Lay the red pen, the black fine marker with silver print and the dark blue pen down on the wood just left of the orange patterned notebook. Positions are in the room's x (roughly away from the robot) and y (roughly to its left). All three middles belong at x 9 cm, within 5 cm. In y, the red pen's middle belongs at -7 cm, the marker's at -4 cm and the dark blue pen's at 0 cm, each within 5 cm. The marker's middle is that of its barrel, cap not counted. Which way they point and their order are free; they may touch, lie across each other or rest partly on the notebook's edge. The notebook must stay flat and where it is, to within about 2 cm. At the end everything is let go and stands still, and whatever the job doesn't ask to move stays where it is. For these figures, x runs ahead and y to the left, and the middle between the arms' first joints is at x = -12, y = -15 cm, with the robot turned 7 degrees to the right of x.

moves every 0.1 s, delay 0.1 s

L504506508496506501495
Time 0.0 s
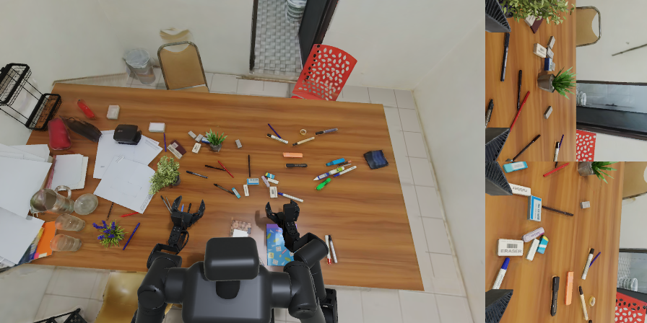C566 R553787324491559580599501510108e580771201 L445788331519528594598497481109e418763187

L507511516493511502495
L507511526490518505487e456518555
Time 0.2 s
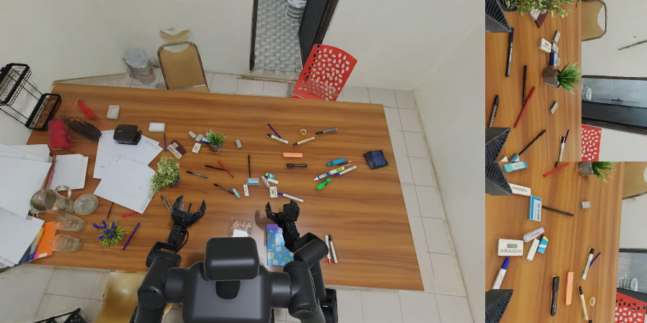C566 R553787324491559580599501510108e580771201 L447792333526534590596496474106e413765193

L508514529487524507489e446515574
L503511533487528511481
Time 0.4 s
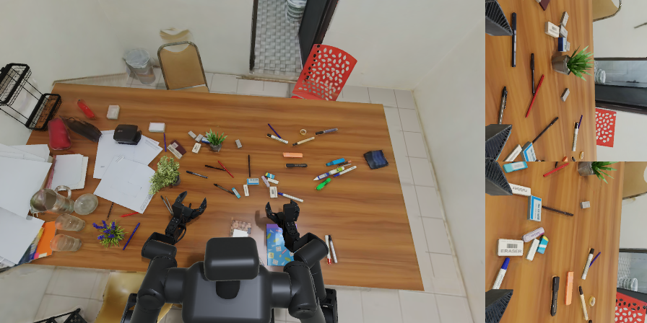C566 R553787324491559580599501510108e580771201 L450796337540544580590495457099e403768206

L501511533486529513486
L498511533487529515480
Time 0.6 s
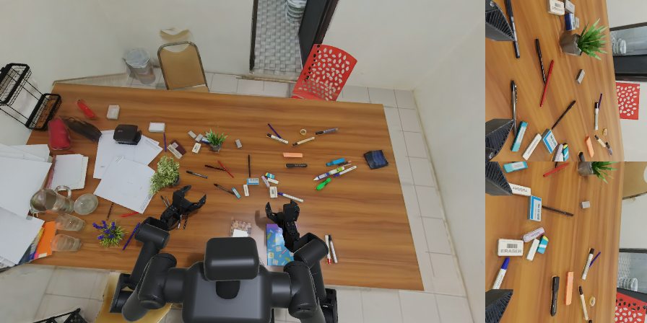C566 R553787324491559580599501510108e580771201 L451800342552556564579496439088e392766224

L498512531488529516486
L496513529489529518481
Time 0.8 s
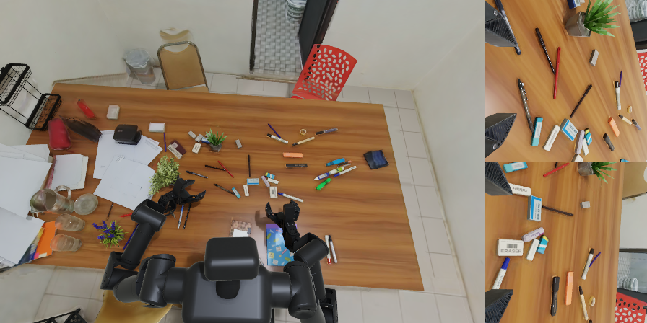C566 R553787324491559580599501510108e580771201 L452803347558567546565497424077e384759243

L494514528490530519486
L491513528493530520480
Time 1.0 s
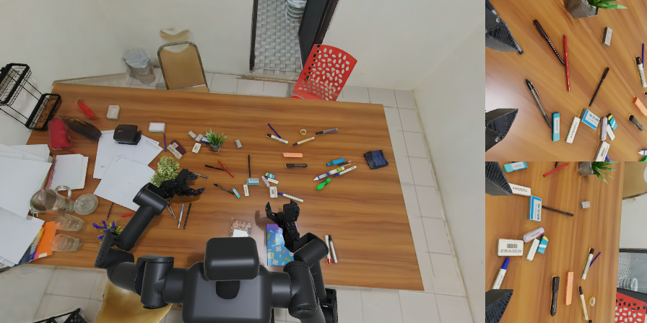C566 R553787324491559580599501510108e580771201 L451806352557578528547497412068e381752259

L488514527495530520486
L486515526497530521482
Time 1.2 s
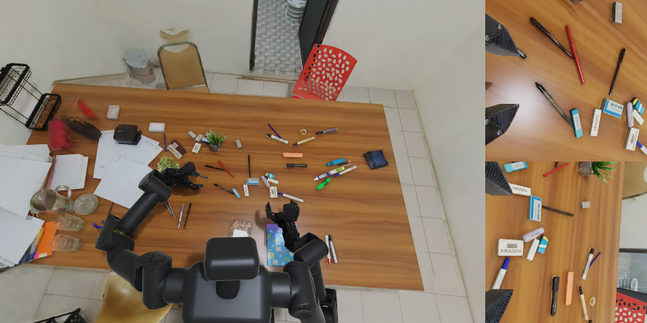C566 R553787324491559580599501510108e580771201 L448810356550586512527499404057e384746272

L485517526498529521487
L486519526500527520492
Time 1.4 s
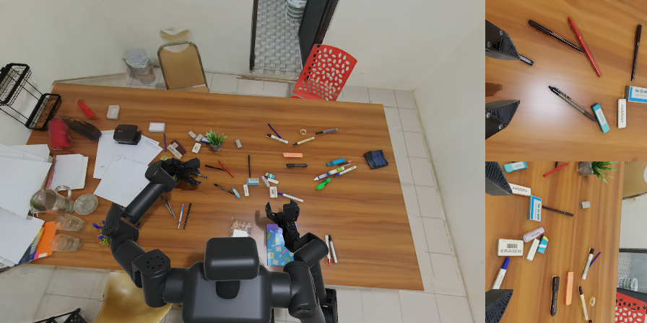C566 R553787324491559580599501510108e580771201 L445813361538593502505499400048e390743282

L486521525502525518500
L490522521502521515500
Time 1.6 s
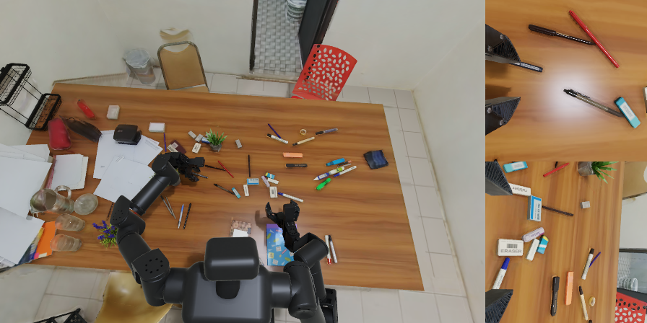C566 R553787324491559580599501510108e580771201 L442818366525597497487501401045e396741289

L492523519502517513500
L495518514501510507500
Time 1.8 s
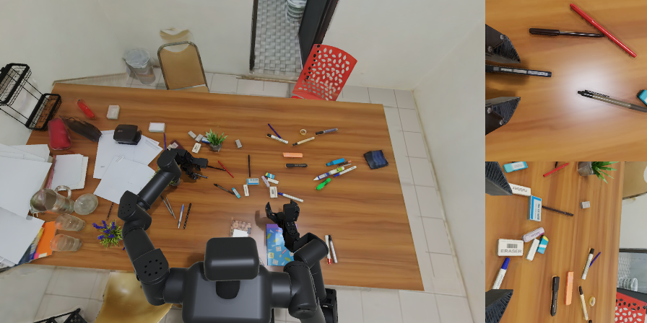C566 R553787324491559580599501510108e580771201 L441822369516599496474500404045e401741293

L497514509501503502500
L497507505
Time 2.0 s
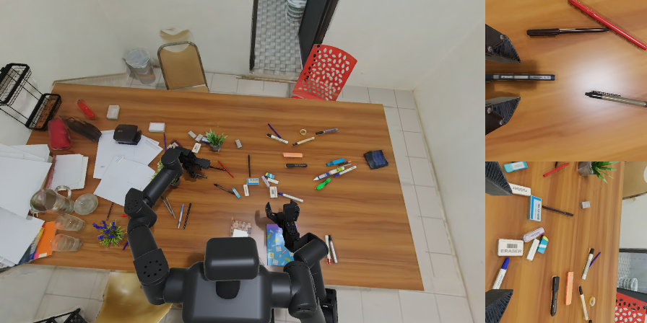C566 R553787324491559580599501510108e580771201 L440825372514599496471500404045e405741295

L499503501
hold
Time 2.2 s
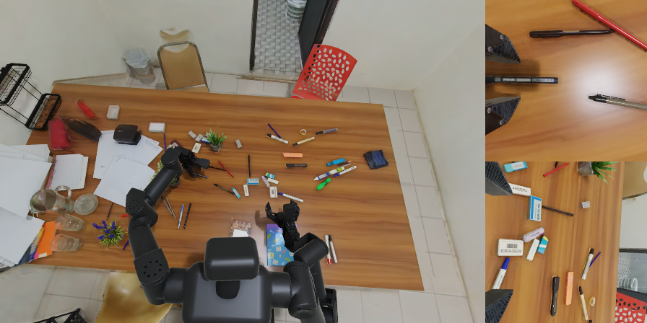C566 R553787324491559580599501510108e580771201 L440826372514599496471500404045e405741295

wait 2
L503508500500500500493
L506514501499501500493
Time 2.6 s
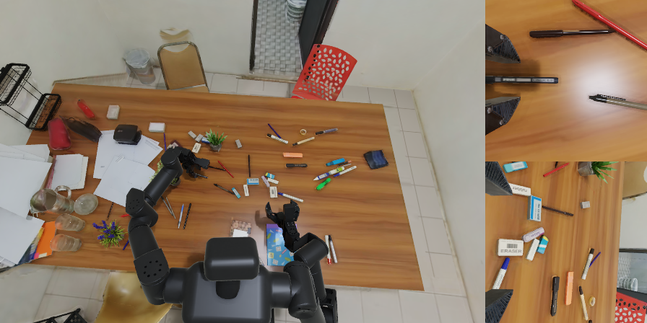C566 R553787324491559580599501510108e580771201 L440826372514599497471501404044e406741296

L506518499499501501488
L503518499500500501492
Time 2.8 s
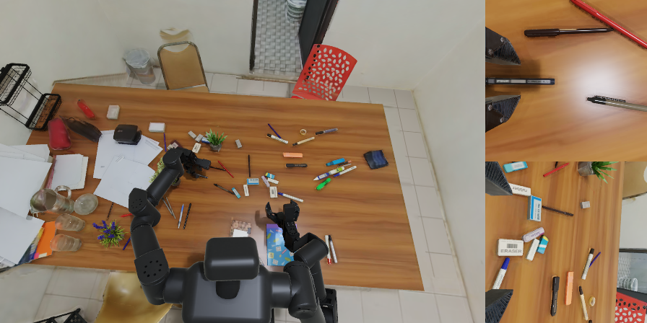C566 R553787324491559580599501510108e580771201 L441830372514599496470500404038e409742296

L501514498500500500494
L500511498
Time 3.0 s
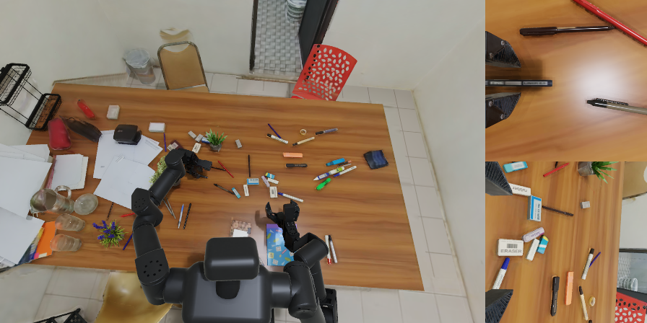C566 R553787324491559580599501510108e580771201 L442833372514599496470500404033e410743297

L500505500500499500467
L500502500500499500468
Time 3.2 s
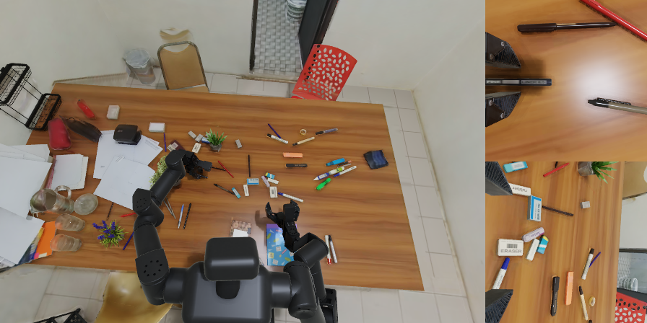C566 R553787324491559580599501510108e580771201 L442834372514599496471500404024e411743297

L500500500500500500476
L500500499500500500491
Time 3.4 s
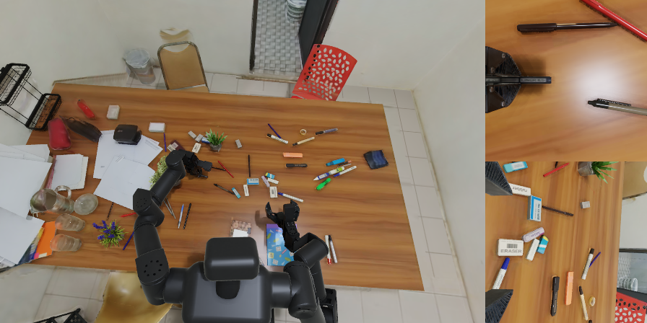C566 R553787324491559580599501510108e580771201 L442834372514599496471500404010e411744297

L500500499500500500491
L499500500500500500491
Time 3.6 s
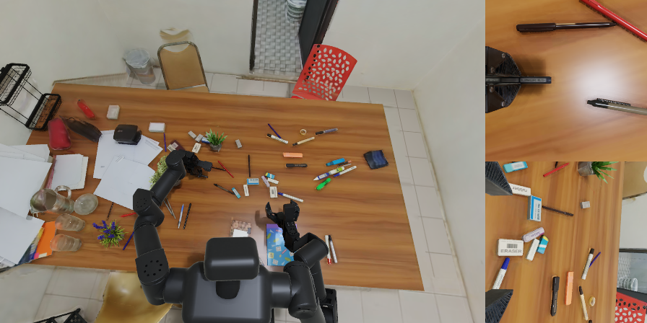C566 R553787324491559580599501510108e580771201 L442834372514599496471500404010e411744296

hold
hold
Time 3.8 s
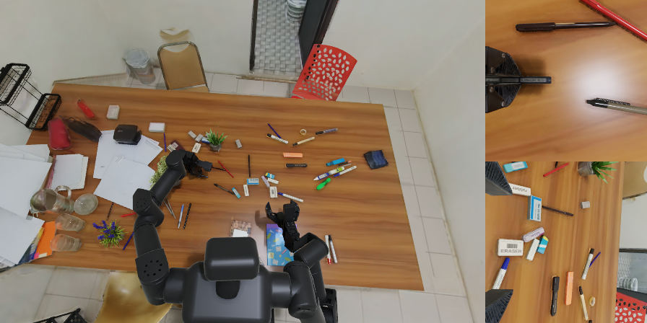C566 R553787324491559580599501510108e580771201 L442834372514599496471500404010e411744296

L499492500
L499483500
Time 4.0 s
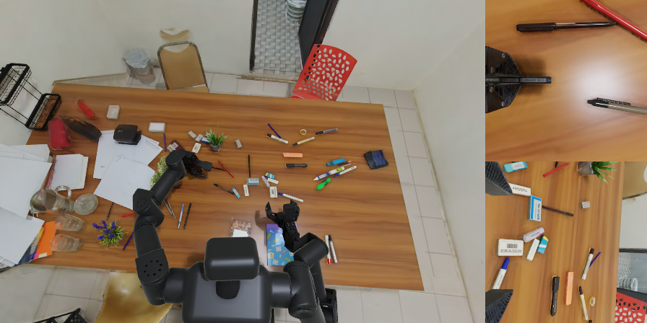C566 R553787324491559580599501510108e580771201 L442834372513599496471500404010e410743296

L500473501
L501468502
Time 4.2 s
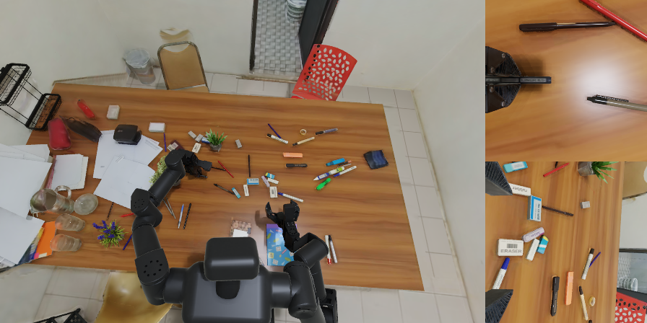C566 R553787324491559580599501510108e580771201 L441829371513599495471499404010e408742296

L501479502
L501491502
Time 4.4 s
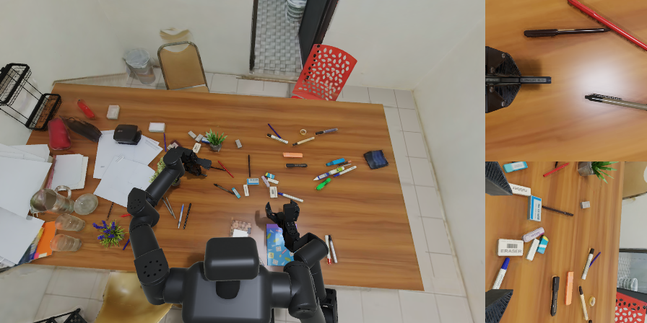C566 R553787324491559580599501510108e580771201 L442824372513599496471500404010e406741296

hold
hold
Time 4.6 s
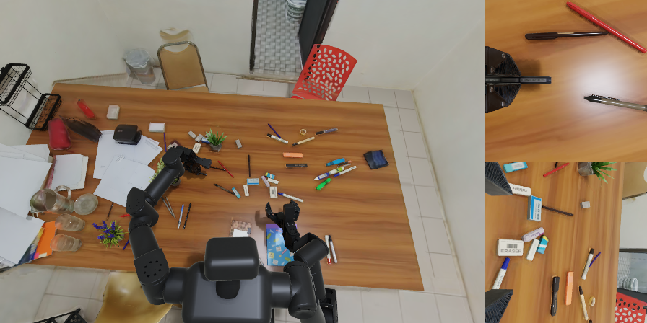C566 R553787324491559580599501510108e580771201 L442824372513599496471500404010e405741295

L503494489499497500491
L505489477499494499491
L511487459499490496491
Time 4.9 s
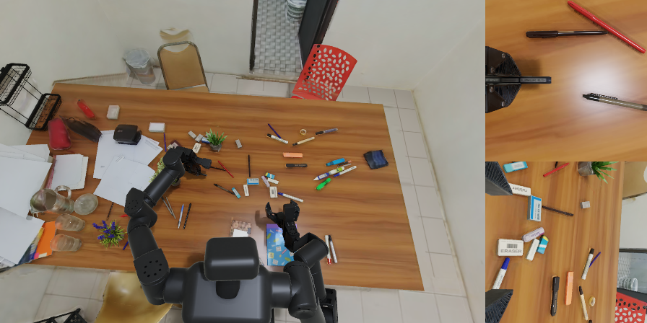C566 R553787324491559580599501510108e580771201 L442822368514599496475500403010e401742292

L514487446498485493491
L519491435498480486491
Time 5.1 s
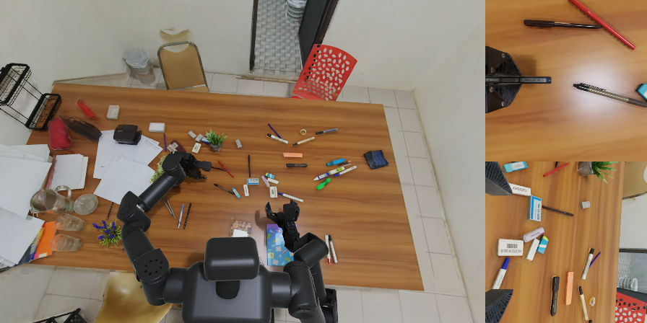C566 R553787324491559580599501510108e580771201 L445819358518598497486499401010e394743286

L520494431499476480491
L516498427500474482491
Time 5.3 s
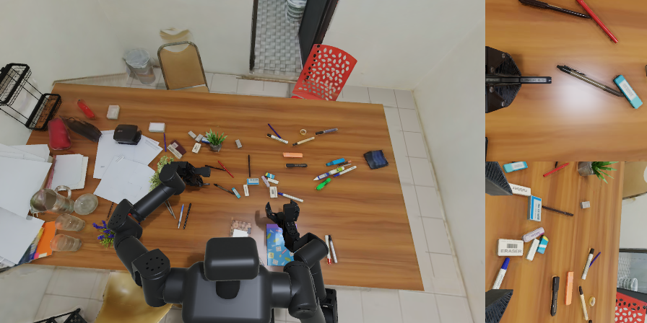C566 R553787324491559580599501510108e580771201 L450817345533594502505500400010e386746275

L516499428501472486491
L517500425499472498491
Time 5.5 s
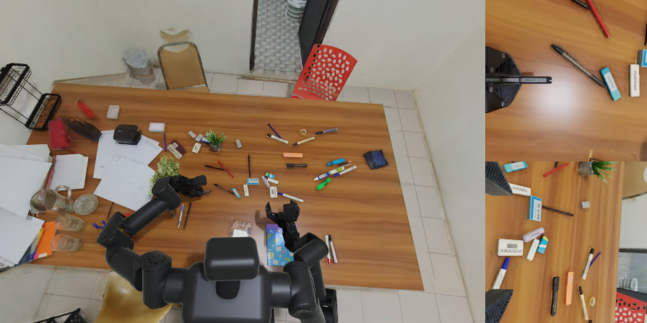C566 R553787324491559580599501510108e580771201 L453817332541591511525501403010e381750263

L514502424496474506491
L516497452497484506491
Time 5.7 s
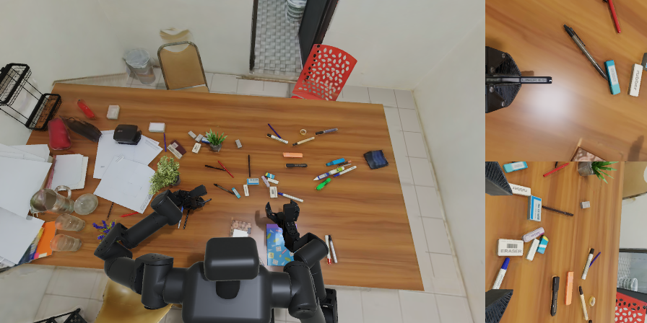C566 R553787324491559580599501510108e580771201 L455818318534593517544500410010e382755255

L513497453493484511491e503478546
L502494479496486512491e499470551
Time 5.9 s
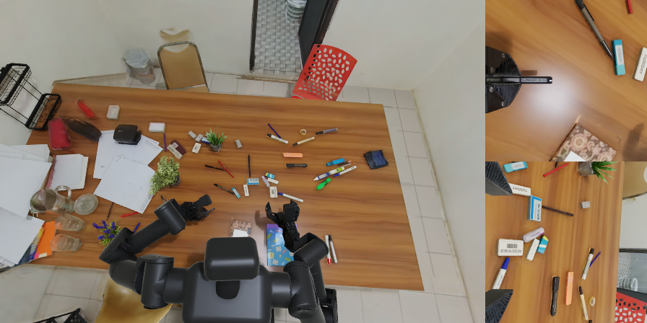C566 R553787324491559580599501510108e580771201 L458820312533593516547499412010e383756255

L508491449490477517491e500466556
L510491431488472518491e498471543
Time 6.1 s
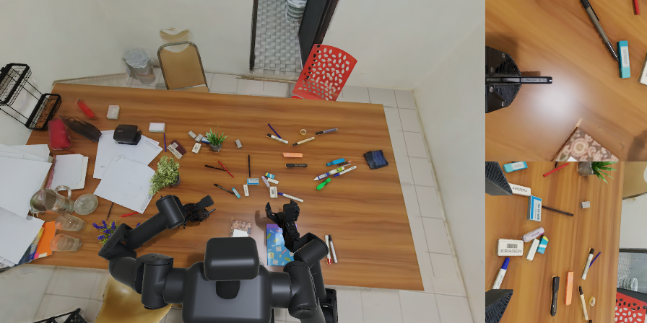C566 R553787324491559580599501510108e580771201 L461822309530594516550499413010e383755259

L508493415486466519491e498478530
L496506416485465520491e498486517
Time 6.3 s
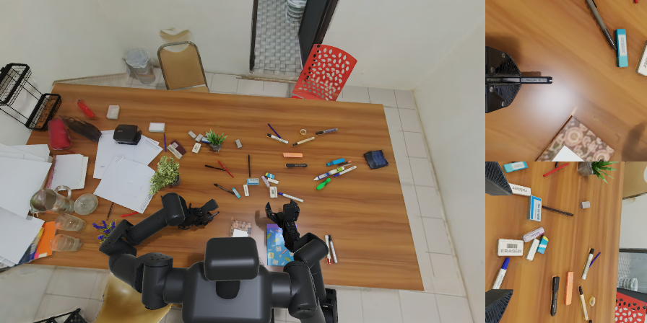C566 R553787324491559580599501510108e580771201 L468822304531593518553498415010e383753262

L484522418484466521491e498495505
L472532432485473521491e499499501
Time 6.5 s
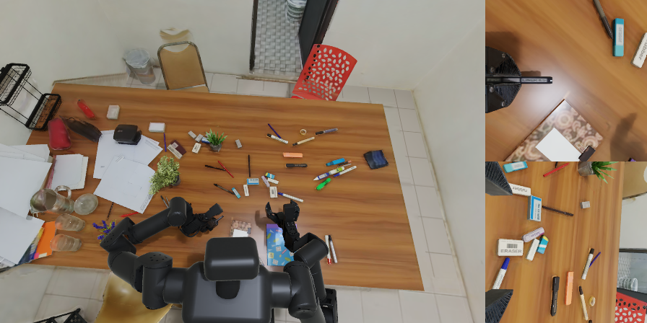C566 R553787324491559580599501510108e580771201 L472823296527595518564497423010e383752263

L470537449487482518491
L484526474493494509491
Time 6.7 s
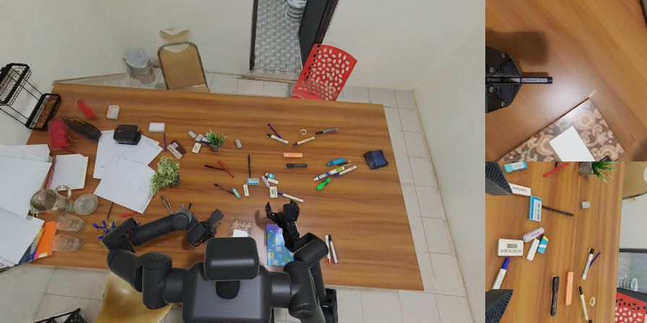C566 R553787324491559580599501510108e580771201 L465830284511599511575499434010e383753263

L497512496
L501505499500500500514
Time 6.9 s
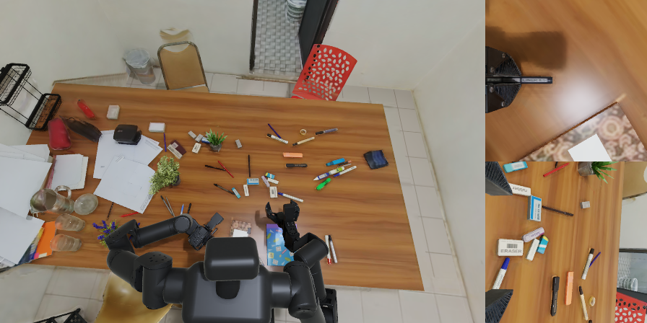C566 R553787324491559580599501510108e580771201 L464833284509599510576500435010e384753262

L501502498500500500514
L501501498500500500512e499496504
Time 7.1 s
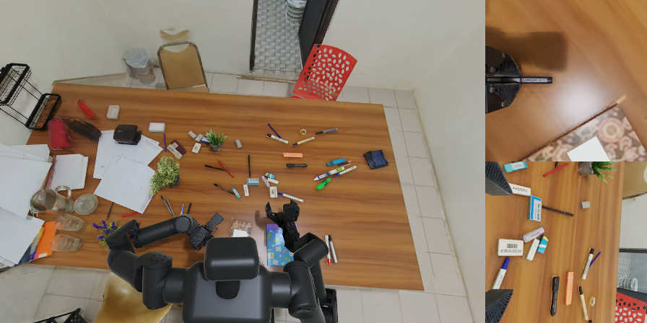C566 R553787324491559580599501510108e580771201 L464833284509599510576500435018e384754263

L500500499500500500505e498496504
hold
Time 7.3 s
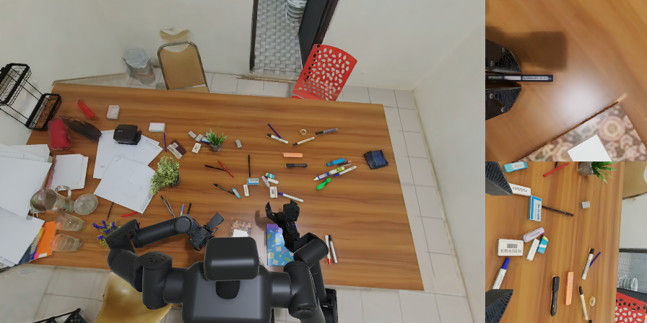C566 R553787324491559580599501510108e580771201 L464834283509599510576500435022e384753263

hold
hold
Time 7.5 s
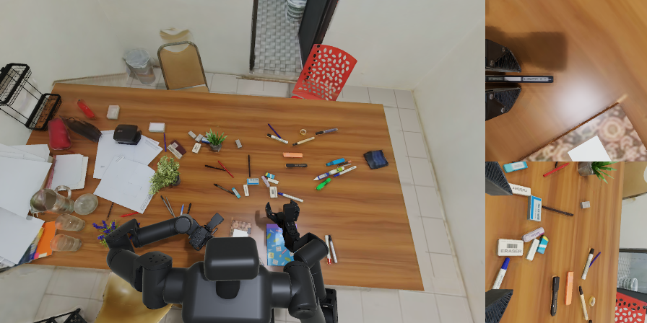C566 R553787324491559580599501510108e580771201 L464834283509599510576500435022e383753263

L500488500
L499476500
L485467504500500500500
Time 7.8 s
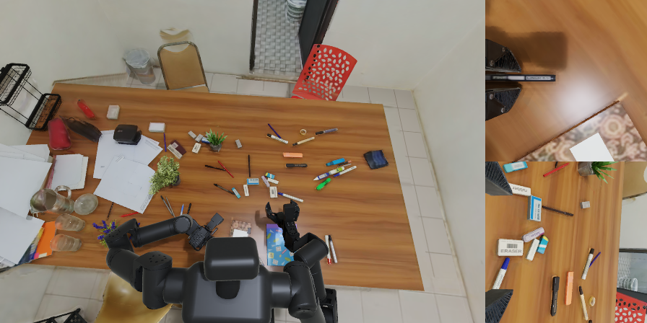C566 R553787324491559580599501510108e580771201 L464829282509599509576499434022e382751264

L471462507499499501500
L451471511498497503505
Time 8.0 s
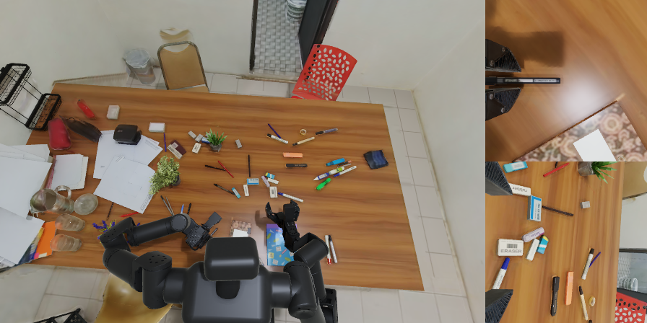C566 R553787324491559580599501510108e580771201 L459822283508599507576498435022e378745263

L440483513498496504505
L433493512496495506507
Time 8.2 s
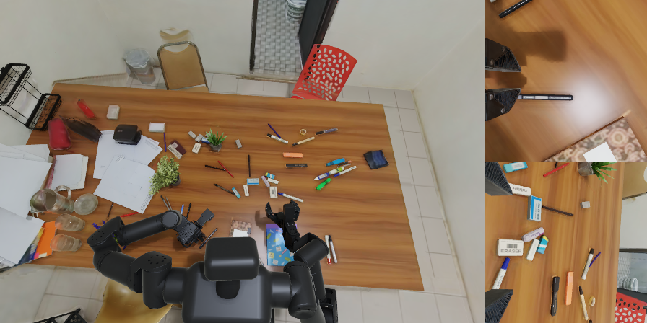C566 R553787324491559580599501510108e580771201 L447818284506600505577498437025e372736260

L434497511495494506505
L433499511495494506507
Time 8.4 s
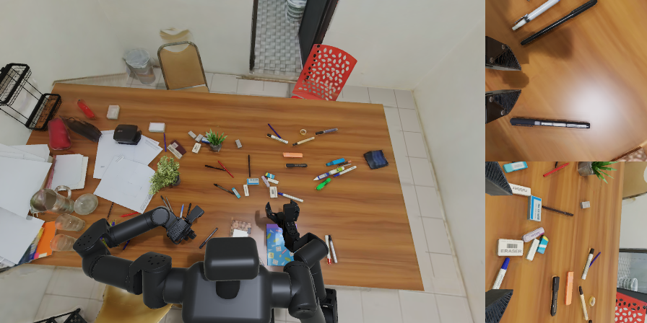C566 R553787324491559580599501510108e580771201 L434818286503600501580498440029e368729257

L432499512495494506506
L433498511494493506508
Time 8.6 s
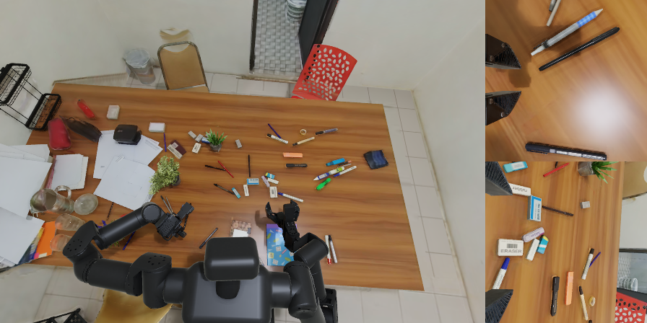C566 R553787324491559580599501510108e580771201 L421818287499600497582499442033e366723254

L432498511493493506506
L433499511493493505508
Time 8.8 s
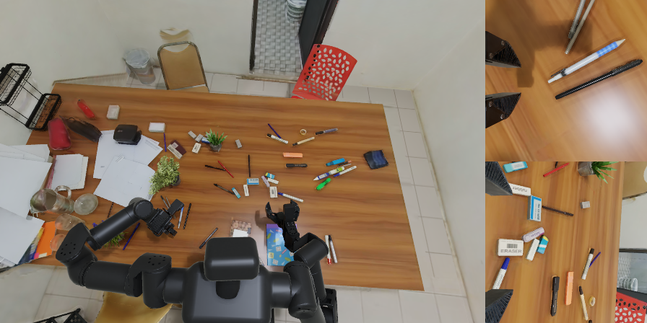C566 R553787324491559580599501510108e580771201 L408818289495599491584499446037e365719252

L433499511494493505506
L434499510494494505505
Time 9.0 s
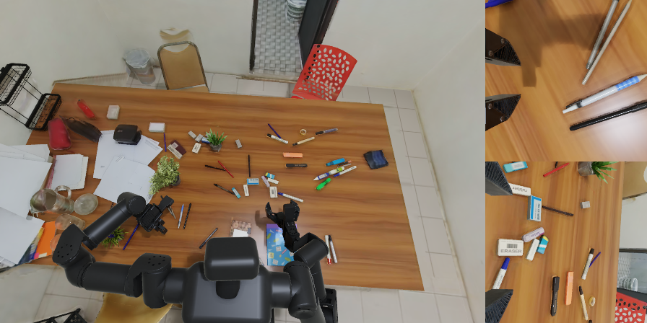C566 R553787324491559580599501510108e580771201 L394818290493599486587499450041e364717252

L435500509494494504500
L441504509495495503500
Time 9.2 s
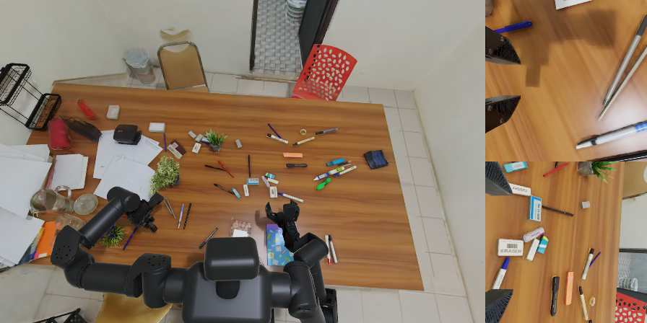C566 R553787324491559580599501510108e580771201 L380818292491598481588499453043e364717252

L446509507495496503500
L459516503496497502500
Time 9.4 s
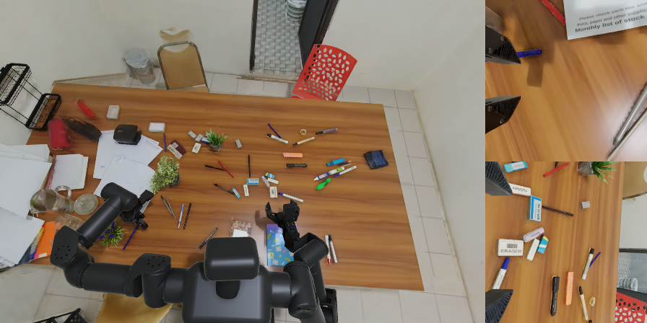C566 R553787324491559580599501510108e580771201 L369819294489597478590500456043e364717252

L471521502497498501500
L483519499
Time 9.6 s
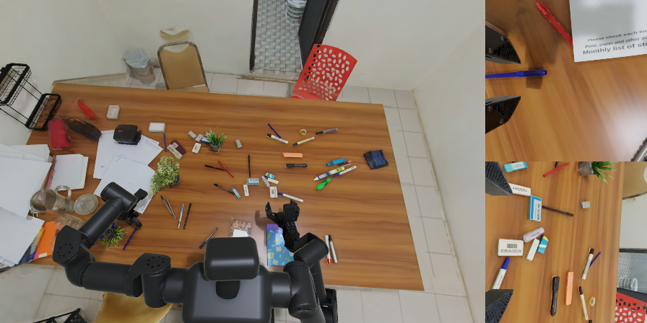C566 R553787324491559580599501510108e580771201 L362823295489596476590500457043e365719253

L491515499
L497508500
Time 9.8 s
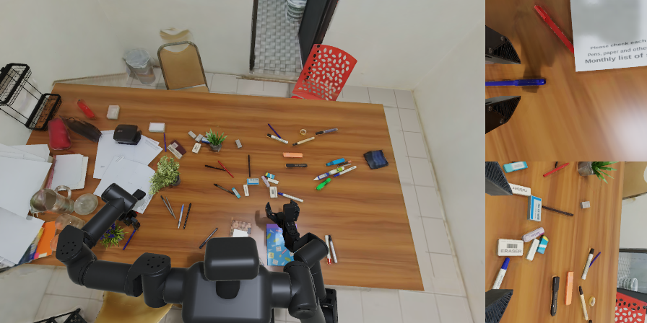C566 R553787324491559580599501510108e580771201 L360826295488596475590500457043e365720253

L499503499
hold
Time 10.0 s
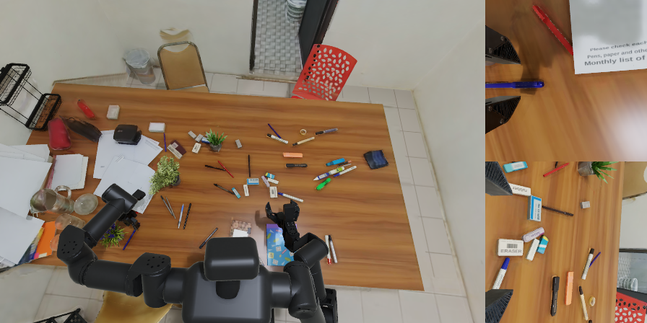C566 R553787324491559580599501510108e580771201 L360827295489596475590500457043e365720254

hold
hold
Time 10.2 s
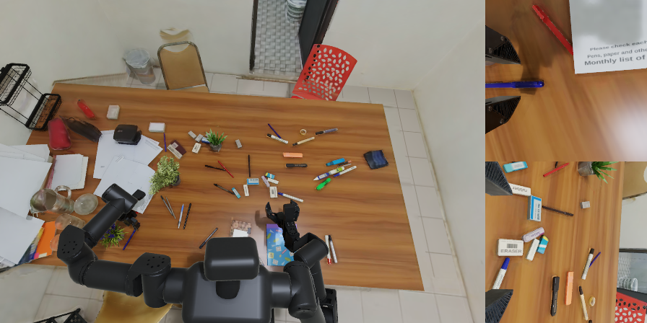C566 R553787324491559580599501510108e580771201 L360827295489596475590500457043e365720254

L504504502500501500495
L508508505500502500495
L506513504500502500490
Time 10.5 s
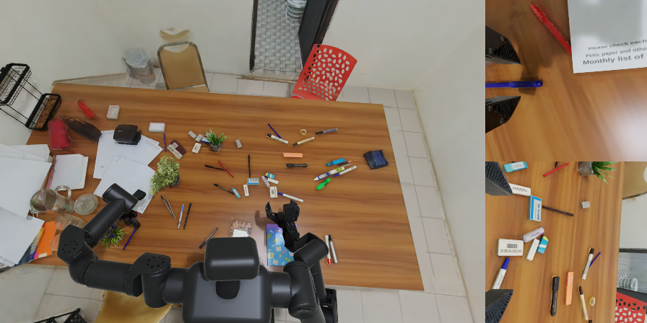C566 R553787324491559580599501510108e580771201 L361828296488596475590500456040e366722255

L501516501500501500492
L499514499500500501494
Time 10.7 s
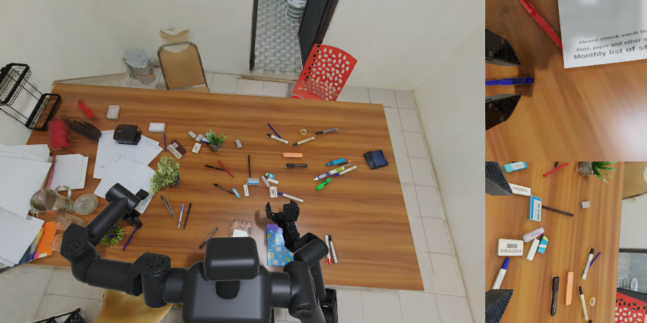C566 R553787324491559580599501510108e580771201 L362831297488596476590500456035e366723255

L500510498
L501505499500500500467
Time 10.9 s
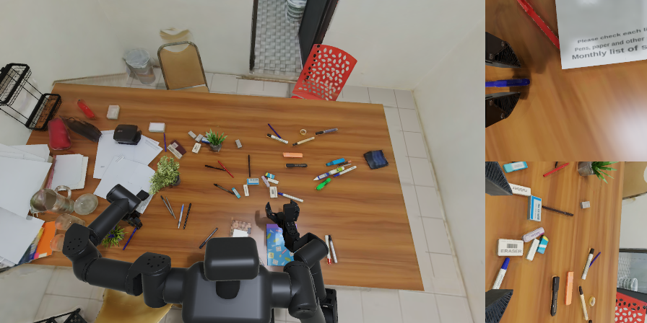C566 R553787324491559580599501510108e580771201 L362833296487596475590500456033e367724256

L500502500500500500468
L500501501500500500477
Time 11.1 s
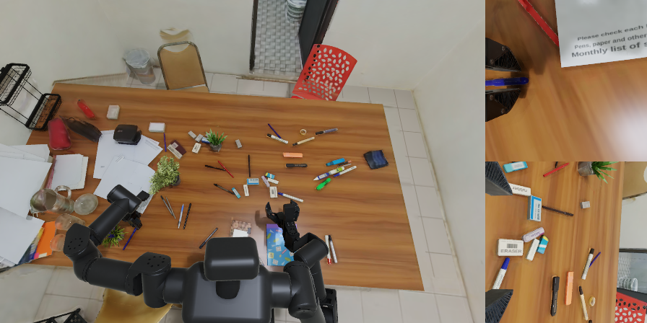C566 R553787324491559580599501510108e580771201 L362834296487596475590500456010e367724256

L501500501500500500491
L501500501500500500491
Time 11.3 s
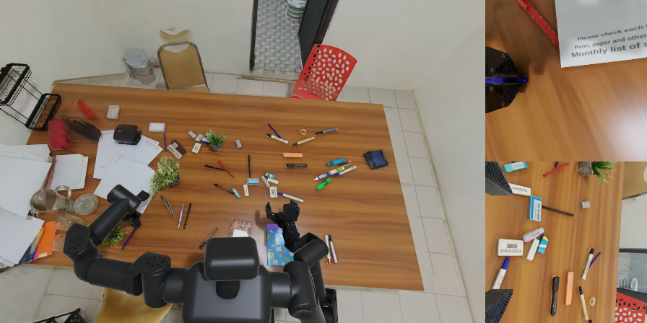C566 R553787324491559580599501510108e580771201 L362834296488596475590500456010e367725256

L500499501500500500491
L500492501
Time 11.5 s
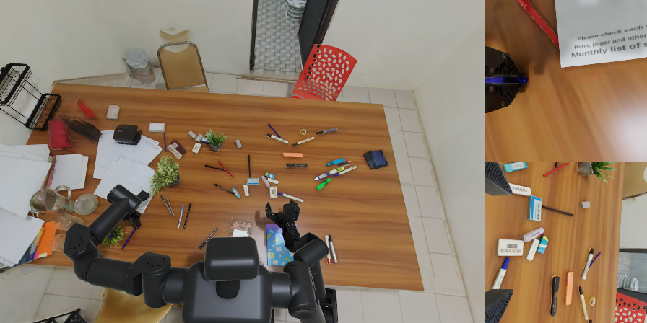C566 R553787324491559580599501510108e580771201 L362834296488596475590500456010e367724256

L500485500
L500483500
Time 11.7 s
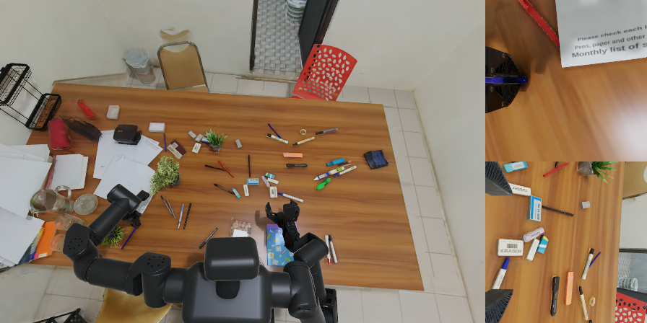C566 R553787324491559580599501510108e580771201 L362831296487596475590500456010e366723256

L501485501
L501491502
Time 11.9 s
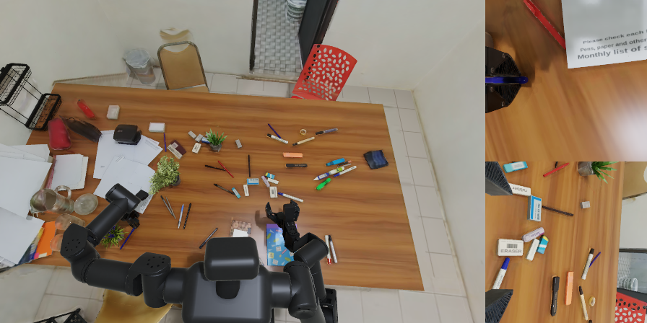C566 R553787324491559580599501510108e580771201 L362828295487596475590500456010e366722255

L500496502
hold
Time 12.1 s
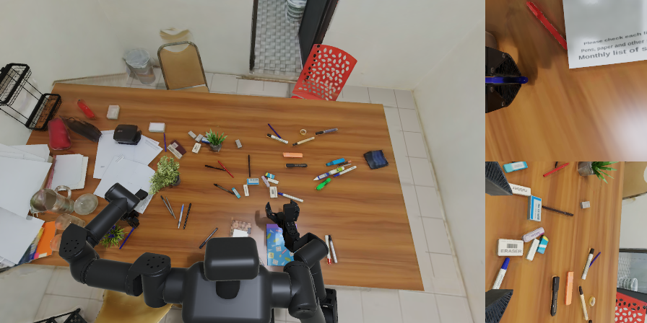C566 R553787324491559580599501510108e580771201 L362828296488596475590500456010e366721255

hold
hold
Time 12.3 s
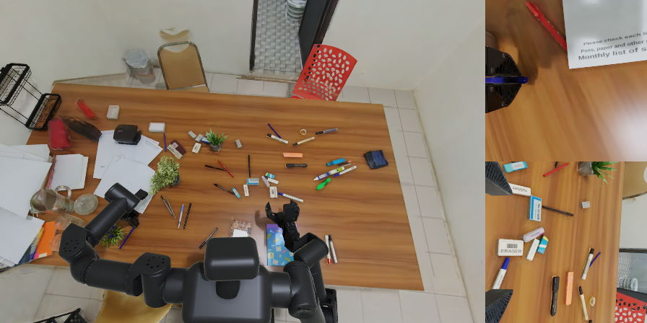C566 R553787324491559580599501510108e580771201 L362827296488596475590500456010e366721255

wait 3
L510492500
L520485500500501500491
L536481502501503499491
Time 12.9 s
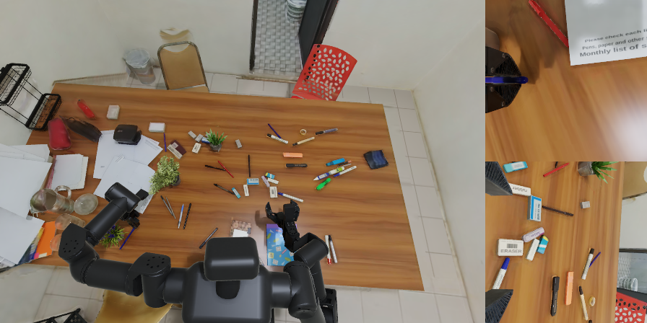C566 R553787324491559580599501510108e580771201 L366825295488596475590500455010e366720255

L546479502501504500491
L557480502501504500491
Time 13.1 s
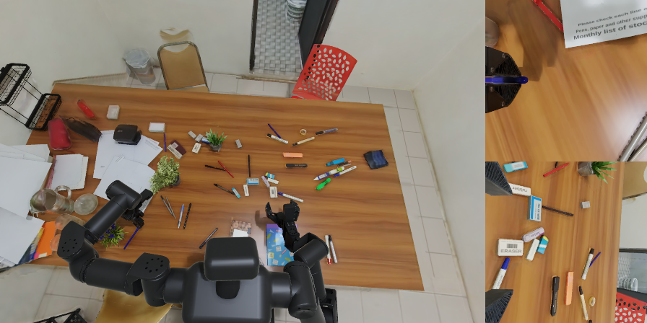C566 R553787324491559580599501510108e580771201 L374822295488596475589499454010e366718258

L566482503501505501491
L574487501500506501491e513500531
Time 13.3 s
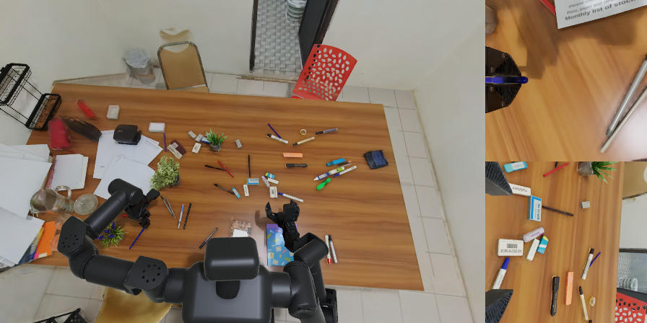C566 R553787324491559580599501510108e580771201 L384819295487596476587500451010e367717262

L580493499500507500491e516502535
L580496498500507501491e520503538
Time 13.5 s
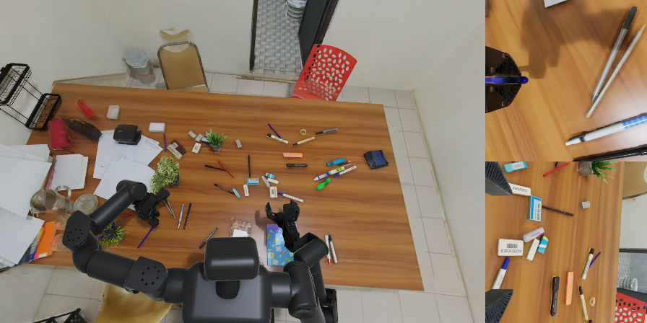C566 R553787324491559580599501510108e580771201 L399818296486596477586500448010e370717268

L573498496499508501491
L566500496499507500491
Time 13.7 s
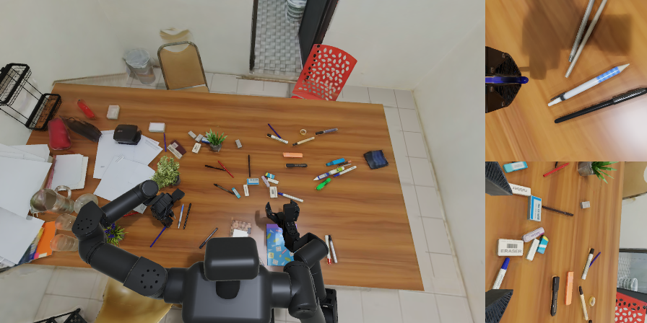C566 R553787324491559580599501510108e580771201 L415817295485596478583500444010e374718275

L565501497500507500491
L565502496500506500491
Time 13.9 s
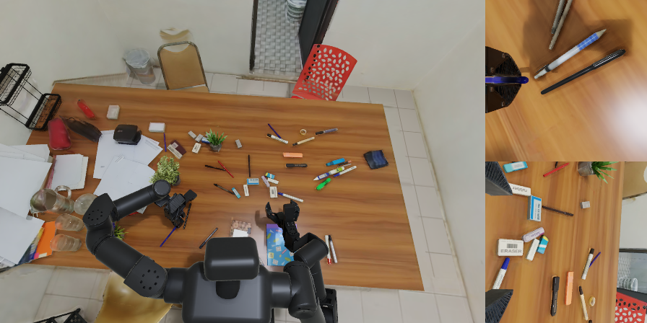C566 R553787324491559580599501510108e580771201 L428817295484596479580500441010e380719283

L566502495499506500491
L560508496499505500491
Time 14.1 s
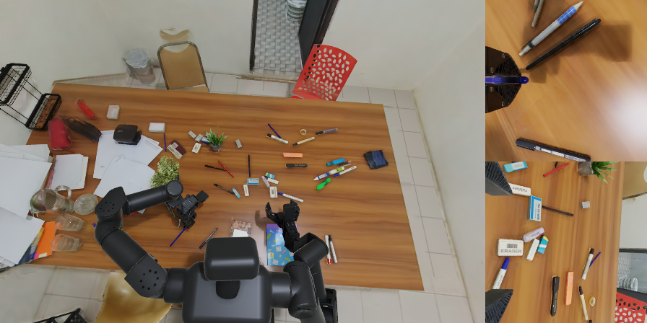C566 R553787324491559580599501510108e580771201 L442817295484596479578500438010e387721290

L555515497500504501491
L539525497
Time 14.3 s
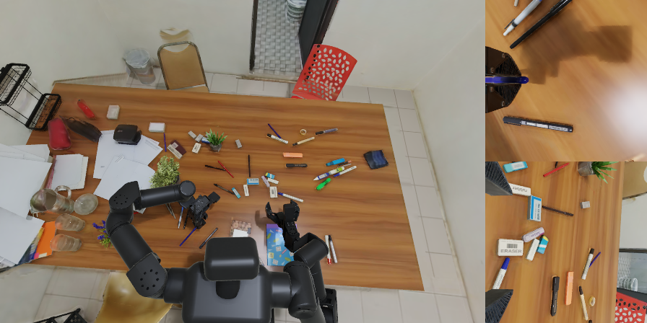C566 R553787324491559580599501510108e580771201 L453820295483596480576500436010e396724296

L527531496499502500491
L512529498e519513506
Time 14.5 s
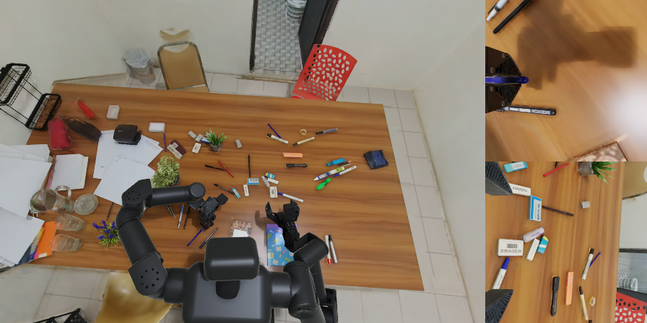C566 R553787324491559580599501510108e580771201 L459826294482596480575500434010e402727299

L505524498e512509503
L499516500
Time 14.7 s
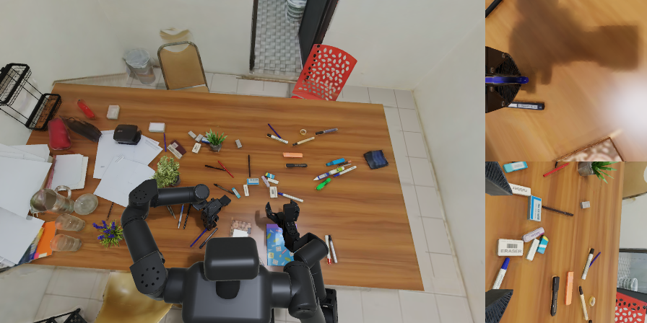C566 R553787324491559580599501510108e580771201 L460830294483596480575500434010e404729300

L499510498
L499505498500500501514
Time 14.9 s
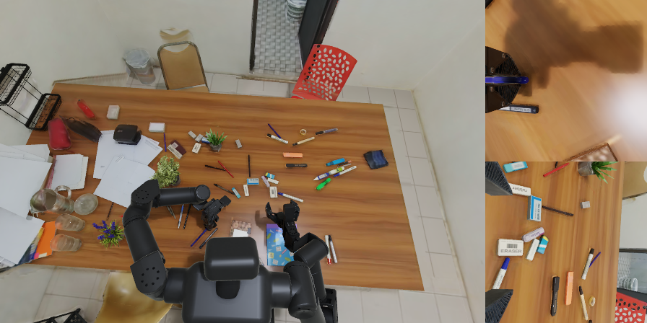C566 R553787324491559580599501510108e580771201 L460832294483596479575500434010e405730300

L499503499500500501514
L500502499500500500512
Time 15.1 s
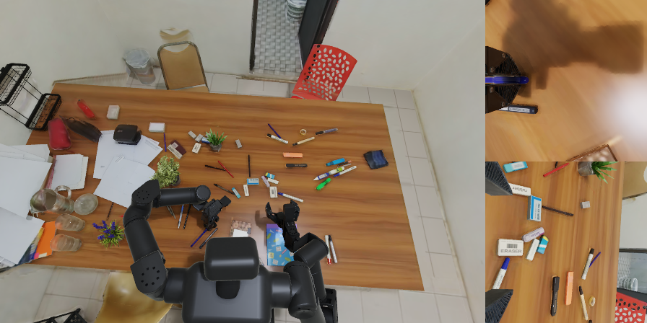C566 R553787324491559580599501510108e580771201 L460832294482596480575500434017e405730300

L500502499500500500505
hold
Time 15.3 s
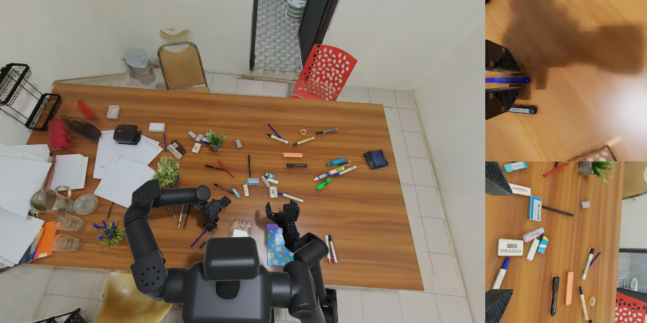C566 R553787324491559580599501510108e580771201 L460833294482596480575500434022e405730300

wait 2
R491504507499499500500 L499489499
R482508515499497500500 L499478500
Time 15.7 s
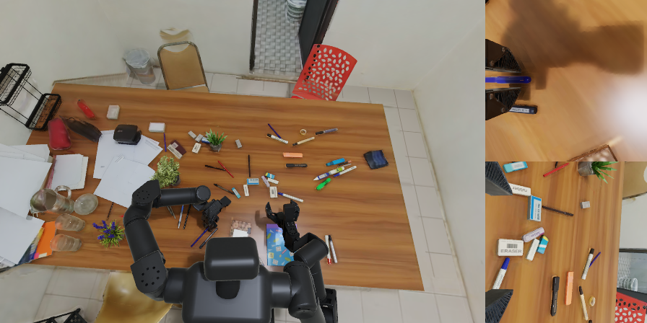C566 R553788324492559580599501510108e579772203 L460832293482596479575500434022e405730300

R467513526498493500488e508510541 L488468507503500497508
R460517533497491500488e509510552 L477463511506501495508
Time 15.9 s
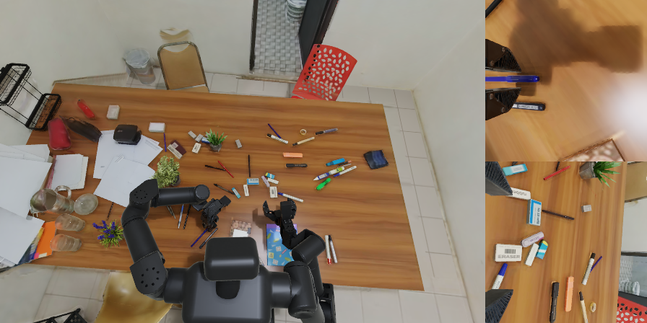C566 R547791329488561579599501514107e580774210 L458826294483597480575499434023e400726299

R453519539496488499477 L462467518512502489526
R450520541496486499482 L455475521517503485522
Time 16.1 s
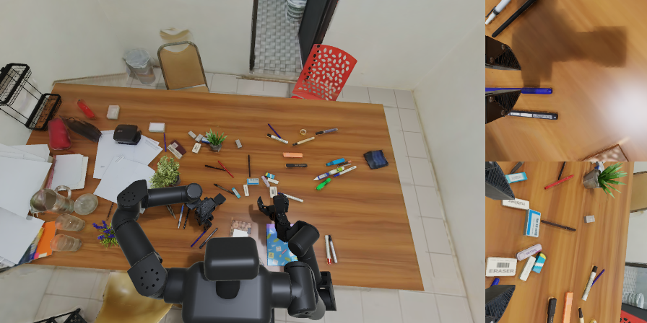C566 R538795335483563575598501521095e581775221 L452819297490599488573499432033e389722291

R448519544496484498474 L447482521519502482538
R448520543495483498481 L454488518518502482528
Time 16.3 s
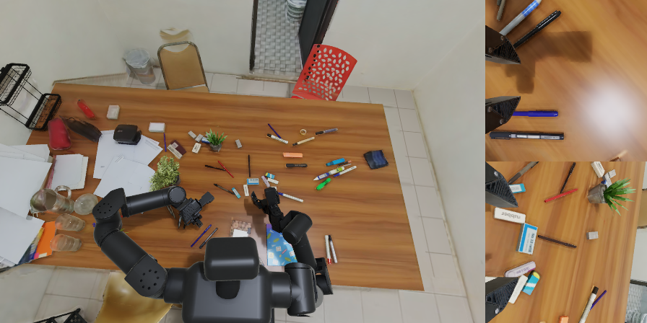C566 R528800344475566571595502532081e580776234 L441816302503600502572499431052e376718277

R469510527497490498488e505490546 L465492511512501489519
R470511527497490497481e504486546 L467492509510502490516
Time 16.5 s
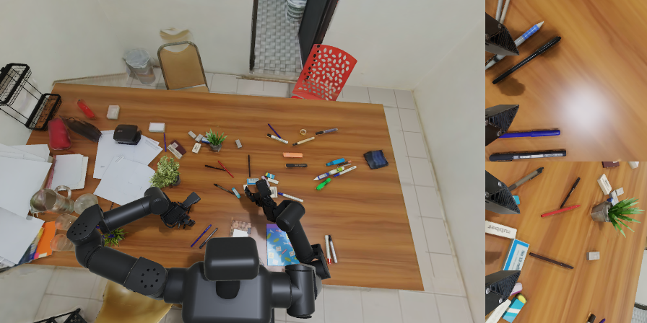C566 R519803350470568567592502540069e580775245 L433814305511599512572500430070e368716263

R461519535496486497484 L462493515513503487511
R451521543496484497477 L457493514511500490508
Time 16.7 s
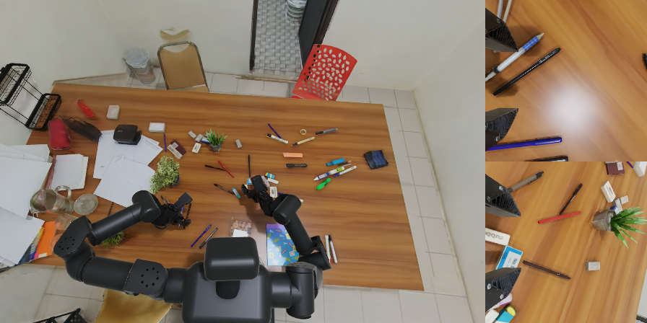C566 R512807356465571561588502548058e579771255 L426813309521596521570501428077e364713250

R451521543496485496485 L464495507506500492500
R454522538497487496491 L477498504503500496500
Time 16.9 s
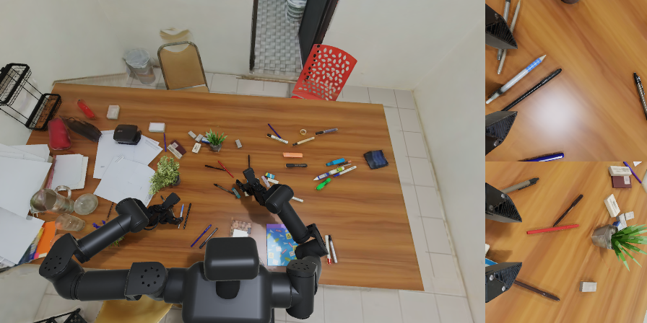C566 R502812364460574555582502557047e575767267 L419811311527593526569500427080e362710239

R459524536497489496500 L483500503
R469526527498492497500 L494500501
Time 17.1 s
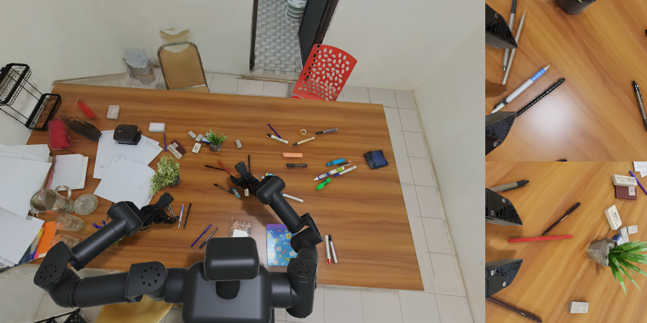C566 R494817371457576550577502564044e570763276 L416811312527592526569500428080e362709236

R476525521499495498500 L496500501
R486521511
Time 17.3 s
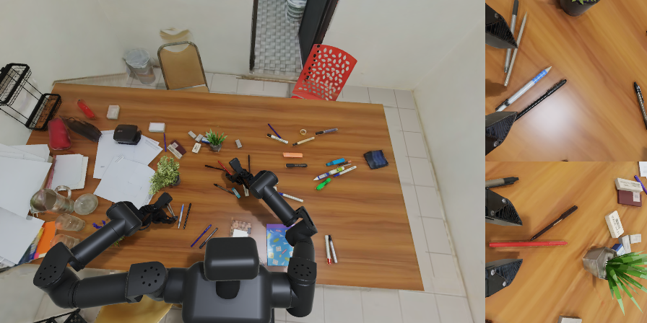C566 R489822375457576548575501567044e565761280 L415811312527593526569500428080e362709236

R492515505
R497507503e498496505
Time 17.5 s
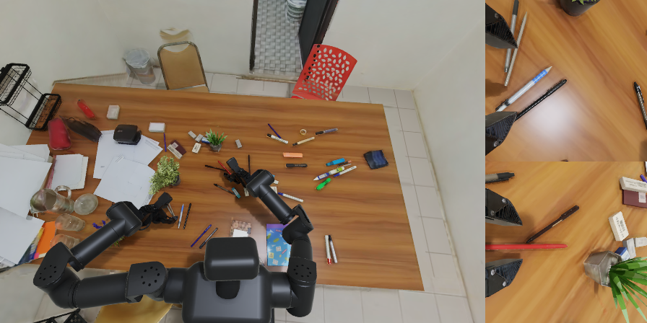C566 R487825377457577547574501567044e563760282 L415811312527593526569500428080e362709235

R499503501e501496504
R501500502
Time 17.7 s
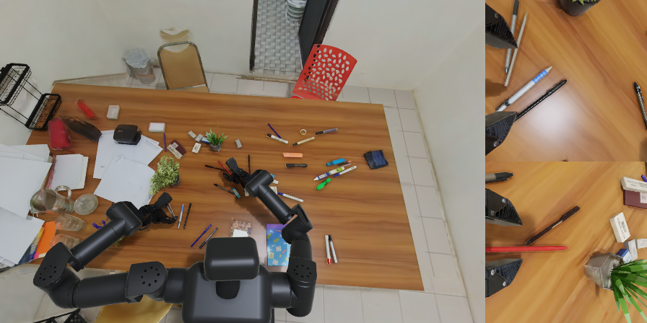C566 R486826376456577547574501567044e562760282 L415811312527593526569500428080e362709235

R502500501
hold
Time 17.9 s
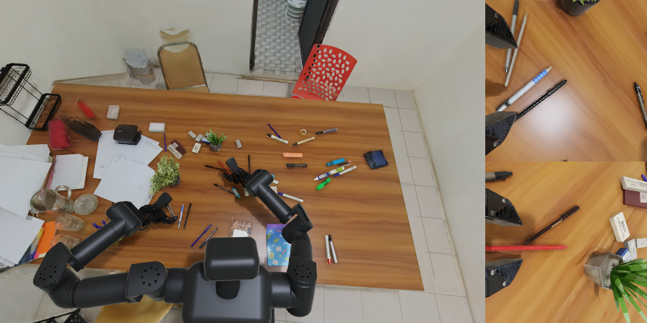C566 R486826377456577547574501567044e563759282 L415811312527593526569500428080e362709235

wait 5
R501507499500500500493
R502513499500500500493
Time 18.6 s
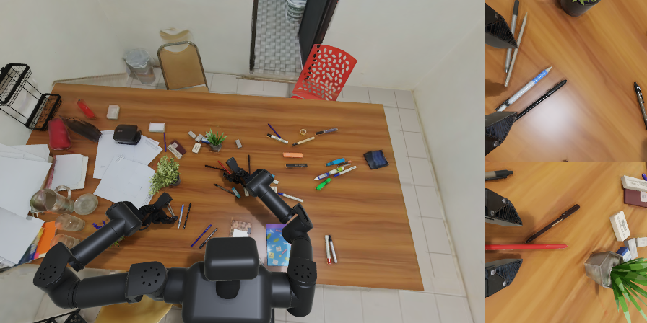C566 R486826377456576548574501567043e563759282 L415811312527593526569500428080e362709235

R498519502499500499489
R493520507499500499492
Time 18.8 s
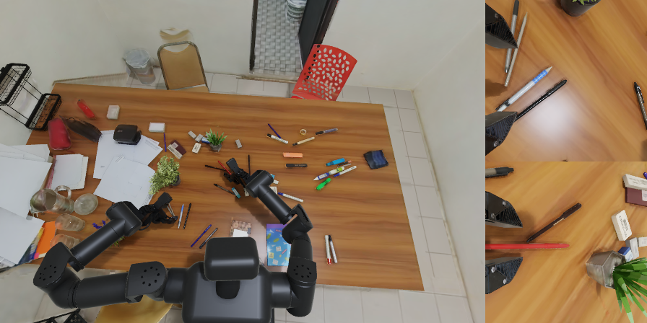C566 R487830377457577547574500567037e561760282 L415811312527593526569500428080e362709235

R491513506500500500494
R496509504
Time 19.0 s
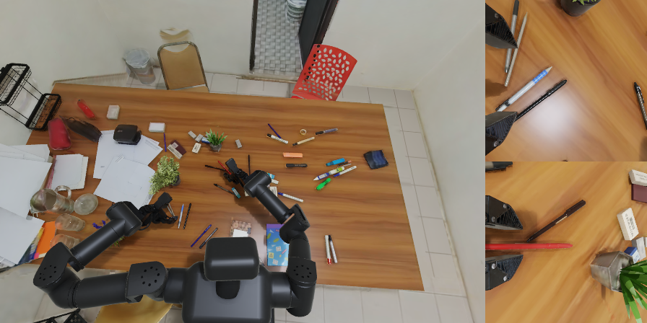C566 R485833379457577547574500567032e559760283 L415811312527593526569500428080e362709235

R499505501500500500467e500496504
R499503500500500500468e502495505
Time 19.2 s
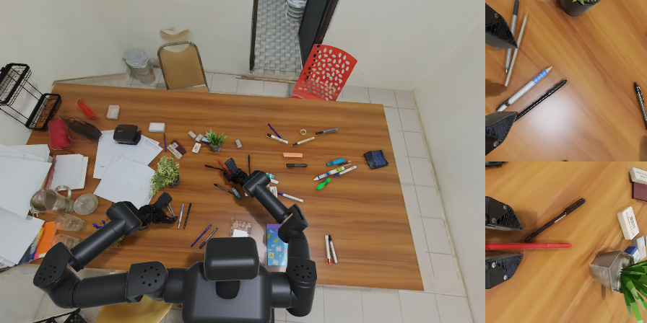C566 R484833379456576547574501567023e558759284 L415811312527593526569500428080e362709235

R502503500500500499477
R504503500500500499492
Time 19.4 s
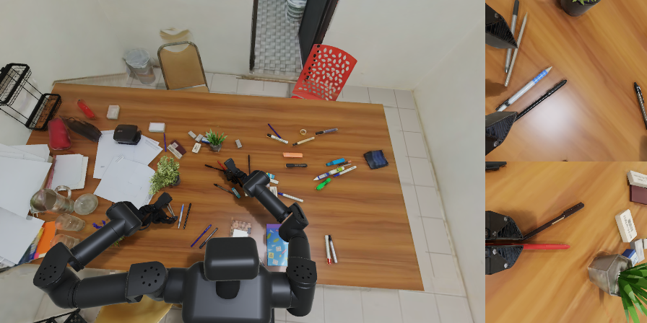C566 R484833379456576548574501567008e558758284 L415811312527593526569500428080e362709235

R504503500499500499492
R504503500499500499492
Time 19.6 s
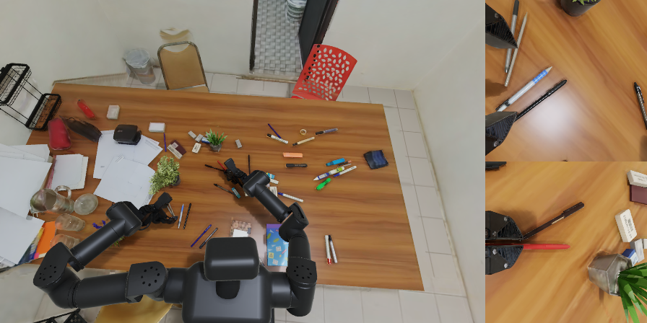C566 R484833379456576548574501567008e559758284 L415811312527593526569500428080e362709235

R503503499
R502503498
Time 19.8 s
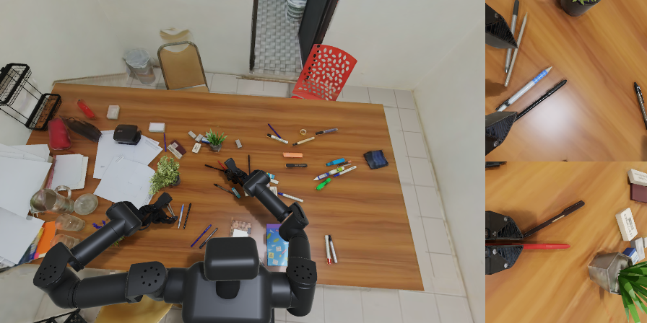C566 R484833380457577547574501567008e559758285 L415811312527593526569500428080e362709235

R501503498
R501503498
R501503498
R501503498
R501503498
R502503499
R502494499
R501485499
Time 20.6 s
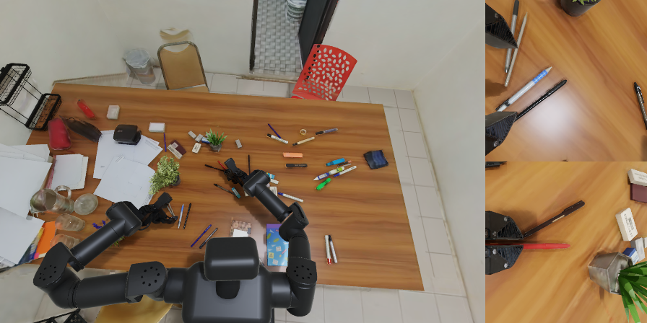C566 R485833379457577547574500567008e559758285 L415811312527593526569500428080e362709235

R500474501
R499465504
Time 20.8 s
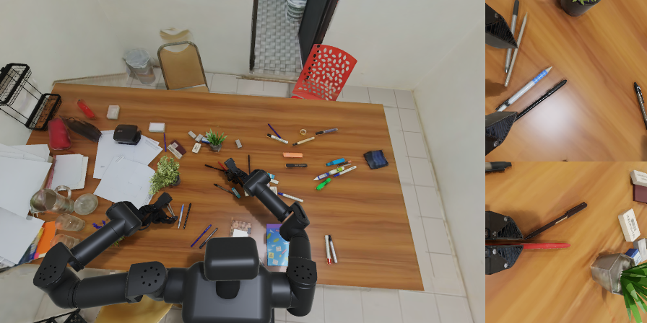C566 R485830378458578546574501567008e560757285 L415811312527593526569500428080e362709235

R499476504
R499488504
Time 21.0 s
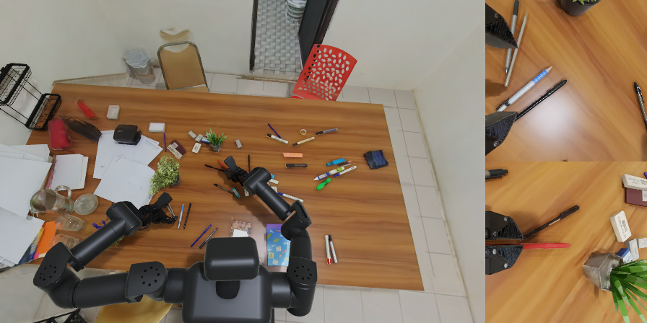C566 R485824379457577547574500567008e561756286 L415811312527593526569500428080e362709235

R500497501
R500498501
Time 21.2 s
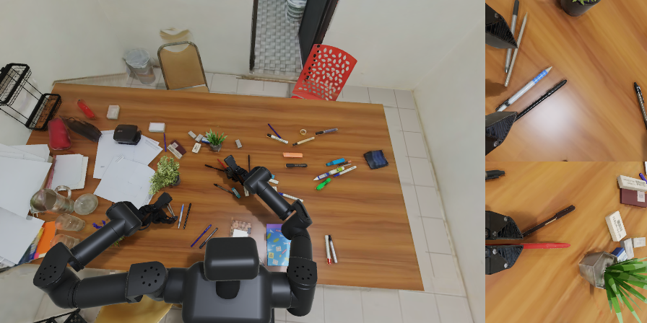C566 R485824379457578547574500567008e561756286 L415811312527593526569500428080e362709235

R499498502
R499498502
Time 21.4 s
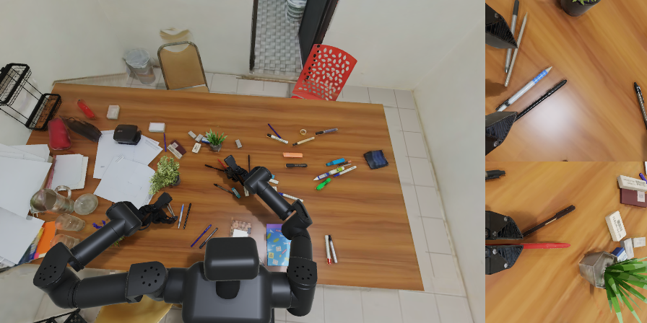C566 R485824379457577547574500567008e562756286 L415811312527593526569500428080e362709235

R499498501
R499498501
R499497502
R499498501
R499498501
R499498501
R499497502
R499497502
R499498501
R499498501
R499498502
R499498502
R499498501
R499498501
R499498501
R499498501
R499498501
R499498501
R499498501
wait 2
R499494490500496500492
R498488479500493500492
R498486462500485500492
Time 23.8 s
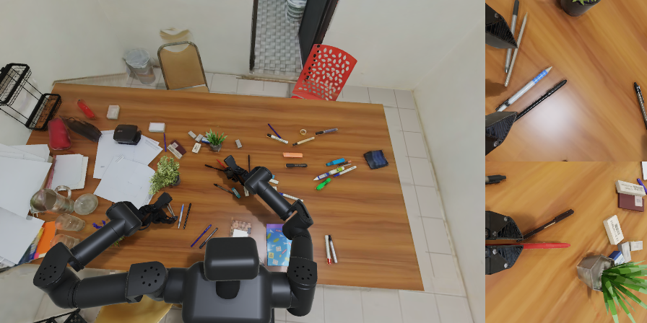C566 R484821375455577545571500570008e565756285 L415811312527593526569500428080e362709235

R496486449500479500492
R498491440501472499492
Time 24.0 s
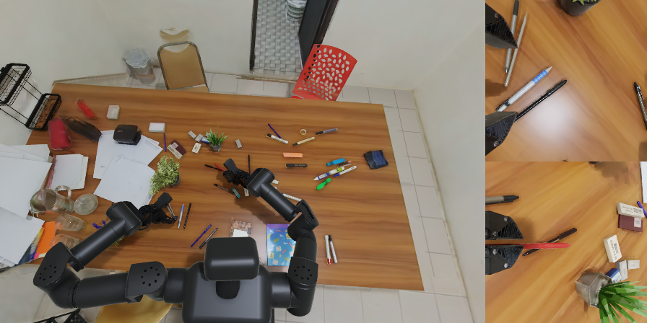C566 R483818365448577538560501580008e572754284 L415811312527593526569500428080e362709235

R496494436501467499492
R499499437501466498492
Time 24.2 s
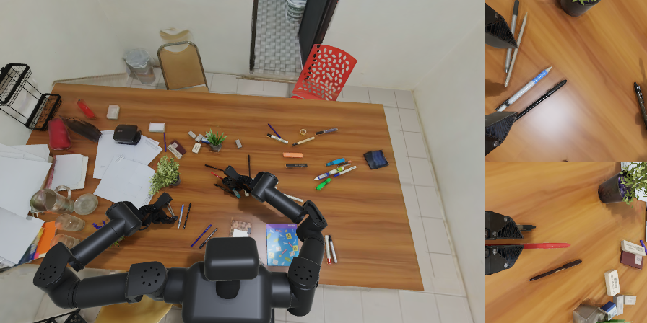C566 R481816352440576525540501592008e580751282 L415811312527593526569500428080e362709235

R499501440501466499492
R499503442500465499492
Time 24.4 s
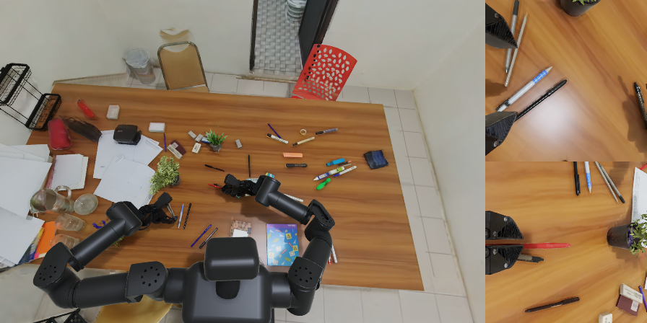C566 R480815340436576510516500599008e586747282 L415811312527593526569500428080e362709235

R499504443500466498492
R498502443501466499492
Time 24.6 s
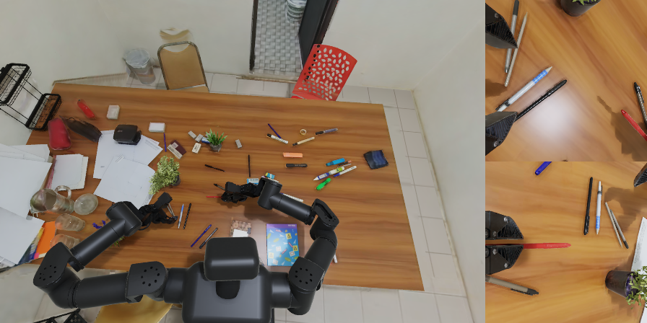C566 R480816328436577494491500600008e588744282 L415811312527593526569500428080e362709235

R498502442500465499492
R499504439500466499492
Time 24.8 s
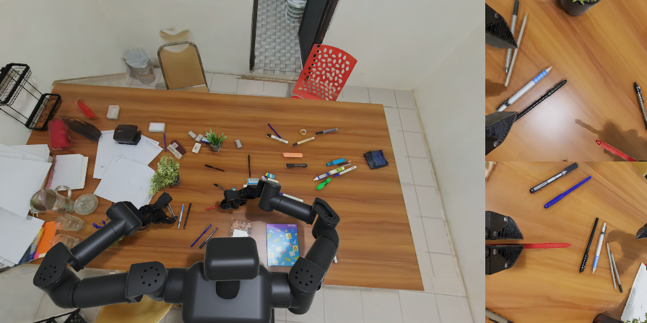C566 R479816316440576478466500594008e588742284 L415811312527593526569500428080e362709235

R497505438501467499492e492504503
R497512439500471499492e489510501
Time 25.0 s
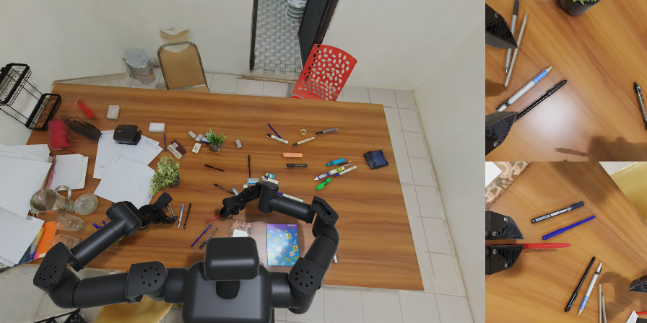C566 R479816304447578465444499583008e587743284 L415811312527593526569500428080e362709235

R494518442499476500492
R497528458499484500492
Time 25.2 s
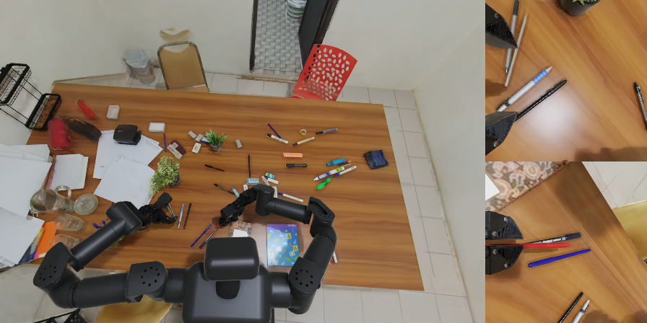C566 R478819292454577456431499572008e585745285 L415811312527593526569500428080e362709235

R499534473499490500492
R501532487499496499492
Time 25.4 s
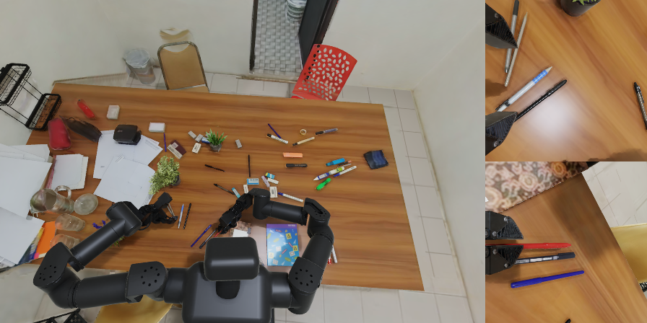C566 R477825287457577453425499566008e582747284 L415811312527593526569500428080e362709235

R501525494
R501516498
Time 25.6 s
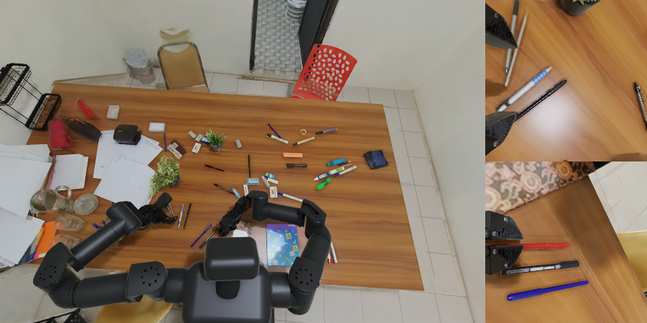C566 R477830286458577452425499566008e581749284 L415811312527593526569500428080e362709235

R501511498
R500506499500500500515
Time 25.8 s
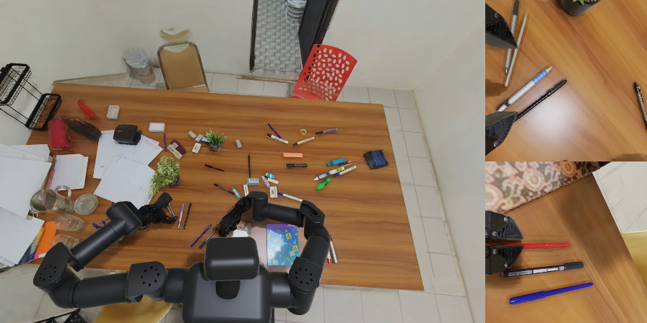C566 R478832285458577452425500566008e580750284 L415811312527593526569500428080e362709235

R500504499500500500515
R501503499500500499513
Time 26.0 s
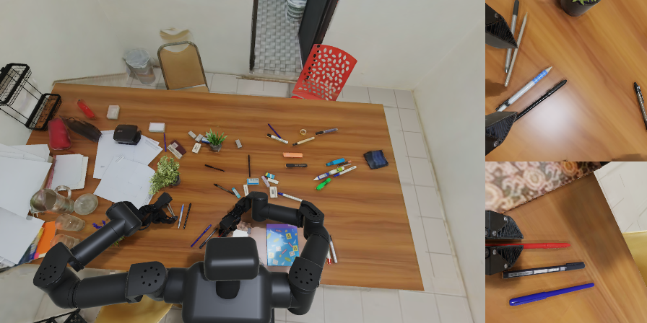C566 R477833285458577452425500566017e580750283 L415811312527593526569500428080e362709235

R501502499500500499505
hold
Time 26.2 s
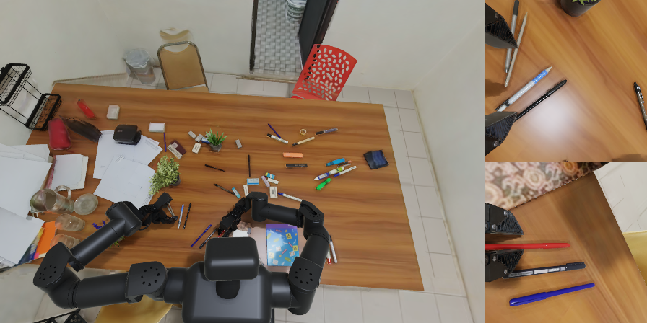C566 R478833285458577452425500566021e580750283 L415811312527593526569500428080e362709235

hold
hold
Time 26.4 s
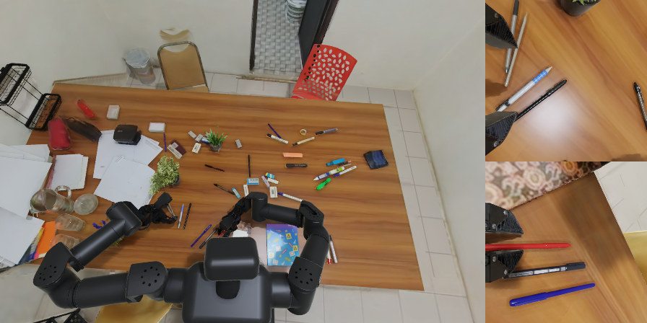C566 R478833285458577452425500566022e580750284 L415811312527593526569500428080e362709235

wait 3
R501490500
R501479500
R510466507500500501516
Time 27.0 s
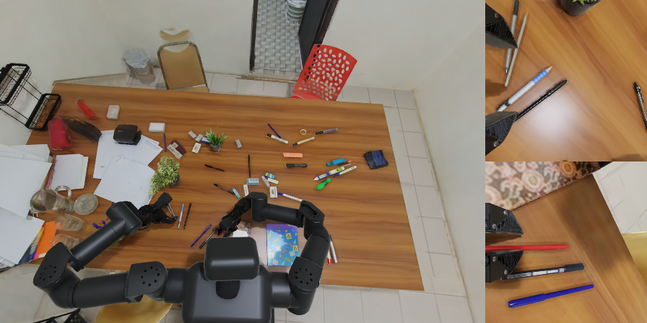C566 R478830284459577452425501566022e581749284 L415811312527593526569500428080e362709235

R518459512500500501516
R529462519501501500540
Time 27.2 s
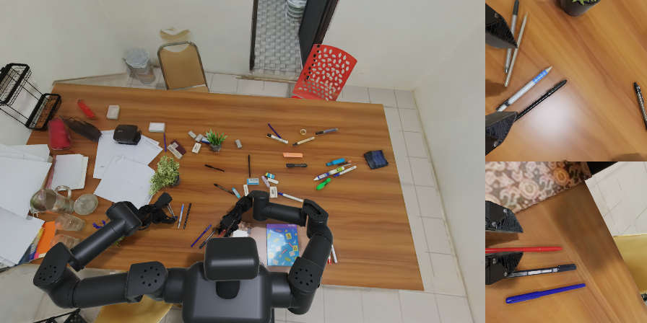C566 R481822286458577451424501565033e585745284 L415811312527593526569500428080e362709235

R534466521501501500538
R534475521501501500536
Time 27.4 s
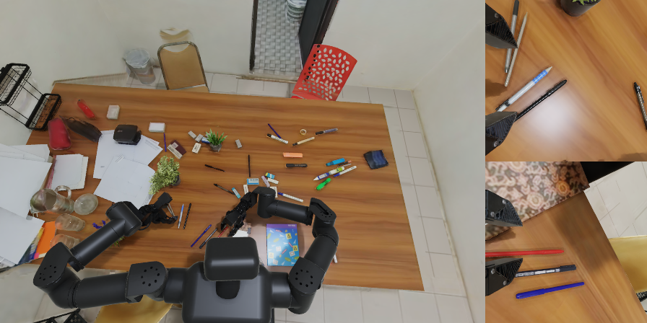C566 R488815289459577451425501566059e590741283 L415811312527593526569500428080e362709235

R529481519501501501520
R520488512501500500510
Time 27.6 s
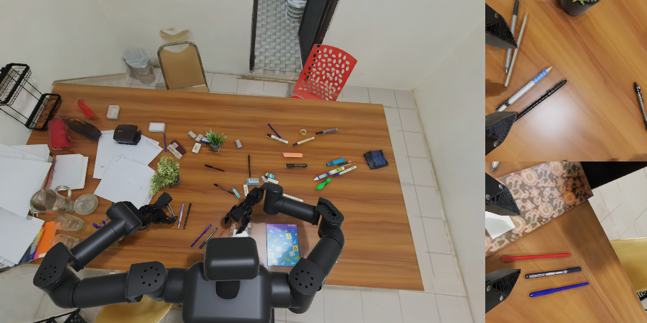C566 R494811293458577451424500566076e594738282 L415811312527593526569500428080e362709235

R513493509
R505496505e503501496
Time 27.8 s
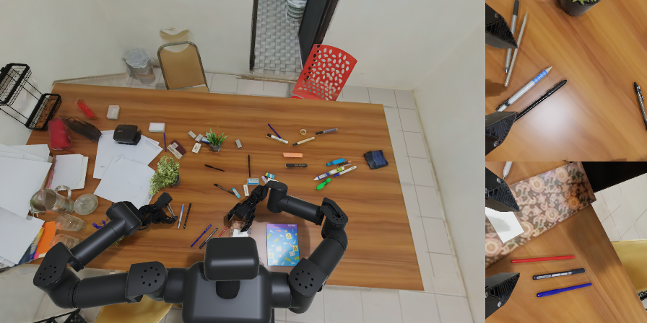C566 R496810294459577452424500565078e596737281 L415811312527593526569500428080e362709235

R502498503e502503497
hold
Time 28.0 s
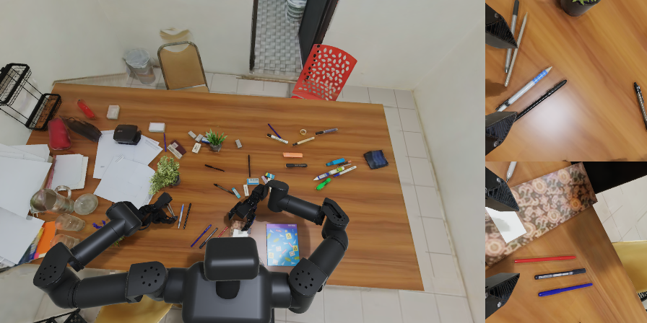C566 R497809295459577452424500565078e596737281 L415811312527593526569500428080e362709235

hold
R501500502
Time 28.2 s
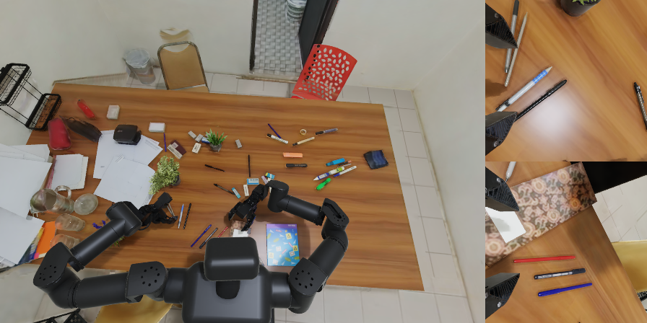C566 R497810295459577452424500565078e596737281 L415811312527593526569500428080e362709235

hold
hold
hold
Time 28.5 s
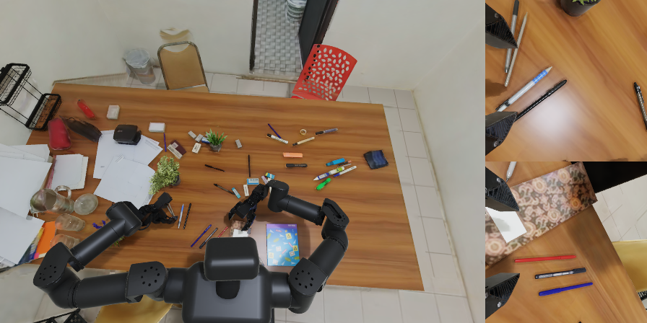C566 R497810295459577452424500566078e596737281 L415811312527593526569500428080e362709235

hold
hold
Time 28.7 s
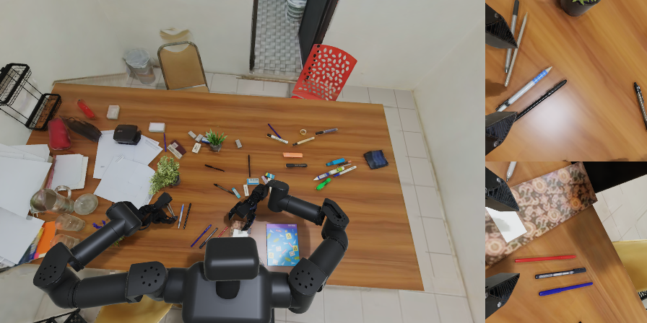C566 R497810295459577452425500566078e596737281 L415811312527593526569500428080e362709235

hold
hold
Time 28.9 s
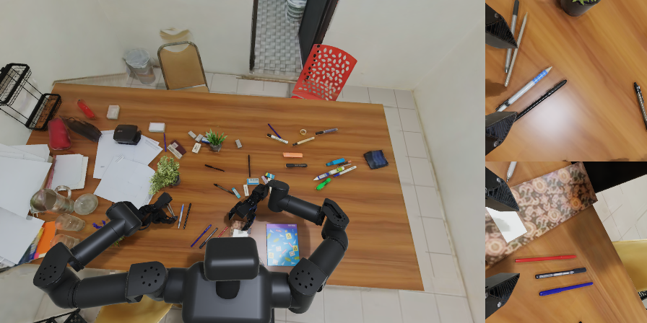C566 R497810295458577452425500566078e596737281 L415811312527593526569500428080e362709235

hold
hold
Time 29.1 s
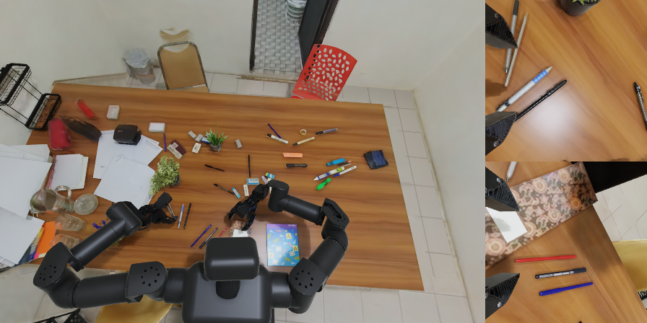C566 R497810295458577452425500566078e596737281 L415811312527593526569500428080e362709235

hold
hold
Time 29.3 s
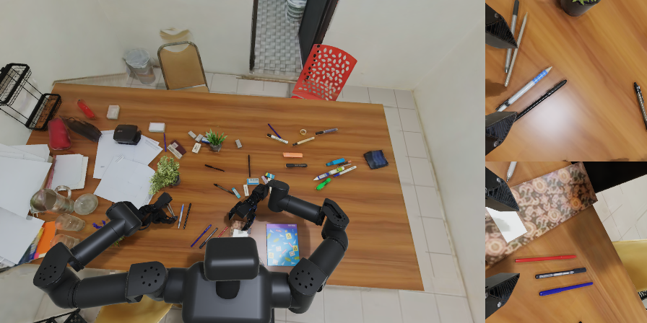C566 R497810295458577452425500566078e596737281 L415811312527593526569500428080e362709235

hold
hold
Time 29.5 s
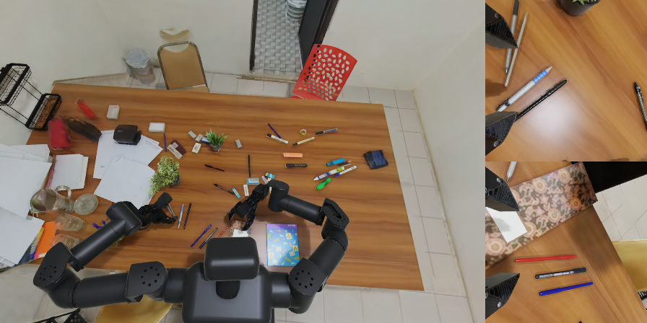C566 R497810295458577452425500566078e596737281 L415811312527593526569500428080e362709235

done
